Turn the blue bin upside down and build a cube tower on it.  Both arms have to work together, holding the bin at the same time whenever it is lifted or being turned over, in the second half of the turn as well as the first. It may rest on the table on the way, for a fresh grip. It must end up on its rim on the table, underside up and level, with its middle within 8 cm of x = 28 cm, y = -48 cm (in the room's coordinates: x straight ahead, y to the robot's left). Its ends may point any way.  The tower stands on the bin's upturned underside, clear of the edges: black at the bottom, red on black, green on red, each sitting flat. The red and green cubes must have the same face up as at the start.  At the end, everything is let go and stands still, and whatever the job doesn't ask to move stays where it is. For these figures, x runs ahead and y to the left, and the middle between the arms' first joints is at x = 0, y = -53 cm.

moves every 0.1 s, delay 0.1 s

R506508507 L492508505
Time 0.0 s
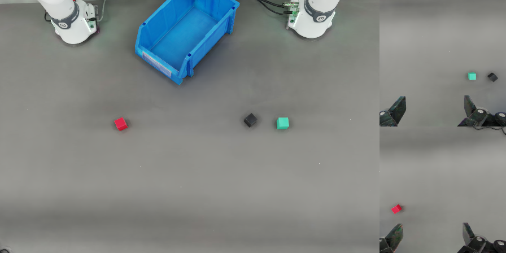C570 R356653321503600502400503505085e358598439 L624647321501600501400501504085e623597438

R513516514 L485516509500502500500
R525532526500499500500 L470530517500504500500
R536542539499499501500 L457540526499505500500
R545551553498497501500 L445549536498507500500
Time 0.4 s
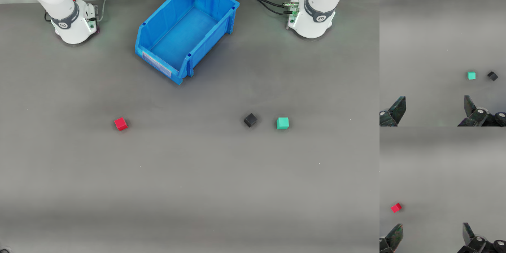C570 R363663325503600504400503503085e359597444 L617657322501600503400500508085e622596440

R549556563497496501500 L439554544498507500500
R550556570497493501500 L438557549498508501500
R550556573497490501500 L438558551498508501500
R552552573497486501500 L439557551498509501500
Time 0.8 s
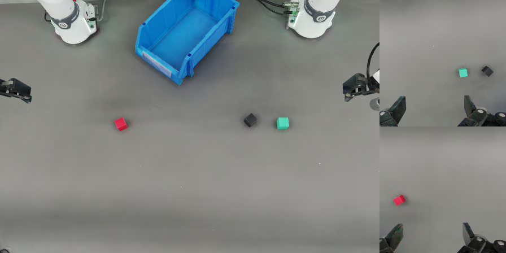C570 R377679339502600504400502495085e360596454 L601673331501600503401501516085e620595447

R554548572496484500500 L440556550498509501500
R557543571496479500500 L440553551498509502500
R559539571496474499500 L440551553498509502500
R560535571497468498500 L440546556497509502500
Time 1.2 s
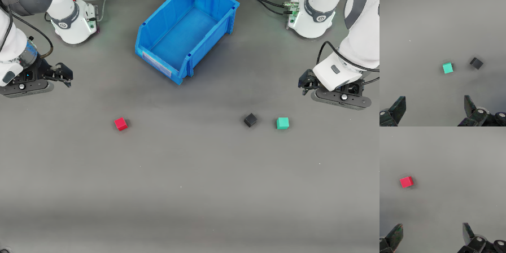C570 R395695358499600503403500475085e360595466 L582691344502600503404501527085e618594453

R561532570497465497500 L440542560497510502500
R559528567497462497500 L441535564497510502500
R558525564497460497500 L442531567498510502500
R554521561498458497500 L444524571498510502500
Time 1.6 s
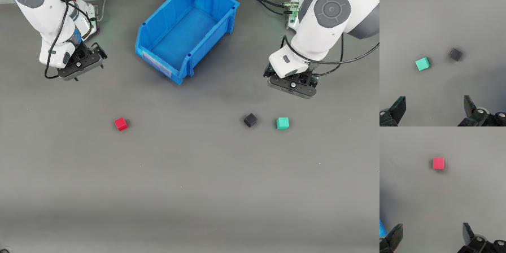C570 R414706377498600502420500441085e359595473 L563705361501600503408500539085e616594457

R551518558498458497500 L445520573497509502500
R547515556498458497500 L447513575497509501500
R545513554498458497500 L449509577497509501500
R542511555499457498500 L452503579497509502500
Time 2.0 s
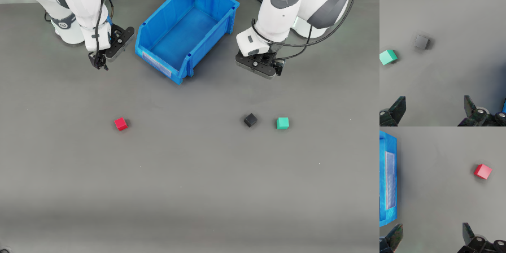C570 R432713395498600501458500409085e358596475 L543713385502600503413500550085e615594463

R540510555499457498500 L453500580497509502500
R538509555500458498500 L456498578497508502500
R536508556500458497500 L458498576497507502500
R533506557501458497500 L462499569497506502500
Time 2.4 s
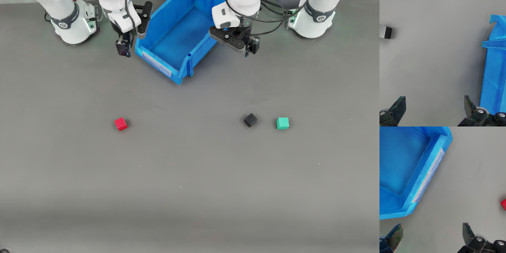C570 R442716410498600500495500400085e357596475 L530715406502600502418500558085e614594468

R530504559501458498500 L465500563498506502500
R525501560501458498500 L470502554498505502500
R521498561501459498500 L472503548499504502500
R516496559501462498500 L477509537499502502500
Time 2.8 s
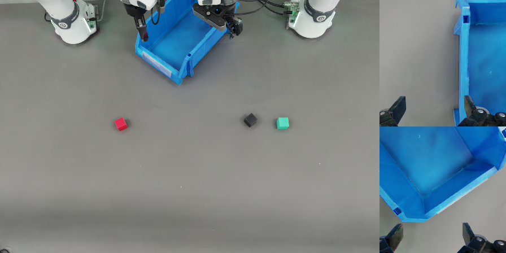C570 R450717427498600500537500407085e356596476 L520716423502600500423501563085e614594471

R512495556501465498500 L481514528
R509495551501469498500 L487518517
R506496546501472498500 L492520509
R503502535500478498500 L495516504
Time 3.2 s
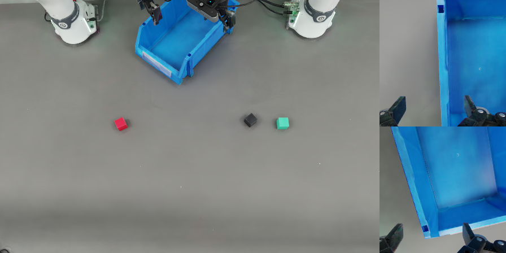C570 R455717443498600500566501425085e354596476 L516719430500600500423501564085e613594471

R501507526500483498500 L496510502
R500512515500489498500 L497505501
R499514508501494498500 L497502500
R500511504501497498500 L497500500
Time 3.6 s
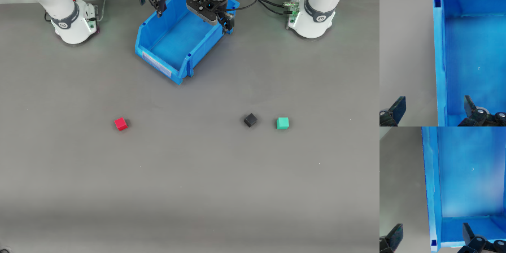C570 R455720449498600498576500435085e354596476 L516722430500600501423499564085e611594469

R501507504 L497500500
R502504504
R503502504
R503501504
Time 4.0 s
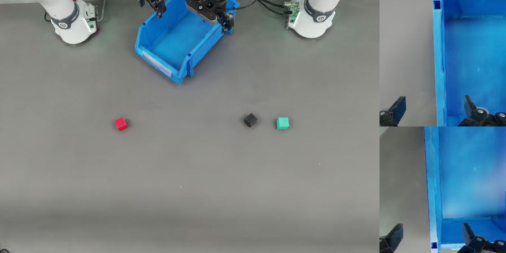C570 R455721449499600498576500435085e354596476 L516721430500600500423500563085e611594469

R502501504
R502502504
R501501503
R500501502
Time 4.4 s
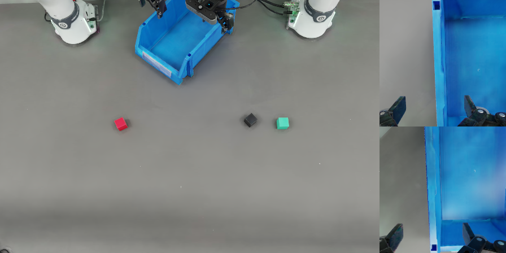C570 R455721449500600499577500436085e354596476 L515721430500600500423500564085e611594469

hold
hold
hold
hold
R499515500500500500460 L500515499500501500460
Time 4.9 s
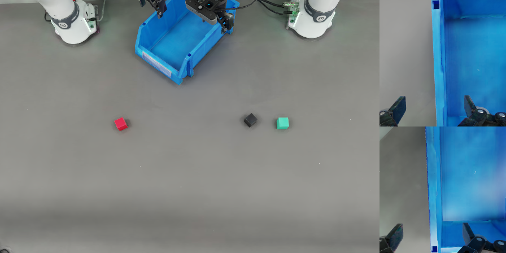C570 R455722450500600499577500436085e355596475 L515722430500600500423500564084e610594467

R499530500501500500460 L499530499500501500460
R497543500501501501460 L498544500501501500460
R497537501501501501460 L498537502502500500460
R499523500501501501460 L498524502503500500460
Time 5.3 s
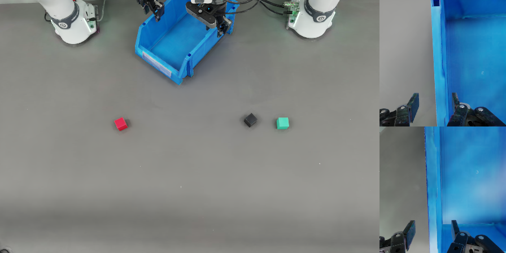C570 R454732450501600500577500436036e359596473 L515732431500600499424500565033e607595463

R501509498500501501460 L499509500502499500460
R502498497499501501471 L499497496500499500474
R499493498499501502485 L503492495499500499485
R499493498499501502485 L503492495499500499485
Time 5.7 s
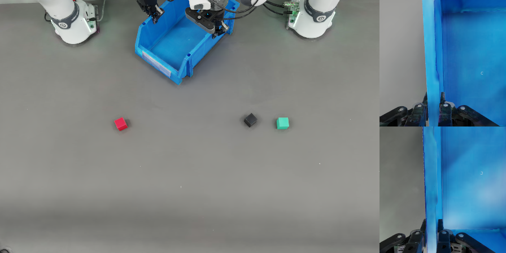C570 R455733450501600501577500436015e362595471 L514734432499600501423499564014e605595459

R499493498499501502485 L503492495499500499485
R499491496499502502490 L502490490499502499490
R499488494499504502490 L501487485499503499490
R500486490499507502490 L498485473499507499490
R500485486499511502490 L496484463499510499490
R500485482499513502490 L493484454499513500490
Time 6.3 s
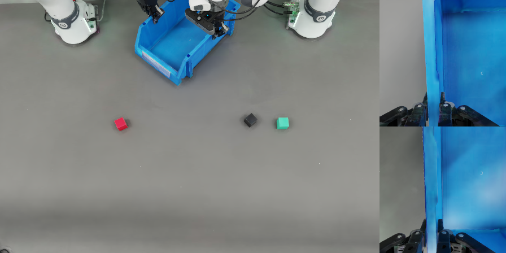C570 R456732449501600501574500433015e362595471 L514732428500600501426499567014e605595458

R499486480499514502490 L490485449500514500490
R498487479499515502490 L488488447500515500490
R498489479499515503490 L486489447500515500490
R499490479499515503490 L486491447500515499490
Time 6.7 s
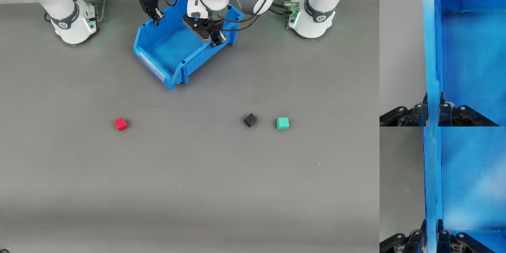C570 R457730444502600501565500424015e363595471 L512730415499600500435500576014e603596452

R500490479499515503490 L486492448501515499490
R502491478499515503490 L487492448500515499490
R503492477499516503490 L488493447500515499490
R505494476499515503490 L488494447500515499490
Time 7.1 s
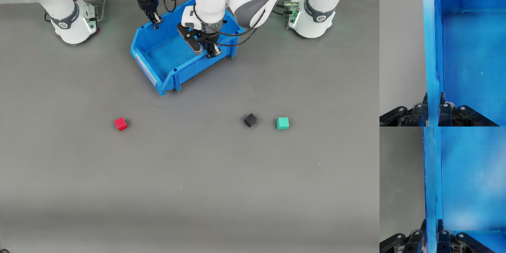C570 R457729439502600501553500415015e363595471 L508729402499600500447499585014e600598443

R507495476499515503490 L489495448500515499490
R509496476499515503490 L490496448501515498490
R510497476499516503490 L490497448501515498490
R511497475499516503490 L489497448500516498490
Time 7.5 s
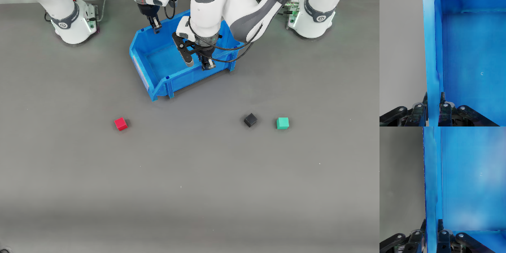C570 R459728433503600501541500409015e366595469 L504729390498600500459499591014e598602435

R511498474499515504490 L489497449500515498490
R511498474499515503490 L489498449500515498490
R512498473500515503490 L489498450500515498490
R512499473500515503490 L489498450500515498490
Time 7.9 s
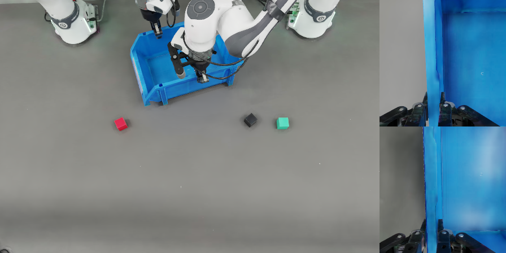C570 R462729426503600501526500403015e370596464 L499729376498600500474499597014e595607425

R513499473500515503490 L488498451500515498490
R510499479499512503490 L492498462500511498490
R509499480499511503490 L492498465500511498490
R509499481499510503490 L493498468500510499490
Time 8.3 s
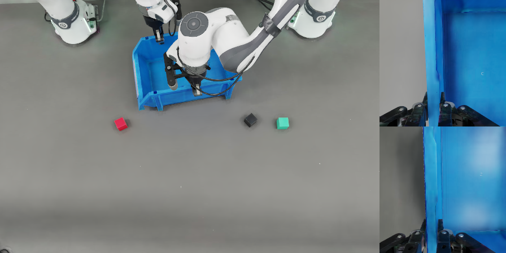C570 R464729421503600501516501401015e373596461 L497730368499600501484499599014e592612419

R508498483499509503490 L495496470499509499490
R508499483499508503490 L495496471499508499490
R507499484499507503490 L496496473499507499490
R506499485499506503490 L496496475499506499490
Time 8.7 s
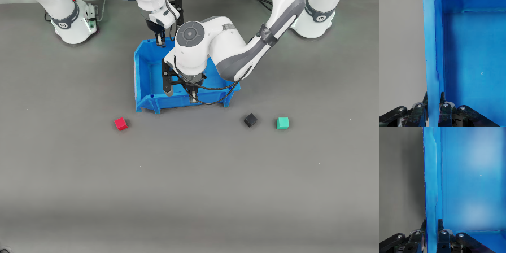C570 R466730418502600502508501400015e375597458 L494731362499600502492498600014e591616415

R505499486499505503490 L497496478499506499490
R504501488498505503490 L498498481499505499490
R504503490498504503490 L499499483499504499490
R503503491498503503490 L500499485498503498490
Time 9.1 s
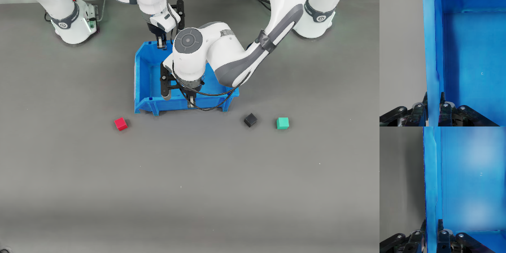C570 R467731416502600502505502400015e376597456 L493732360499600502495498600014e590617414

R503504492498502502490 L501500487498502498490
R503504492498502502490 L501500487498502498490
R503503492498502502490 L502500488
R503503492498502502490 L502500488
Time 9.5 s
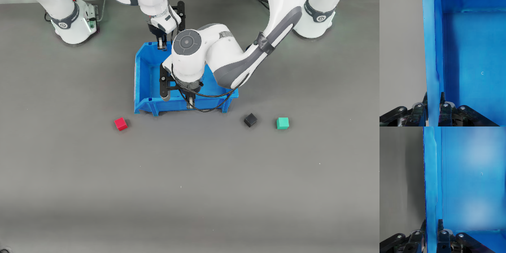C570 R467732416501600502505502400015e377597455 L493733360499600502496498600014e589618413

R503503492498502502490 L502499488
R503502492498502502490 L502499488
R503502493498502502490 L502499488
R503502493 L502499489
R502501495 L501499490
R501499497 L501499493
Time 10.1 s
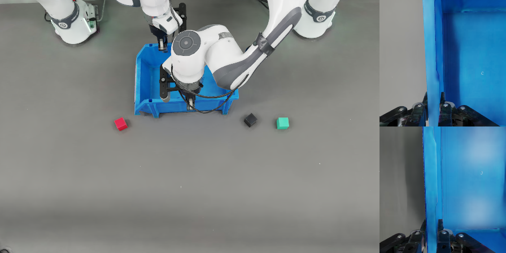C570 R468733414500600500504500400015e379598453 L493733357500600501496499600014e589619412

L501499495
R498498501 L500498498
R498498502 L500498499
R498498503 L500498500
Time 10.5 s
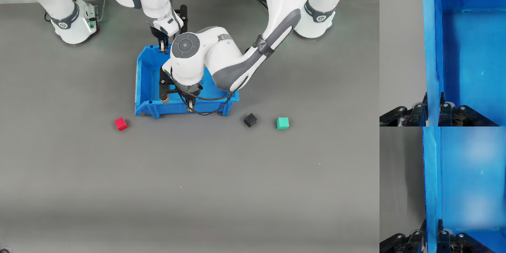C570 R468733414500600500503500400015e379598453 L493733357500600501497499600014e589620412

R498498503 L501498500
R498498503 L501498500
R498498503 L501498500
R498498503 L501498500
R498498503 L501498500
R498498503 L501498500
R498498503 L501498500
R498498503 L501498500
R498498503 L501498500
R498498503500500500540 L501498500500500501537
R498498502500500500540 L501498499500500500537
R498499502500500500540 L502498499500500500537
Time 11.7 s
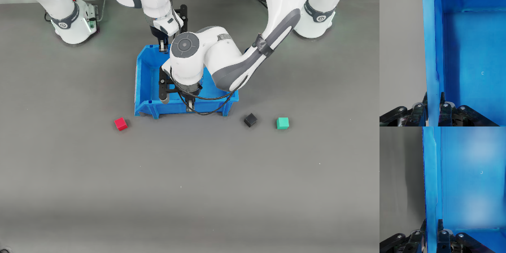C570 R467733415498600501503501400025e379598453 L493733356501600500497500600026e589620412

R501499499500500498540 L501500504501500501526
R501500496500500498540 L500502509502500500513
R500502495500500498530 L500504511
R500502496500500498518 L500504511
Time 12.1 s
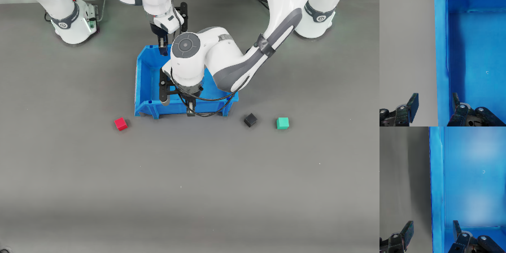C570 R468732415498600500504500400071e378598454 L494732354500600499497501600051e589619412

R500503496500500498507 L499503510
R500503497 L499502507
R499503498 L499500504
R499502500 L500499502
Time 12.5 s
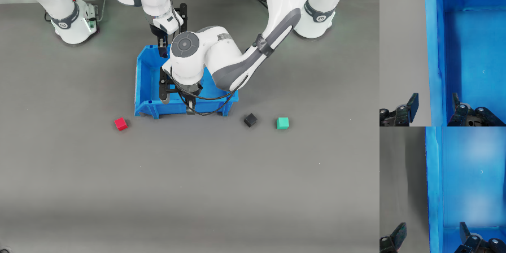C570 R468732414500600500503500400078e378598454 L494733356501600500498500600051e589619412

hold
hold
hold
hold
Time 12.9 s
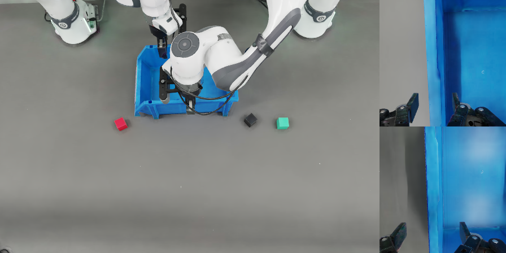C570 R467733414500600500503500400078e378597454 L494733357501600500497500600051e589619412

R501487500 L500488500
R501475500 L500476500
R496455492500505498500 L511460502500500502500
R490439484500509496500 L522447502500501504500
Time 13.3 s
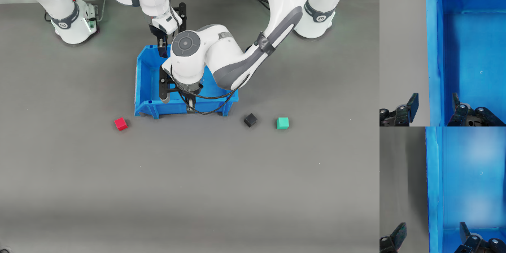C570 R468729414502600501502501400078e375597456 L493729357500600501495499600051e591616414

R480441468502519490500 L548453505499502509500
R471448455503526485500 L572463509498502513500
R464465449505531481500 L583480511497501515500
R460480448507533480500 L588492511496501515500
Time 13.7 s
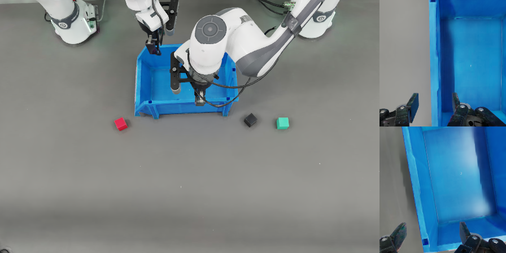C570 R463712403517599502480505402078e366595464 L505715358486599504496495600051e601606425

R460491452509534479500 L582498512494500514500
R461496455511533479500 L572499512494500514500
R460500461513532479500 L564499512493500514500
R458502465515531478500 L559499512493501514500
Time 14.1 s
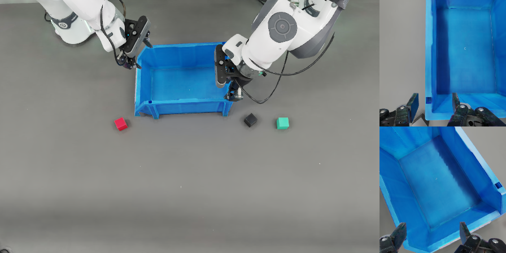C570 R451710387541591502451524416078e359595467 L528716363469595505496494600051e610597443

R455507473517529478500 L558502515493501514500
R453510478518528477500 L558504518493501514500
R454518487521526477500 L546512527494501514500
R456523494523524476500 L534519536494501515500
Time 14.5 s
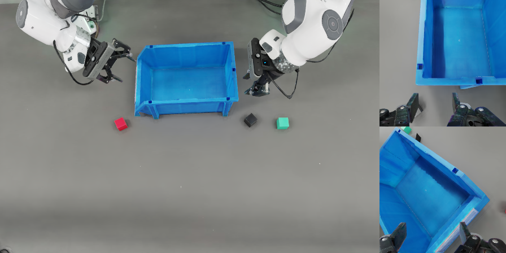C570 R436714378562578501437550440078e354595464 L545719368454589501495496600051e611594456

R465533501525521476500 L513524542495502514500
R473543503525519476500 L499527543496502512500
R486553507525516478500 L491525536496502509500
R495560508525513481500 L487524530496502508500
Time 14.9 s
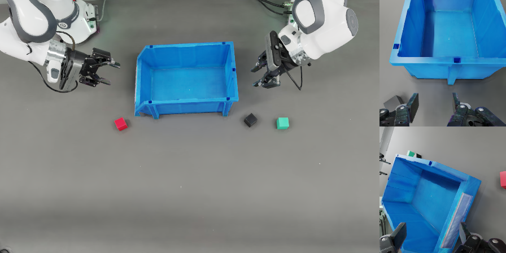C570 R426723381584555500448580472078e356596454 L548729383440580499495497600051e612594462

R502561508523509484500 L485521521497502506500
R506560507521507487500 L484521514497503505500
R510553502518504489500 L484519506498503503500
R513547498515503491500 L483518500499503501500
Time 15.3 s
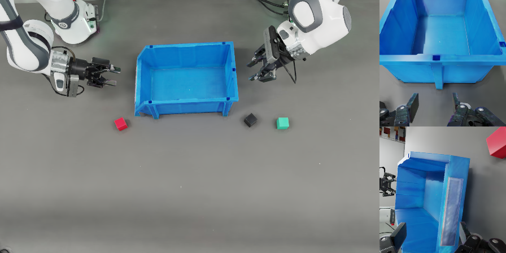C570 R427735385591542500458590490078e364599438 L546733388435576497495499600051e612594461

R514538496510501495500 L486515497
R515531496507499498500 L486510495
R512521497504498499500 L486506494
R509512497503498499500 L487504494
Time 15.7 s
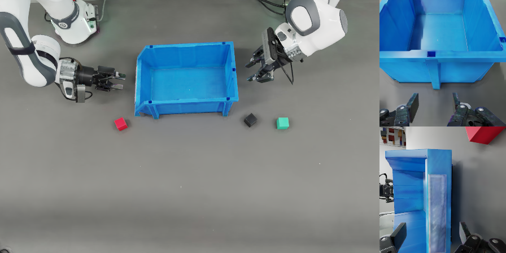C570 R430744385592538501462592497078e372605426 L546736389435576498495498600051e612594457

R505507497503498499500 L488503494
R503506498503499499500 L489503495
R503506499503499499500 L493503497
R503506499503499499500 L497502498
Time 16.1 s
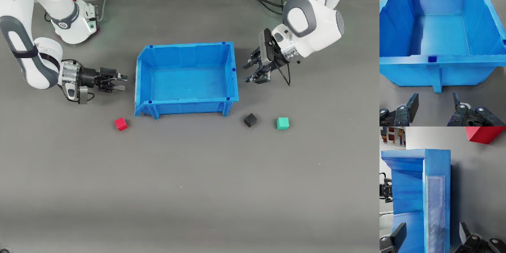C570 R431744384593538501462593497078e374606424 L543736388436577499497499600051e611594454

R502507499503499500500
R501507499 L502499499
R501505500 L502498499
R501502500 L502498500
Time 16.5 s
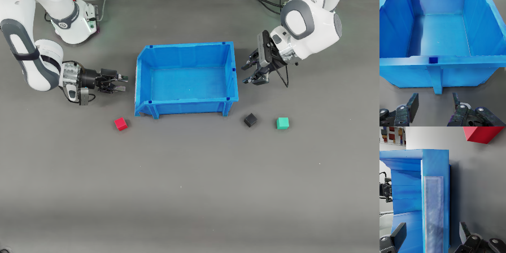C570 R431746384593537502463593498078e375607422 L543737387436577499497499600051e611594452

L501498501
R500497501 L501498501
R500497501 L500498502
R499497502 L501498501
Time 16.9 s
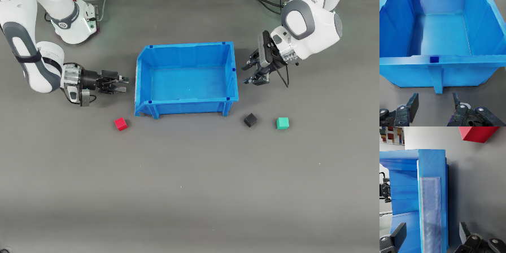C570 R432747384593538503462593499078e375608422 L543737387436577499497499600051e611594452

R499497502 L501498501
R499497502 L501498501
R499497502 L501498501
R499497502 L501498501
R499497502 L501498501
R499497502 L501498501
R499497502 L501498501
R499497502 L501498501
R499497502 L501498501
R499498502 L501499502
R499498502 L501499502
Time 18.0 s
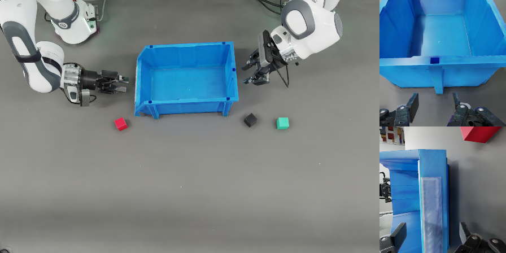C570 R432746384593537503463593499078e375607422 L543737387436577498497500600051e611594453

R498499502 L501500502
R498500501
hold
R499501499
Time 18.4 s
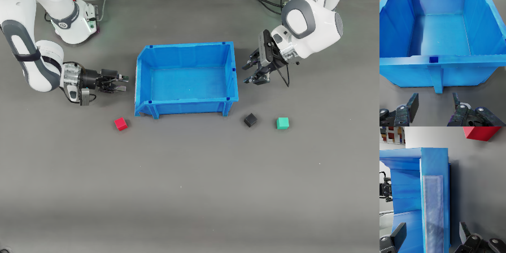C570 R432745384593537503463593499078e375607422 L543737387436577499497500600051e611594453

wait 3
R502505500 L496504500
R505509501 L493508500
R511514502 L486516499
R517519504 L480523499
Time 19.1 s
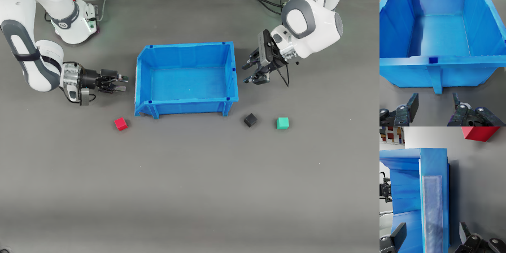C570 R432746385593537504463593499078e375607422 L542737388435576498497500600051e611595452

R517519503 L482524498
R520519500 L480528496
R520518498499503500500 L481529494
R521517496499503500500 L481528493
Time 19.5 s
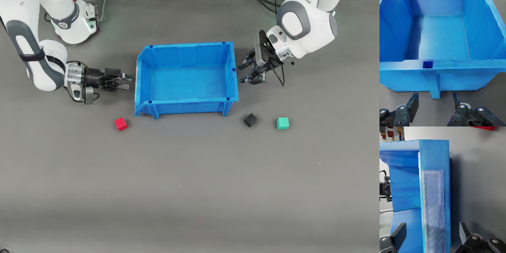C570 R435746386593537504463593500078e376607422 L539740389435576498497500600051e610595448

R518517496 L484525494
R517516496 L485523495
R516516495 L486522495
R516516494 L487521495
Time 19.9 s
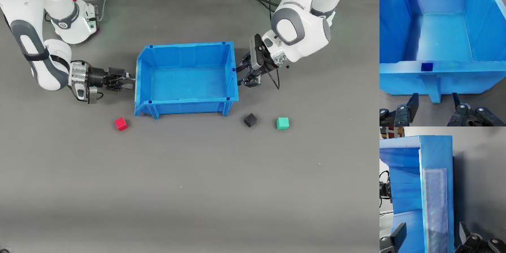C570 R439746387593536504463593501078e377608423 L536743388434575498497499600051e608597442

R516515493 L487521496
R516515493 L487521496
R516515493 L488521496
R514515493 L490518496
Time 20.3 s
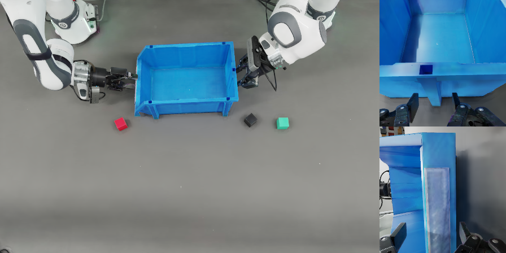C570 R441746387593536504463593500078e378608423 L534746388434575498497500600051e608598438

R512515493 L492516497
R510515493 L493514497
R510515493 L494513497
R508515495 L494513497
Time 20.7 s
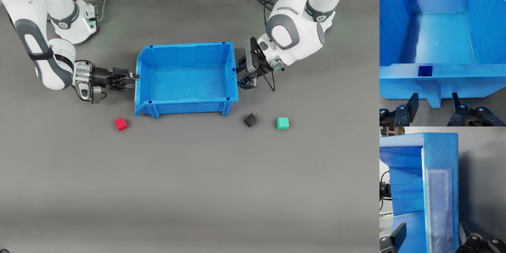C570 R442746386593536502464593501078e379608422 L533746387435576498497500600051e607599436

R505514498 L494513498
R501511499 L496512500
R499506499 L498509501
L500505501
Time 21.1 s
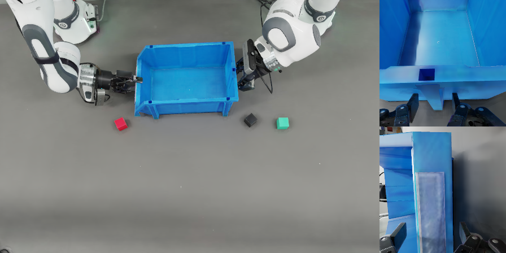C570 R444751386592538503462592500078e382611420 L532750387436577499497499600051e606600432

R499496499
R499493500 L501497499
R499493500 L501496499
R499493500 L501495499
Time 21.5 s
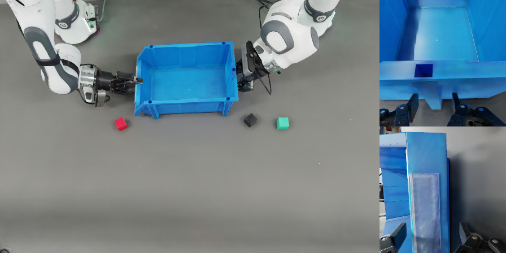C570 R444752385592538503462592500078e382611419 L532751387436577499497499600051e606601431

R499493500 L501495499
R499494500 L501495499
R499494500 L501496499
R498495500 L501496500
R498495501 L501496500
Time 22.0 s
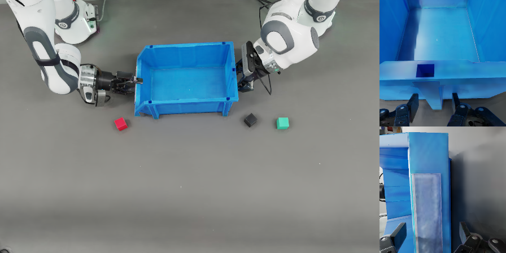C570 R444751385593537502463593500078e382611419 L532751387436577499497499600051e606601431

R498497502 L501496501
R498498503 L501497502
R499499504 L501498503
R499500503 L501499503
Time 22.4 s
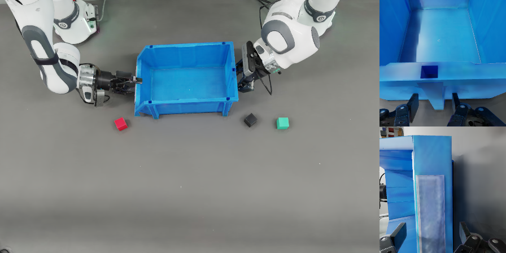C570 R444750385593537502463593500078e382610420 L532750386436577498497500600051e606601431

L501499504
L501500504
L501500503
L501501502
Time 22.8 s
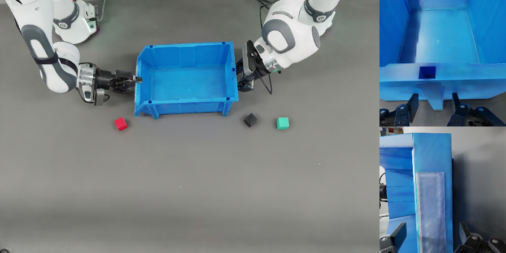C570 R444750386593537502463593500078e381610420 L532749387435576499497500600051e606601432

hold
hold
hold
hold
R500501500500499501460 L500500499500500500460
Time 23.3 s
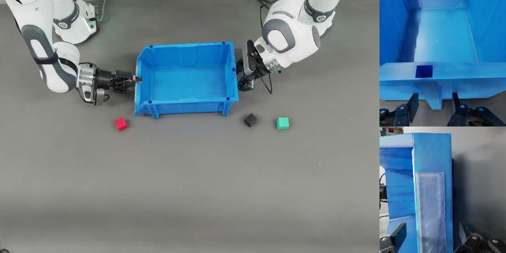C570 R444750386593537502463593500078e381610420 L532750387435576499497500600051e606600432

R500501500500499501460 L500500499500500500460
R500501500500499501460 L500500499500500500460
R500501500500499501460 L500500499500500500467
R501500500500499500460 L499500500500500500481
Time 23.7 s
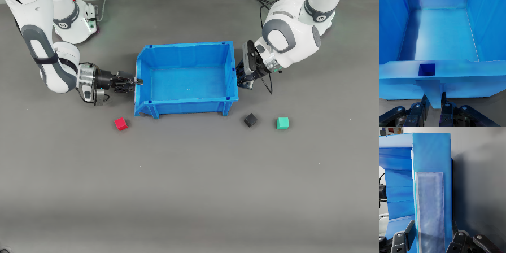C570 R444750385593537502463593500052e381610420 L532750387436576499497500600018e606600432

R501500500500499500460 L499500500500500500481
R501500500500499500460 L499500500500500500481
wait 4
R501494500 L499494500500500502490
R501487500 L499487499500500504490
R501475498503499498490 L499475498503500508490
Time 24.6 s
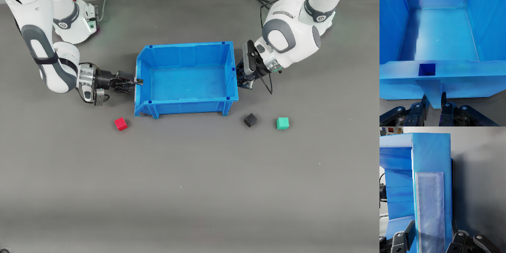C570 R443750385593537502463593499052e381610421 L532750387435576499497499600018e607600433

R503464496506500496490 L499464496505500512490
R505457492512500492490 L501457491511499514490
R507453489518501488490 L503454488516499515490
R508454486523502485490 L504459486521498513490
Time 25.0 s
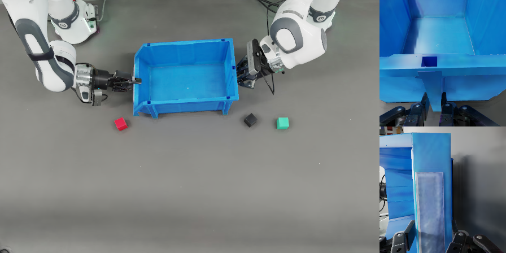C570 R443742384594535506465593507052e378608423 L532741386427568504496490599018e609598436

R508458483525503484490 L504465486523497512490
R508464481527504484490 L504471486524497511490
R507470481528504484490 L503475484525497510490
R507476481529504485490 L503478483525497510490
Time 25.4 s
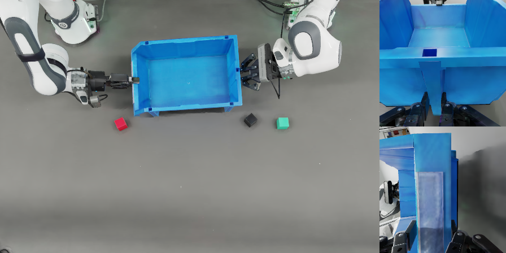C570 R445730379597520509478593530049e375607422 L533731383419556515495467594018e613597437

R506482481529504486460 L502482482526496510490
R506486481529504488460 L502486482527496510490
R507488481529504490460 L503489482527495511490
R508488481530504492490 L504492482528495511490
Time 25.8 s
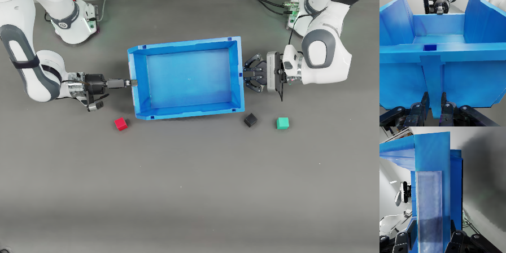C570 R446724375599508509488583554046e374609419 L533724381413544522493444583018e616599433

R509488481530504493490 L504493483528494511490
R509488481529503495490 L505494484528494510490
R509489482529503496490 L505494485527494510490
R510490483529502497490 L505494486527493509490
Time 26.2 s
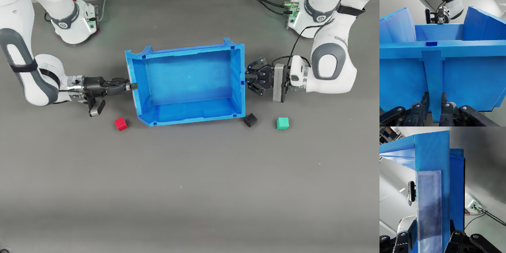C570 R447721371599504509490566575045e374610418 L534721378407529524493424565018e619602426

R510491484529502498490 L505494487527492509490
R510492486529501498490 L505494488528491509490
R509492487529501499490 L504494487528490509490
R509493489529501499490 L504494487528489509490
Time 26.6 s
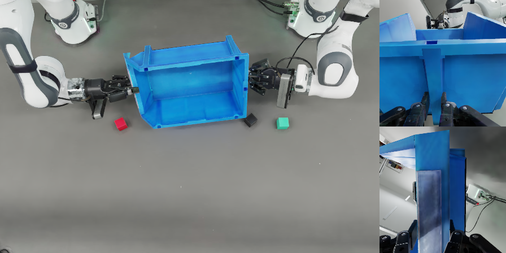C570 R449718368599503510490543590044e374610418 L536718378404517524494410543018e621604421

R509493491529501499490 L504494488528488509490
R509494495529501499490 L505495491528488508490
R510494497529501499490 L505496494528487508490
R510494499529501500490 L505496496528487507490
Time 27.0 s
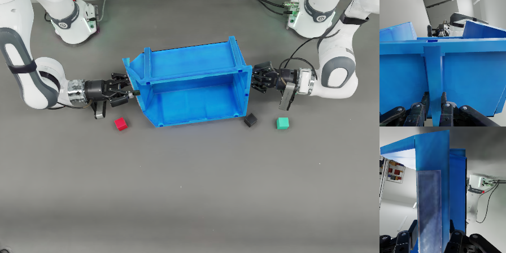C570 R450717367599503510489518598044e374610417 L537716377402507517496402517018e623606418

R511493499529501500490 L506496498528487506490
R511493501529501500490 L506496499528488505490
R512492502529501500490 L506496501528488505490
R512492504528501500490 L506496502528488504490
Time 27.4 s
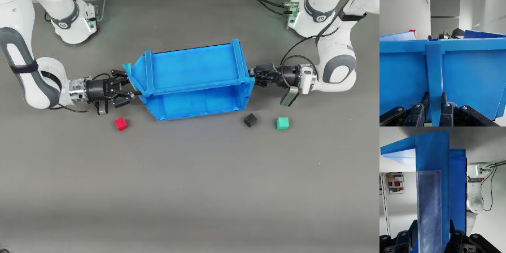C570 R451717368599502511489490599044e374610418 L538716378400500506499401490018e624606418

R512491506528502500490 L506495504528489503490
R512490508528502500490 L506494506528489501490
R512490511529503500490 L505492508528490500490
R512489513529503500490 L505491511528490499490
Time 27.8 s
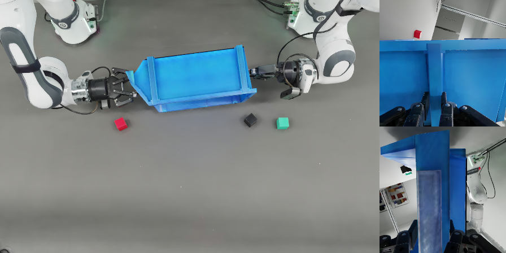C570 R453717370599502513489464593044e374610418 L539716379400498495503407463018e624605420

R511489516529503501490 L505491513528490498490
R511491517529504501490 L505493514528491497490
R511493518529504501490 L506495514527491496490
R511495519529504501490 L506497515527492495490
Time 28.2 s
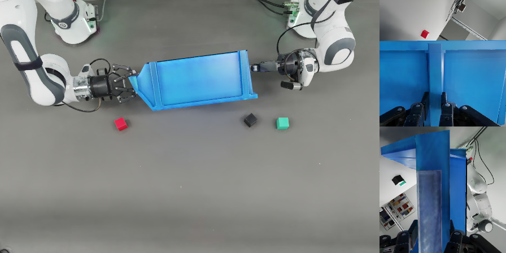C570 R454716375599502514491438578044e374609419 L541715384401503486507423436018e622600429

R511496519529504501490 L506499516527492495490
R510498519529505501490 L506501517527493494490
R510499519529505501490 L505502517527494494490
R509501520529505502490 L504504518527494493490
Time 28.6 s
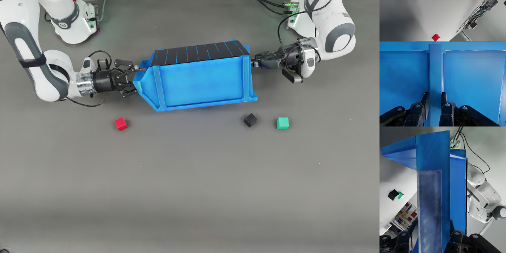C570 R456718380599501514493419558044e375608420 L542717389402511481509443418018e619596440

R508502519529505502490 L503505519527495493490
R507504519529505502490 L503507520527495493490
R507505518529505502490 L503508520527496493490
R506509518530505502490 L503511520527498495490
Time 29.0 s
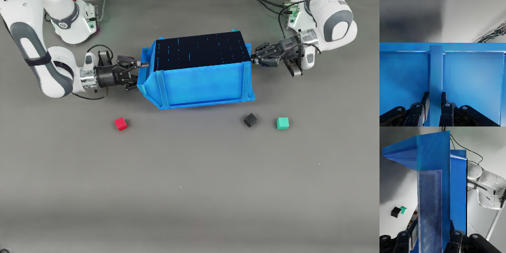C570 R457720386599501514496408538044e375609420 L543720394404521482510465407018e616594449

R506513518530505502490 L502514520527499497490
R505522516529505502490 L502522519526500501490
R505531515528505502490 L502529519525501505490
R504528509522505501490 L502526513519501505490
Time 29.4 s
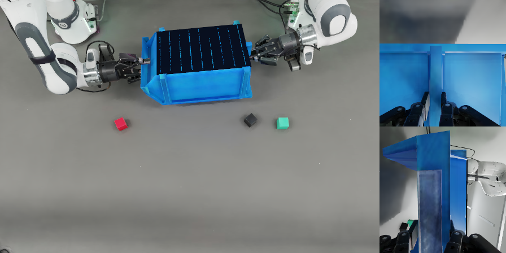C570 R457724394599502515500401512044e377610419 L544725401404526487511491401018e616595449

R504531502517506500490 L501529507513501506490
R502531497512506499490 L500528501509501507490
R502529492509507499490 L500526497506501507490
R502524490507506499490 L500521495504501506490
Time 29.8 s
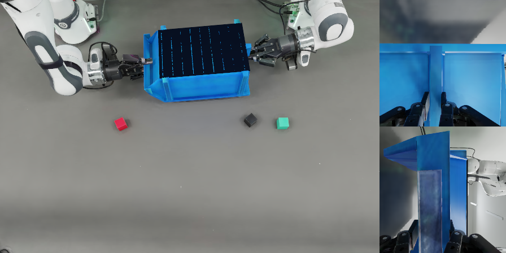C570 R458731396599502515502400502043e379614414 L544732404404525489511500401018e618598436

R502522489505506499490 L501518495502501505490
R502520489504506498490 L501515495501501505490
R502518489504506498490 L501513496501501504490
R502518490503506498490 L501512497500502503490
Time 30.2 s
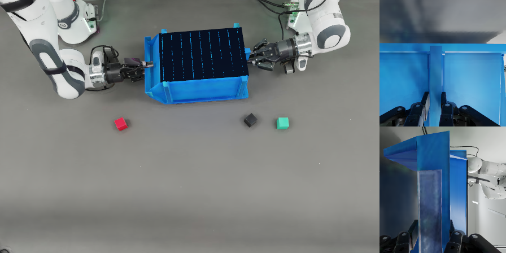C570 R458734396599503515502400501043e380616411 L544736403403524489512502401018e621601426

R502516491503506498490 L502510498500502503490
R502517492502506497490 L502510498500502503490
R502517492502506497490 L502511499500502503490
R502516492502506497490 L502510499500502503490
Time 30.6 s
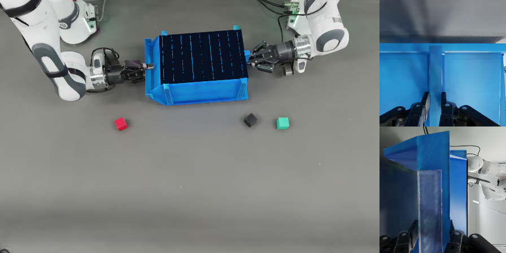C570 R458737396599502515502400500043e381618409 L544738403403523489512502401018e622604422

R502514492502506498490 L502509500500502502490
R502511492502506498490 L502507500500502502490
R502509493501506498490 L502505500500502502490
R503508493501506498490 L502503500499502502490
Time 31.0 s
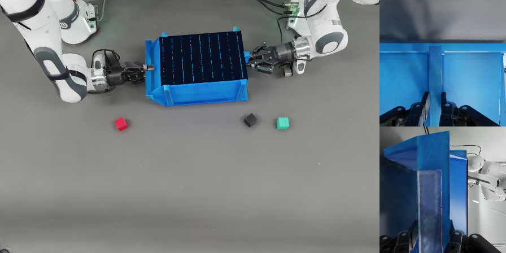C570 R458738395599502515502400499043e381620408 L544739402403523489512502401018e622605419

R503507493501506498490 L502503500499502502490
R502507493501505498490 L502503501
R501505494501504498490 L500503503
R500502494502503498490 L499502504
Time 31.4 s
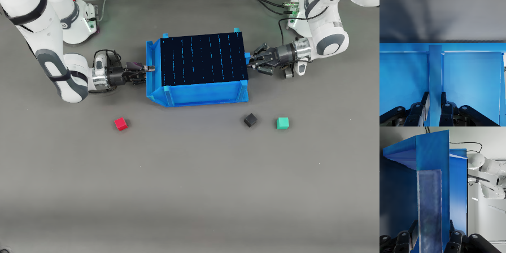C570 R458740395599501512501400500043e382621407 L545739402403521489511501401018e623606418

R500502494 L499503504
R500502494 L499503504
R500502494 L499503504
R500502494 L499502503
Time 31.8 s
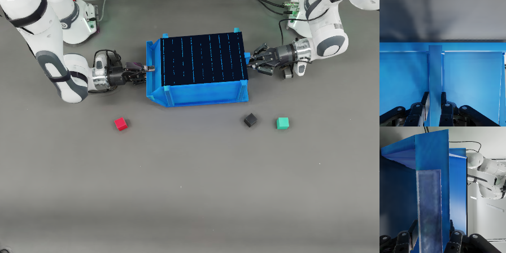C570 R458740395599500511500400499044e381622406 L545739402403520489511501401018e624607416

R500502494 L499502503
R500502494 L499502503
R500502494501501500527 L499502503501501499540
R500502494501501500527 L499502503501501499540
R500502494501501500527 L499502503501501499540
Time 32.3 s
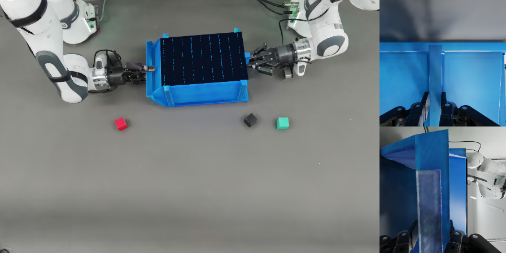C570 R458740394599500510500400499056e381622406 L545740403403520490510502401035e624607416

R500502496501501500520 L500501501501500499540
R501502500501500500508 L500500498500500500528
R502500503 L501499497500499500515
R502499504 L501498497
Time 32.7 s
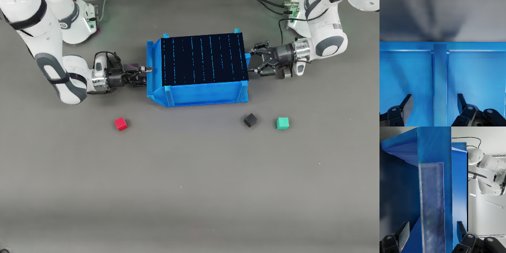C570 R458741393600499509500400498070e381623405 L545740403403521491510502401069e624607415

R502499503 L501498497
R502499503 L501498497
R501499503 L501498497
R501499502 L501498497
R501499502 L501498497
L501498497
L501498497
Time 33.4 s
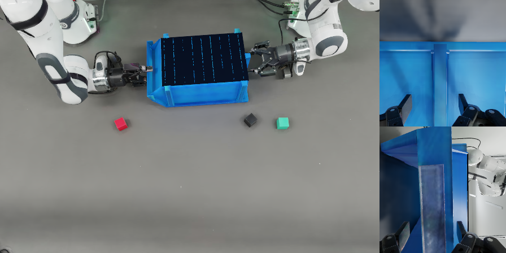C570 R458740394600499510499400498070e381623405 L545740403403521491510502401069e624607416

R487497498 L512494498
R475495496 L524489499
R464490488493499506500 L536486481498500495500
R458485484486498510500 L544482465496501490500
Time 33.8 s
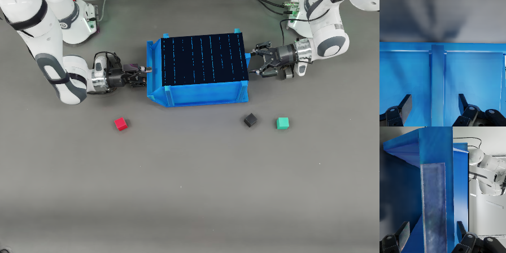C570 R455741392600501509501400499070e380621406 L549740401403521490511503401069e624606418

R462480479476496516500 L538484442492504480500
R468476477468494520500 L530488425488507471500
R476474480464491522500 L518490422484511466500
R481474483462489524500 L509492425483514463500
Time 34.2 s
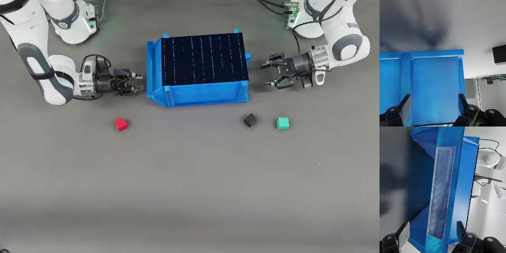C570 R446739381598520509517404523070e376613415 L561738381410542489508492401069e623600430

R484478486463486524500 L503494435483516463500
R485482487463485524500 L503498441484518464500
R484486487464482524500 L506499447485519466500
R482489485465480524500 L509500451486520468500
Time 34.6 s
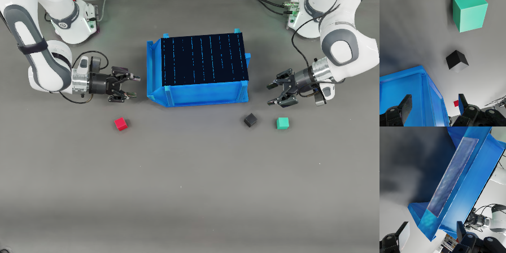C570 R444733374587549509535428560070e372602431 L563736359434575494481475405069e618597438

R482491482467478525500 L511499457489519471500
R483491477468476525500 L512499462491518474500
R484492474469474524500 L504499470493518476500
R484493473471473524500 L496501476494518477500
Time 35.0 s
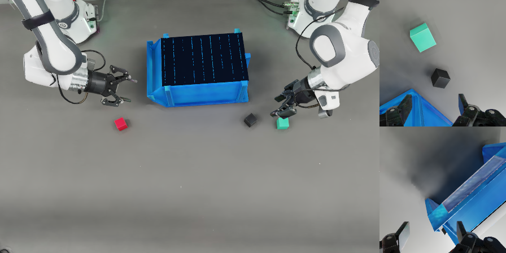C570 R440731368570571508532459585070e370599439 L567732349457590496457475413069e616597439

R482496472473472524500 L482506487495519478500
R480498472475472525500 L472511495496519478500
R479500472478471525500 L468516501498519480500
R478501472480470525500 L467518503499518481500
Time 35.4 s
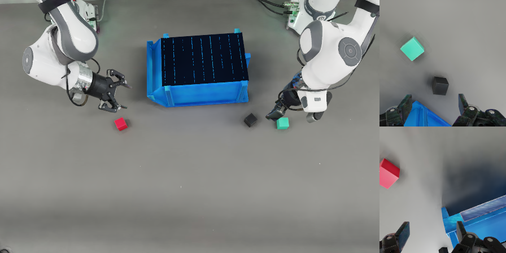C570 R435731362550586506515484598070e371599441 L561731348476597497440482422069e614597438

R477504473483469525500 L471520502500517483500
R475508474485469525500 L474521502502516483500
R475513474488471523500 L480523501503515485500
R476517474490473522500 L484525500503513486500
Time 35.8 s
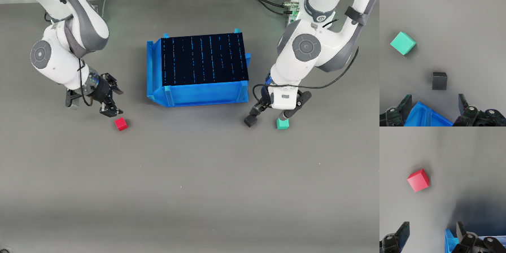C570 R428732356524597503482501598070e372599440 L551734351493600497425493434069e610599433

R477519475493475520500 L491527497503509491500
R478520476495478519500 L497528496503506494500
R481520480497481517500 L501524496503504496500
R484519483498483515500 L504519495502503497500
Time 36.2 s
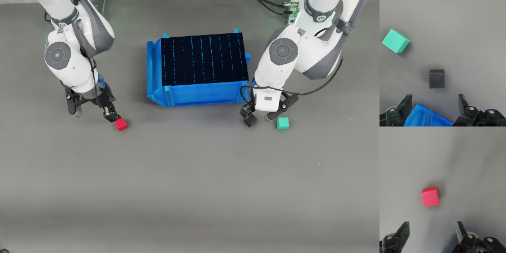C570 R424735352510600501464503593070e374600437 L549738351498600499422497438069e608601430

R488519486499488511500 L502514496502502497500
R490519489499492508500 L501511496501502497500
R491515490500495506500 L501510496501502498500
R491510490499496505500 L501510497501502498500
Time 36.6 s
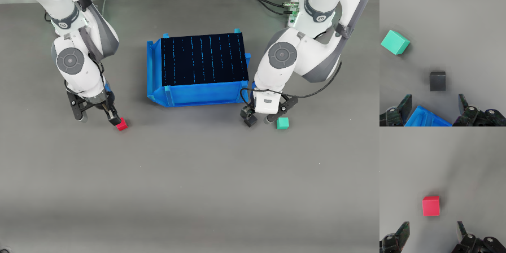C570 R423740351503600501457500590070e377602434 L550739351498600499422498438069e607602428

R492506489499496504500 L501510498501502498500
R492504490499497504500 L500508498
R493503490499497503500 L499505499
R492504491499497503500
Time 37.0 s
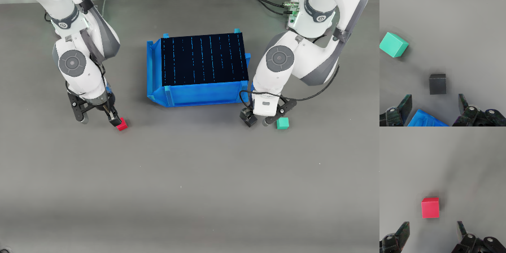C570 R422740350502600501456500590070e378603433 L550742350500600500420500439069e606603426

R494504492499497503500 L500498500
R496504495499498502500 L501497501
R498502497 L502497501
L502497502
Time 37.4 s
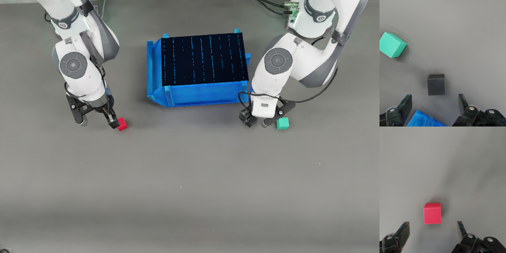C570 R421742348500600500454500589070e378603432 L549742350500600500421500439069e606604425

L502497502
L502497502
L502497502
L502497502
L502497502
L502497502
L502498502
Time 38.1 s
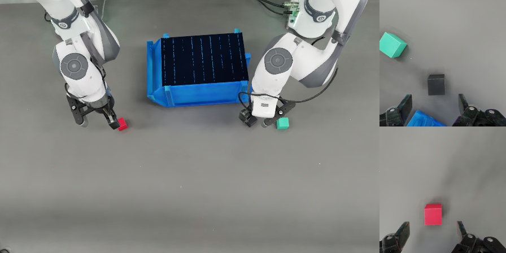C570 R421742348500600500454500589070e379603432 L550742350500600500421500439069e606603425

L502499502
L501500502
L501501502
hold
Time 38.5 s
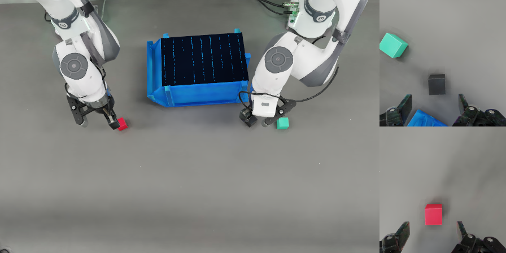C570 R421742348500600500454500589070e379603432 L550741350500600500421500439069e606603426

R500499502
R500499502
R500499502
R500499502
R502510501 L499510499
R504520500 L499521499500498501500
R505534500 L499534498
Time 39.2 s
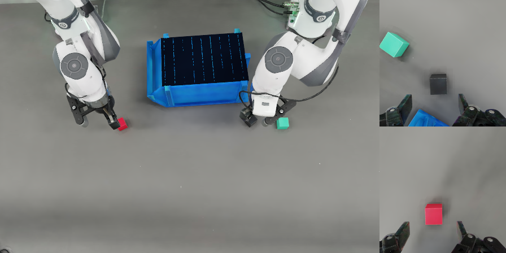C570 R421742348500600499454501589070e379604431 L550742351501600500421500439069e606604425

R506546499 L498546497
R506550498 L497550495
R506549498 L494550495
R506540498 L493542495
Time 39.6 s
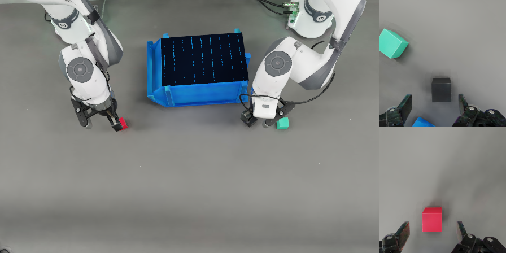C570 R421752348499600498453501588070e383607427 L552752352500600500422500438069e605606421

R506531497502501499500 L493533494
R507520496502502498500 L493522492
R508513496502502498500 L493514491
R508509495502502498500 L493510490
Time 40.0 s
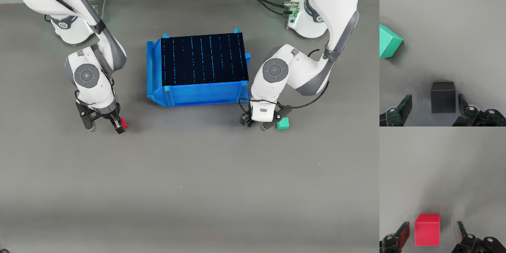C570 R421758349498600498453501588070e385609424 L552758352500600501422500438069e603609417

R508508496502502498500 L493509490
R508508496502502498500 L493509491
R507508497503502498500 L493509492
R506508497502501498500 L493509493
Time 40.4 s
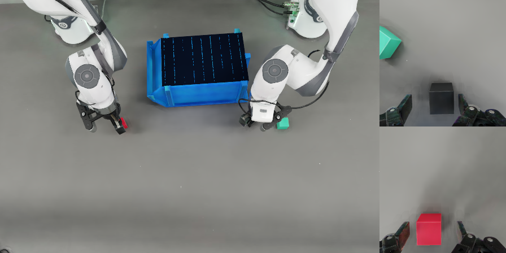C570 R422758348499600498454501589070e386610423 L551758351500600500422500438069e603610417

R503507497 L495508495
R500505498 L497506497
L499503498
hold
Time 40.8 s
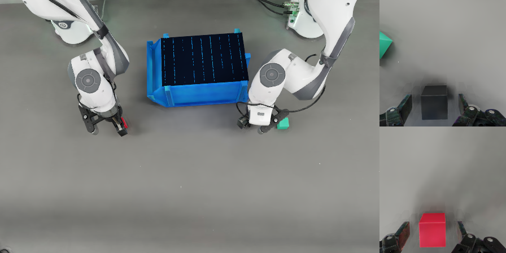C570 R423761347500600500454500589070e387612421 L550761350500600500422500438069e602611414

R500497502 L501497500
R500497502 L501496501
R500497502 L502496502
R500497502 L502497502
R499497502 L502497502
R499497502 L502497502
R499497502 L502497502
R499497502 L502497502
R499497502 L502497502
R499497502 L502497502
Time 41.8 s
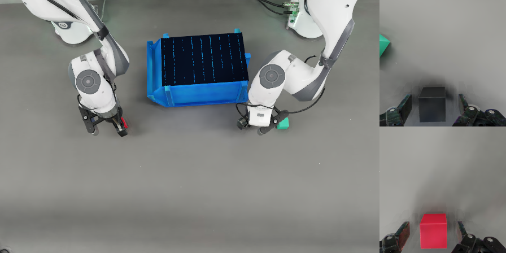C570 R423761347500600500454500589070e387612421 L550761349499600500422500438069e602612414

R499497502 L502498503
R499498503 L502499503
R499499503 L502500503
R499500503 L501500502
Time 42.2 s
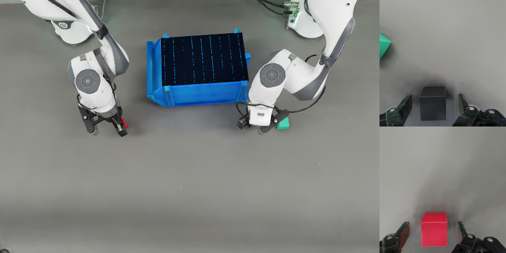C570 R423760347500600500454500589070e387611421 L550760350499600500422500438069e602611415

R499501502
R499501502
hold
hold
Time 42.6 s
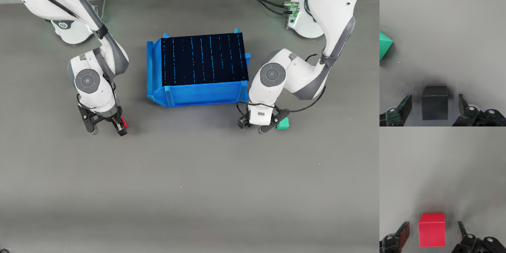C570 R423760348500600500454500589070e386611422 L550760350500600500422500438069e602611415

hold
hold
hold
R501500499500500500460 L500500500500499500460
R500500499500500500460 L500500500500499500460
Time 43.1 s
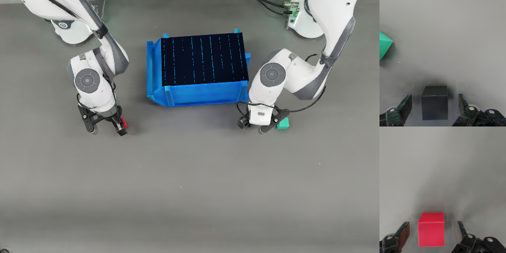C570 R423760348500600500454500589069e386611422 L550760350500600500422500438067e602611415

R500500499500500500460 L500500500500500500460
R500500499500500500460 L500500500500500500460
R500500499500500500460 L500500500500500500464
R500500499500500500465 L500500500500500500465
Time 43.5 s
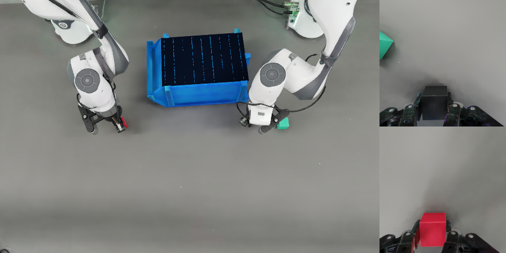C570 R423760348500600500454500589035e386611422 L550760350500600500422500438035e602611415

R500500499500500500465 L500500500500500500465
R500500499500500500465
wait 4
R500488499 L500487500
R500477499 L500475500
R500454500 L500450500
R500435501 L500429502
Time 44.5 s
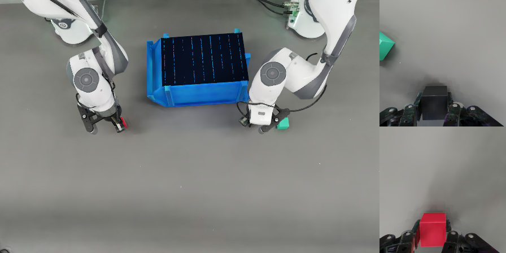C570 R423756347501600500454500589035e384609425 L550756349500600499422500438035e603608419

R500417502500495501490 L493410505501502501490
R499406503500490501490 L488400508501505501490
R498409505499479502490 L467408514502511502490
R497416506498471503490 L447420520502516502490
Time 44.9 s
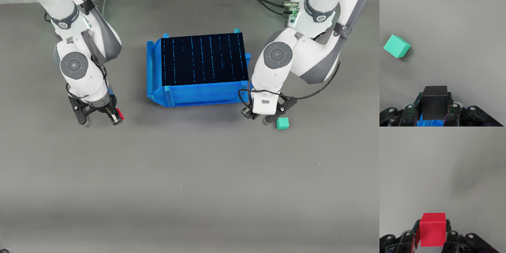C570 R425728349504600502444501583035e375601437 L547726351502600498419501441035e607600433

R499431509498468503490 L426445529503520503490
R502442510498468504490 L411465536504523503490
R503453509498471505490 L412479549505525503490
R503458507497474505490 L417485559505526503490
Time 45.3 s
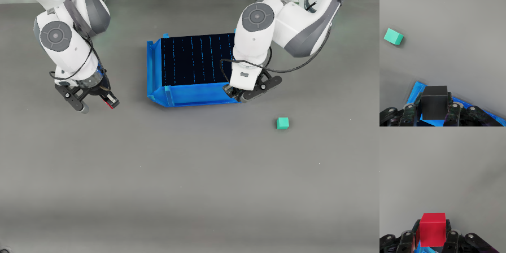C570 R427711354505600502423502564035e368597446 L529712361502600496410500457035e606598441

R502464505497479505490 L432488569505525502490
R501466503497482505490 L444488575505525502490
R498472501497487505490 L457491576505522502490
R497477498497490505490 L466493575504520502490
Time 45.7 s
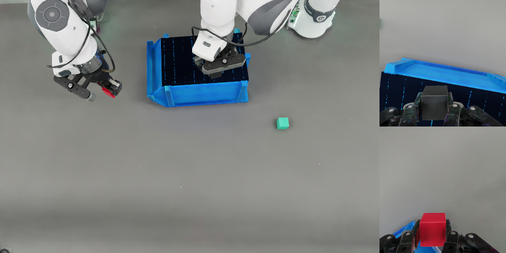C570 R430701357505600502412503547035e365596451 L510710382502600497402501480035e603597445

R495486495498494505490 L478505559503515502490
R494492493498497505490 L486516544503512502490
R494497492498498505490 L491525527503508503490
R494498492497499505490 L492530515503506503490
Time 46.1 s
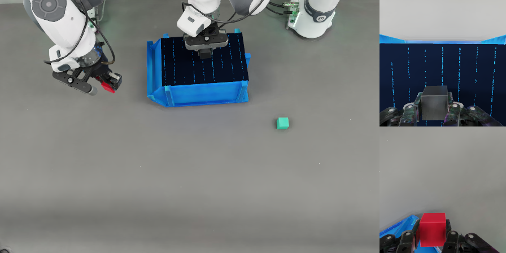C570 R430698358505600503410503543035e364596453 L506713398503600498400503492035e603597449

R494498491497499505490 L492529507503505503490
R494498491497500505490 L490528504503504503490
R495498493498500504490 L488524501503503503490
R497499494499501503490 L487522500502503503490
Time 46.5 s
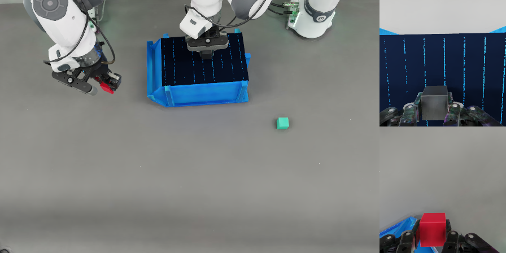C570 R429697357502600501409502541035e364596453 L507719400502600499400502493035e602597448

R499500496500502502490 L487516499502503503490
R500501497 L487511498501503502490
R500503497 L488508498501503502490
R500503497 L488506497501503502490
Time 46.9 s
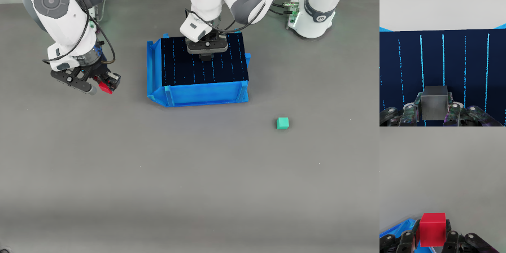C570 R428697357501600500409500542035e364596453 L507721400502600499400502494035e601597446

R500504497 L488506498501502502490
R501503497 L488506498501502502490
R501502498 L488505498501502502490
L490504498
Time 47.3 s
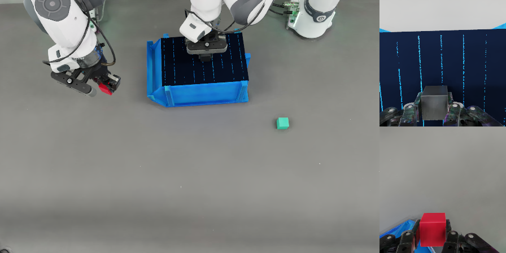C570 R428698356500600501410500543035e365596452 L506722400501600499400501494035e601598446

L493502498
L496500498
L498499499
hold
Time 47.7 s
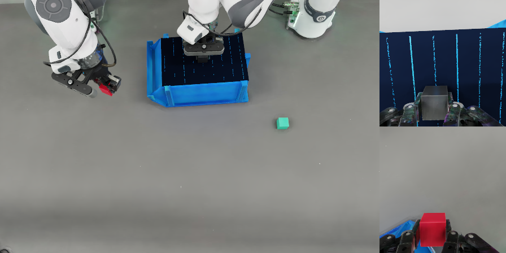C570 R428698356500600501410500543035e365596451 L504723400500600500400500496035e600598444

hold
L502499500
L502499500
L502499500
L502499500
L502499500
L502499500
L502499500
L502499500
L502499500
L502499500
L502499501
L502499501
L502499501500500500535
L502499501500500500535
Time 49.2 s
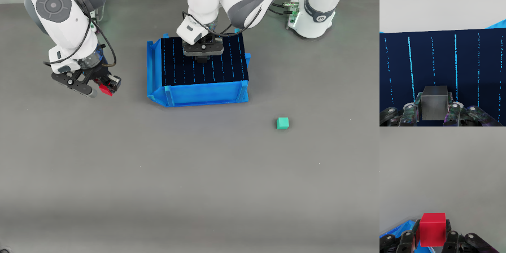C570 R428698356500600501410500543035e365596451 L503723400500600500400500496035e600599444

L502499501500500500535
L501499500500500500526
L501499501500500500514
hold
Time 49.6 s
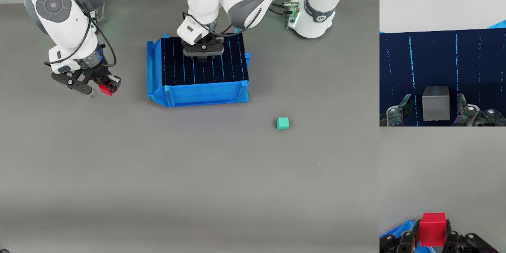C570 R428698356500600501410500543035e365596451 L504723400500600500400500496069e600599444

hold
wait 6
L501488501
L501477501
L511464489
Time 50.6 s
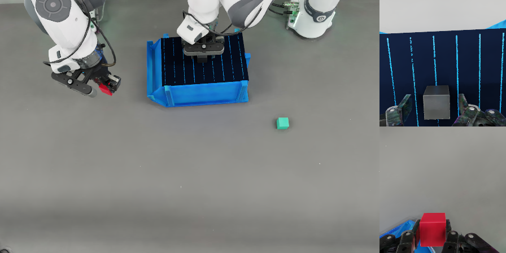C570 R428698356500600501410500543035e365596452 L504721399501600499400501496069e601598446

L520454478
R512500507499499500490 L538464458
R523500513499498500490 L552477443
R544500526500496500490 L561495436502500502500
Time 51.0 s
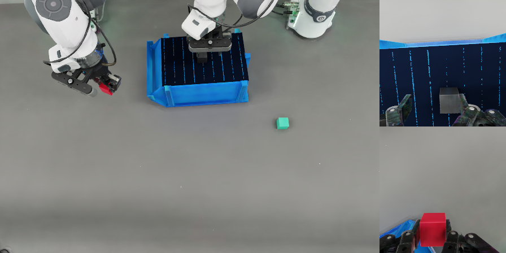C570 R430698357500600501409500542035e365596452 L513709390501600498400501497069e605596450

R561500535500494500490 L566510436
R576500543500491500490 L568521442503500501500
R585500546500489500490 L567526446
R590500545500487499490 L566531452501500503500
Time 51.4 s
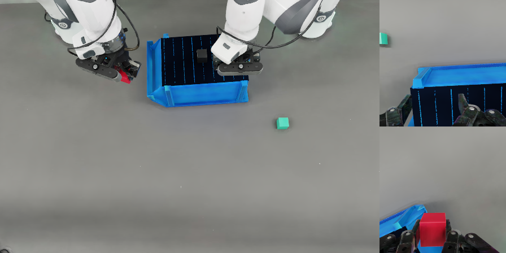C570 R450696373500600499405500531035e369596453 L538712368502600500400502498069e610595449

R593502542501486500490 L567536455500501503500
R593505538502485500490 L566541460500501503500
R594507537502484501490 L566544464
R589509533503484501490 L560545469
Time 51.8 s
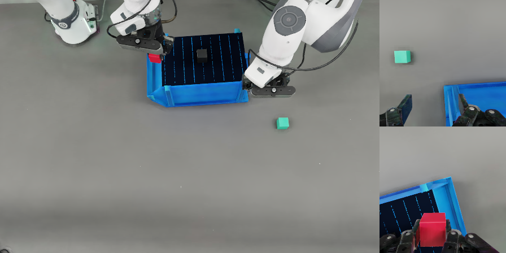C570 R475695388502600498401502514035e376597452 L560721357501600500400501499069e613595446

R583509531503485502490 L554546471500501502500
R573511526502487502490 L545544474
R566512521502488503490 L540542476
R551519513501491503490 L531539479
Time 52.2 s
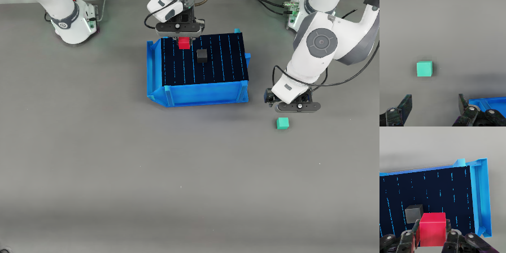C570 R493696399503600500400503502035e385600448 L574730351500600500400500499069e614596441

R540524506500493503490 L525537481
R526527497499495504490 L514533486
R517527492498497503490 L507530489
R513520490498498502490 L502524492
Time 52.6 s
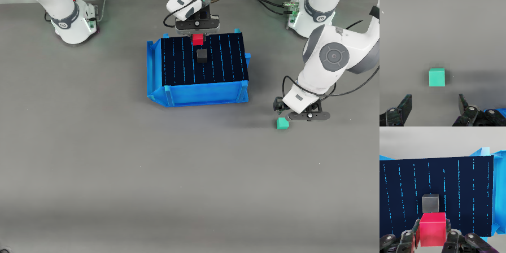C570 R500701402501600502400501497035e391603446 L581737348499600501400499499069e615598436

R511514490498498502490 L500518493
R510509490498498501490 L501514493
R510507490498498501490 L501511493
R510507491498498501490 L501511493
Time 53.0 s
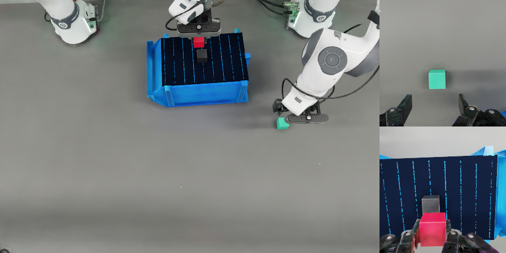C570 R501703402501600502400501497035e393604445 L581739348499600500400499500069e614599433

R510507491498498501490 L501510494
R509507492 L500509496
R508507494 L499505497
R505505497 L498501497
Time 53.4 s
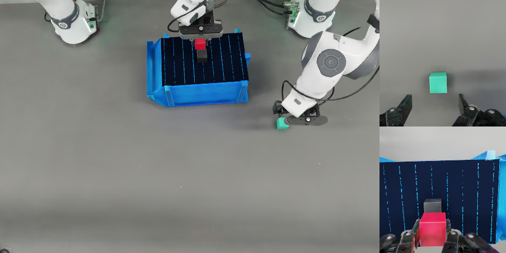C570 R503705400500600501400500495035e395605443 L581742347500600500400500501069e614599431

R503502499 L498498497
L498496498
R498497501 L498497500
R497497501 L499498501
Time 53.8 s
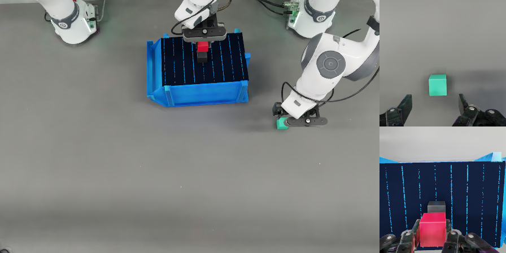C570 R504705400500600501400500495035e396606442 L581742346499600499400499500069e614600431

R496497501 L500499502
R495498501 L501499502
R495498501 L501499502
R495498501 L501499502
R495498501 L501499502
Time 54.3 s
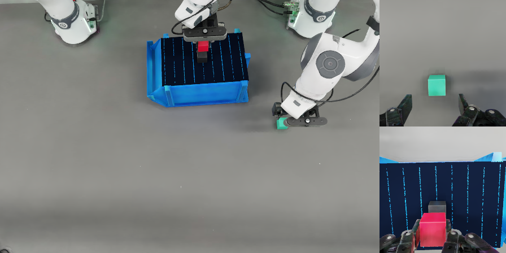C570 R504705400500600501400501495035e396606443 L581742346500600500400500500069e614600431

R495498501
R496498501
R496499502
R496500502
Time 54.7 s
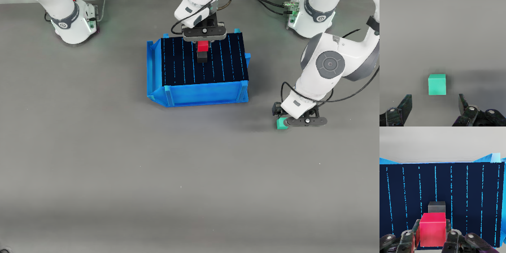C570 R504704400500600501400500495035e396606443 L581742346500600500400500500069e614600431

R497501502
R498501501
hold
hold
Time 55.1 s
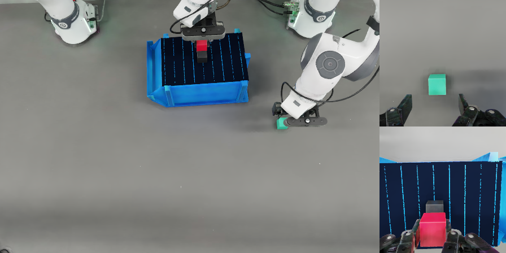C570 R503705400500600501400500495035e395606443 L581742346500600500400500500069e614600431

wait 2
R503508499 L500510500
R504516498 L500520500
R505522498 L500534500
R506526497 L500546499
R508525497 L499551499
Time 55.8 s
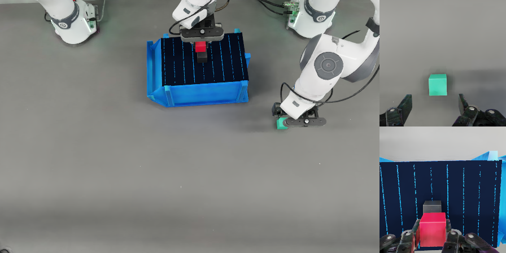C570 R501708400499600501400499495035e395606443 L581747347501600500400501500069e614602427

R509523496 L500550498
R510517496 L500542497
R510512496 L500532496
R510508496 L499521495
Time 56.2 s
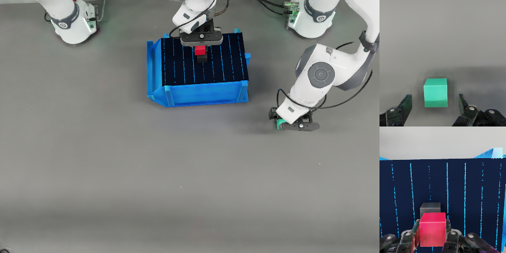C570 R502712400499600501400499495035e396606442 L581757348500600501400500500069e613605421

R509507496 L499513494
R508506496 L499508493
R507505497 L499507494
R506503498 L499508494
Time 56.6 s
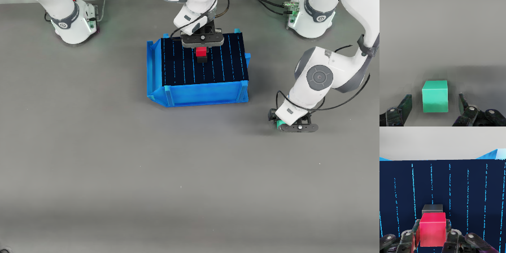C570 R503713400500600501400500495035e397607442 L581758347500600501400500500069e612606419

R505500498 L499508496
R503500499 L498507498
L498505499
L499502499
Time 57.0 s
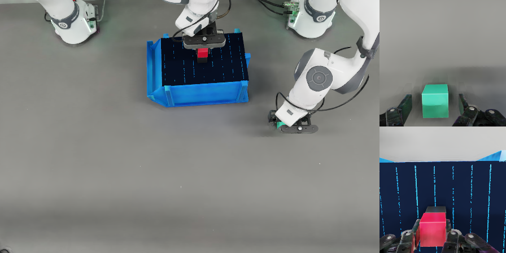C570 R504713399501600500400501495035e398608441 L581760347500600500400500500069e612607418

hold
R498500501 L501498499
R498500501 L501498500
R498500501 L501498501
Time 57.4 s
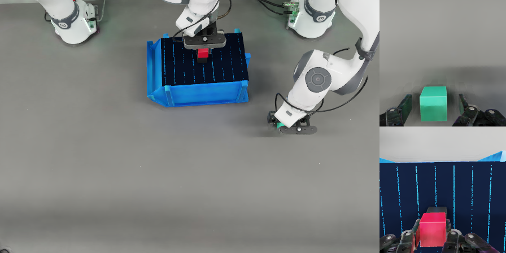C570 R504713399501600500400501495035e398608441 L581761346500600500400500500069e612607417

R498500501 L501498501
R498500501 L501498501
R498500501 L501498501
R498500501 L501498501
R499500501 L501498501
L501498501
L501498501
L501498501
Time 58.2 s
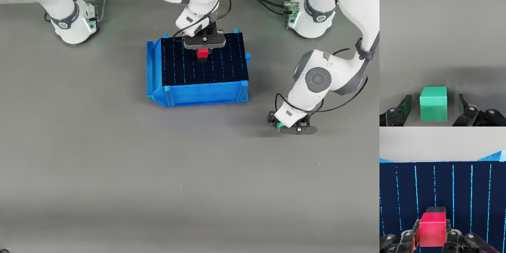C570 R504713399500600501400500495035e398608441 L581760346500600500400500500069e612607417

L501498501
L501498501
L501498501
L501498501
R500500501499501500535 L501498501501500500460
R500500501499501500535 L501499502501500500460
R500500501499500500535 L501499502501500500460
R500500500500500500527 L500500502501500500460
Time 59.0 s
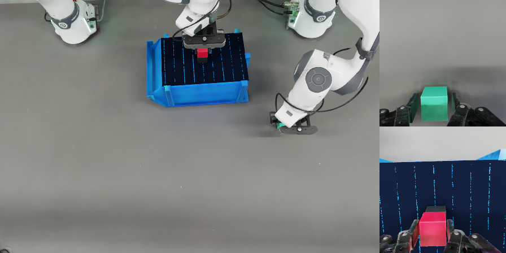C570 R504714400500600500400500496059e398608441 L581760346500600500400500500035e612607417

R500499499500500500517 L499500502500500500464
R499499498500500500505 L499500501500500500465
R500499498 L499500501500500500465
R500499498
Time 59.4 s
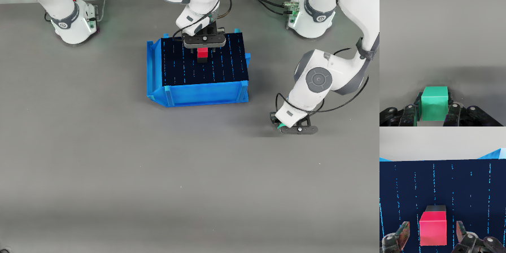C570 R504714400500600500400500496070e398608441 L581760346500600500400500500035e612607417

R500499498
R500499498
R500499498
R500499498
hold
R500487499 L500487501
R500476500 L500475501
R488460494 L499450500
R475448488 L499430500
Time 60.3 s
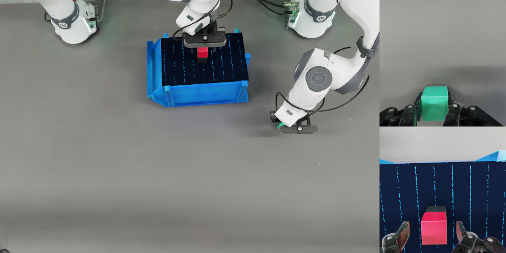C570 R504710398499600500400499496070e397607442 L581756346501600500400501500035e612605422

R451450477 L488415505
R432457468 L476408511
R418470464 L455416519
R410482466502498498500 L437427525500500503490
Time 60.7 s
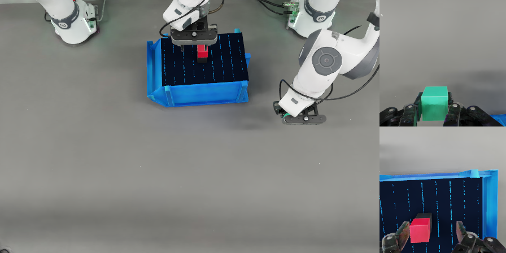C570 R490696386498600498400498497070e389603444 L577731348503600500400503500035e614598437

R409488470503498498500 L422444531500498503490
R410490474503498497500 L413456533501498503490
R415490476503498496500 L410464536502497504490
R419490477503498495500 L411466538502497504490
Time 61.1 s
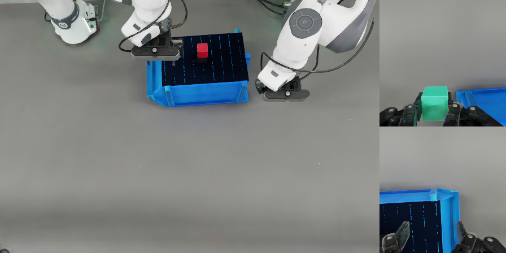C570 R464692371495600497400495498070e377598448 L555714359503600498400503500035e613595450

R428490480503498495500 L415465542503497504490
R435491482503498495500 L418463546503497504490
R445492486503498495500 L422462551503498504490
R452493490503497495500 L426462554502498504490
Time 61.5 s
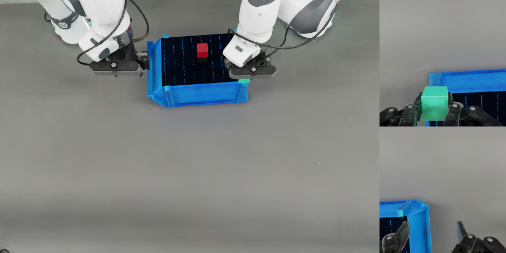C570 R442689360495600497400495498070e369596451 L533704373503600498400503498035e611594454

R462495494503497495500 L432465554502498504490
R468495498503497495500 L437469553503498504490
R477496502503498495500 L445474547503498504490
R483497505503498495500 L449479542504498504490
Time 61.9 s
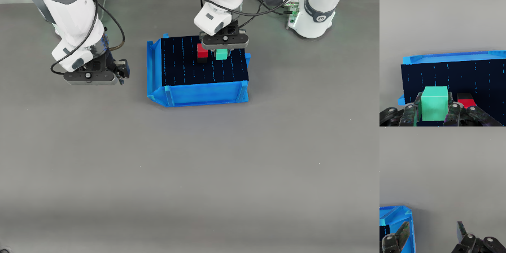C570 R431688354496600498400496498070e366596452 L516695390503600497400503497035e609594457

R491498509502498495500 L458491532504498504490
R496499512502497495500 L464501525504499503490
R500499514502497495500 L474511515505499503490
R500499514502497495500 L479517507505499503490
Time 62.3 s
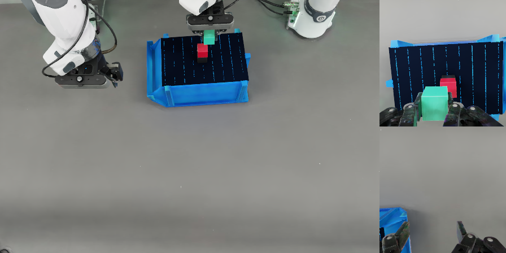C570 R428688353496600498400496498070e365596452 L508693399502600496400502497035e608594459

R501499514502497495500 L482515501505499503490
R501499514502497495500 L483513499504499503490
R500499512502498496500 L483509498504499504490
R500498508501499497500 L483507498503499504490
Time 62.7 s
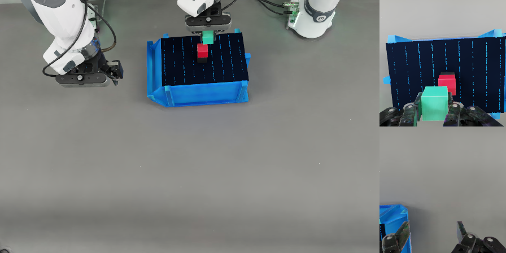C570 R428688355498600500400498496070e365596453 L508695400503600498400503496035e608595457

R500499504 L483505498503500504490
L483505498503500504490
R502502498 L484505498503500504490
R502502496 L487503500503500503490
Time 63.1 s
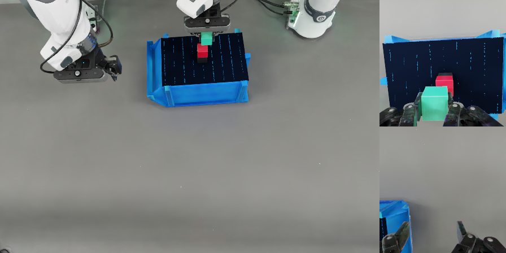C570 R428687357500600500400500495070e363595455 L506696399501600498400501496035e607595456

R502502496 L491501501503500502490
R502501496 L495499501
R502501497 L499498501
R501501497 L501497501
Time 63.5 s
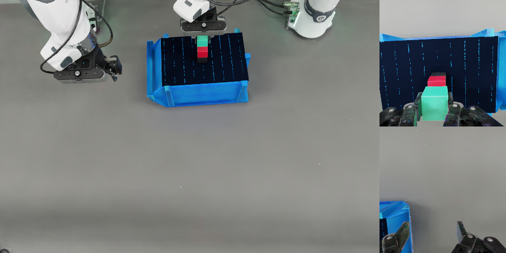C570 R428687357500600500400500495070e363595455 L503697399499600501400499496035e606595454

R501501497 L503498501
R501501497 L504498501
R502501497 L504499501
R502501498 L504499500
R502501498 L504499500
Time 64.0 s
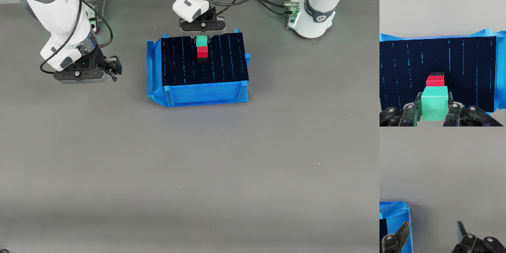C570 R428688357500600500400500495070e363595455 L503697399499600501400499496035e606595453

R502500498 L504499501
R502499498 L504499501
R501498498 L503498501
L503498500
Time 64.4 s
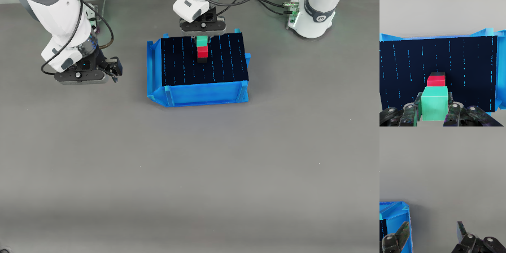C570 R428688356500600500400500495070e363595455 L503697399500600501400500496035e606595453

L502498500
L502498500
L502499500
hold
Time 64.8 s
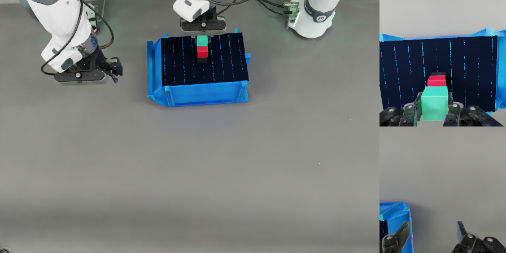C570 R428687356500600500400500495070e364595454 L503696399500600501400500497035e606595454

hold
hold
L501502500
hold
hold
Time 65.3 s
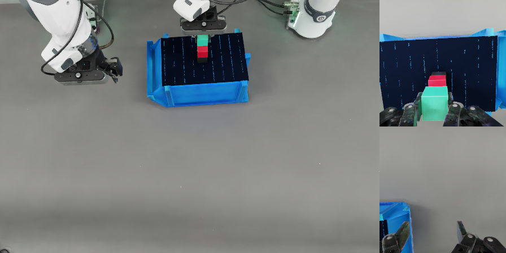C570 R428687356500600500400500495070e364595454 L504696399500600501400500496035e606595454

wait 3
L500507500
L501515500499499500490
L500521500
L499524499
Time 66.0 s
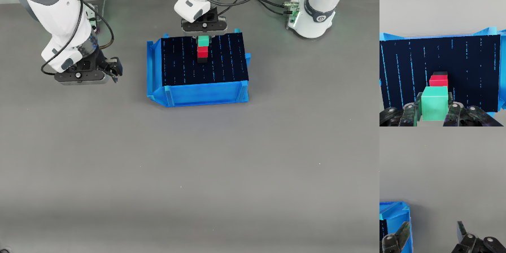C570 R428687356500600500400500495070e364595454 L505699400500600501400500496035e606595454

L497521498
L496519498
L494513497
L493510497
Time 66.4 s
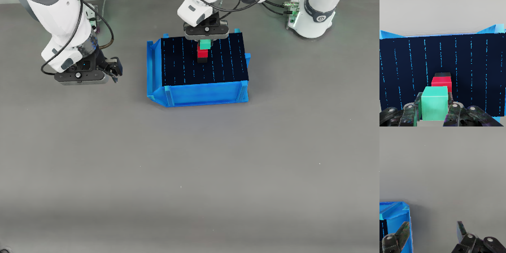C570 R428687356500600500400500495070e364595454 L506703400500600501400500496035e606595454

L492507496
L492506496
L492506496
L492506496
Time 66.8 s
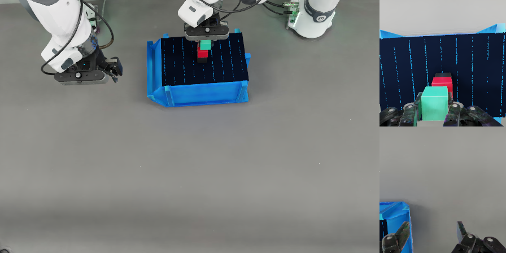C570 R428687356500600500400500495070e364595454 L506703400500600501400500496035e606595454

L492506496
L494506497
L495504498
L495501499
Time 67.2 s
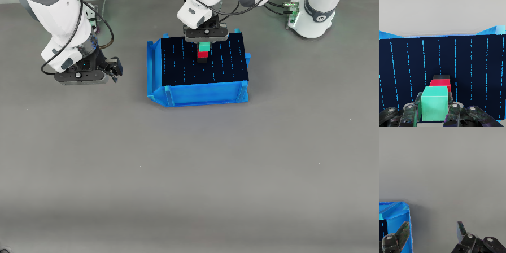C570 R428687356500600500400500495070e364595454 L505705399500600500400500495035e605596453

L496500500
L498500500
hold
hold
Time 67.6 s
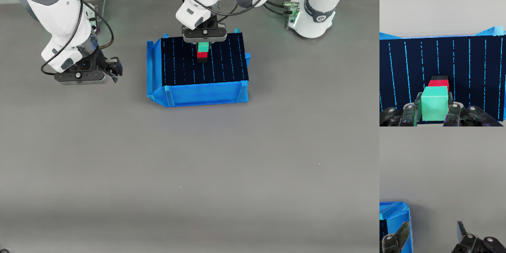C570 R428687356500600500400500495070e364595454 L504705399500600500400500495035e605596452

hold
L500500501500500500535
L501500501500500500535
L501500501500500500535
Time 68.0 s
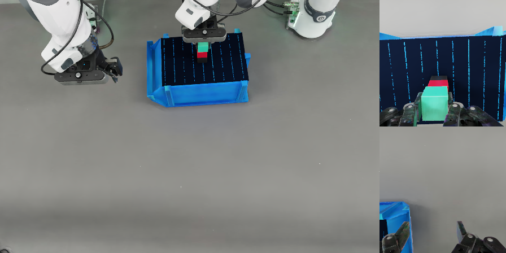C570 R428687356500600500400500495070e364595454 L504705399500600500400500496043e604596452

L501499500500500500526
L501499500500500500514
L501498500
L501498500
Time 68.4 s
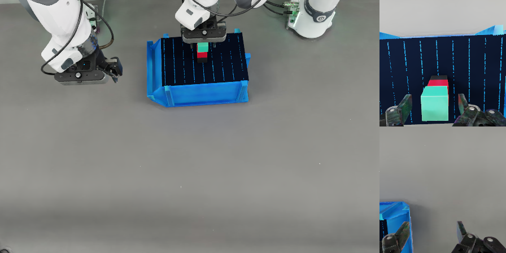C570 R428687356500600500400500495070e364595454 L504705399500600500400500496070e604596451

L501498500
L501498500
L501498500
L501498500
L501498500
hold
L501487500
L501476500
L502458500
L503444501
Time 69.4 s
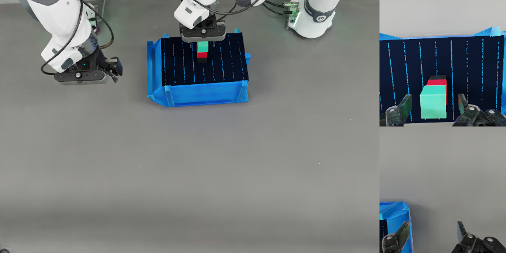C570 R428687356500600500400500495070e364595455 L503700398500600500400500496070e605595453

L504440502
L505442504
L505455505
L504467505503501501500
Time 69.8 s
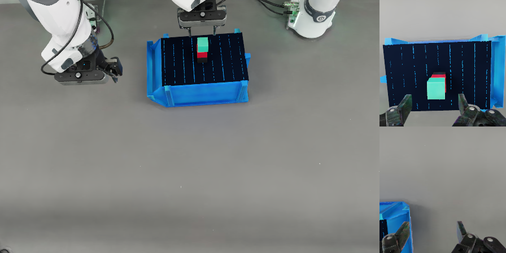C570 R428687356500600500400500495070e364595455 L503684398501600497400501495070e607595456

L503482504503501501500
L502492504504501501500
L502498504504501502500
L503500504504501502500
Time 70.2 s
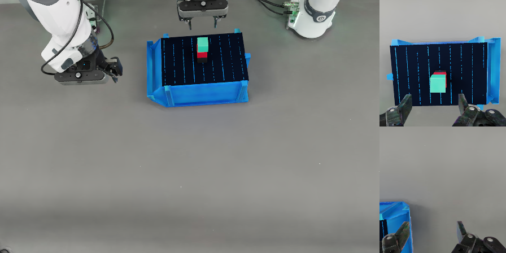C570 R428687356500600500400500495070e364595455 L504680398501600497400501495070e608595458

L502500504504501502500
L502500504504502502500
L503500502503501501500
L503500501
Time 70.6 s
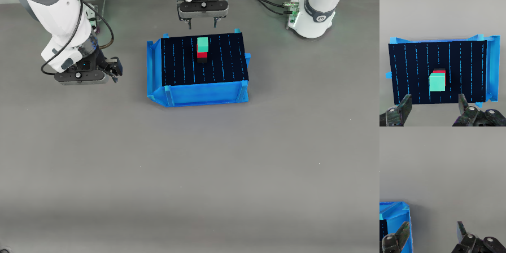C570 R428687356500600500400500495070e364595455 L503680399500600500400500495070e608595457

L503500501
L502500502
L502499502
L502500501
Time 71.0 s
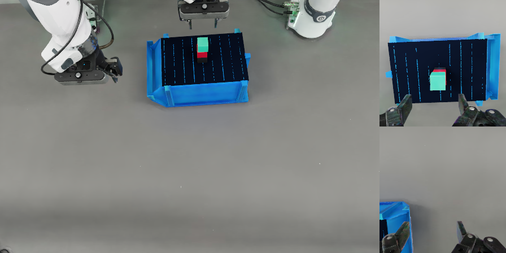C570 R428687356500600500400500495070e364595455 L504680399500600501400500496070e608595458

hold
hold
hold
hold
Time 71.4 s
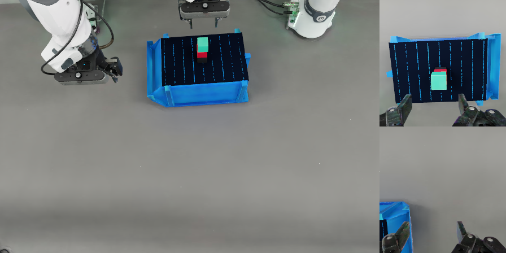C570 R428687356500600500400500495070e364595455 L504680399500600500400500495070e608594458

hold
hold
hold
hold
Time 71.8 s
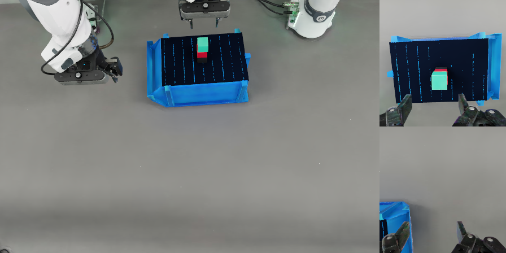C570 R428687356500600500400500495070e364595455 L505680399500600500400500495070e608594458

hold
hold
hold
hold
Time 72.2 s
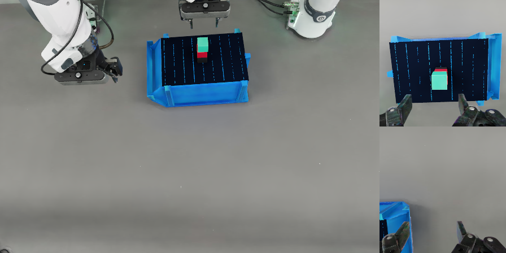C570 R428687356500600500400500495070e364595455 L505680399500600500400500495070e608594458

hold
hold
hold
hold
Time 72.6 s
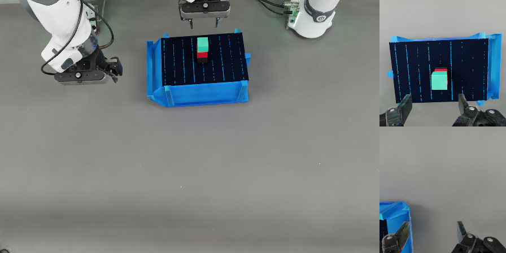C570 R428687356500600500400500495070e364595455 L504680399500600500400500495070e608594458

done
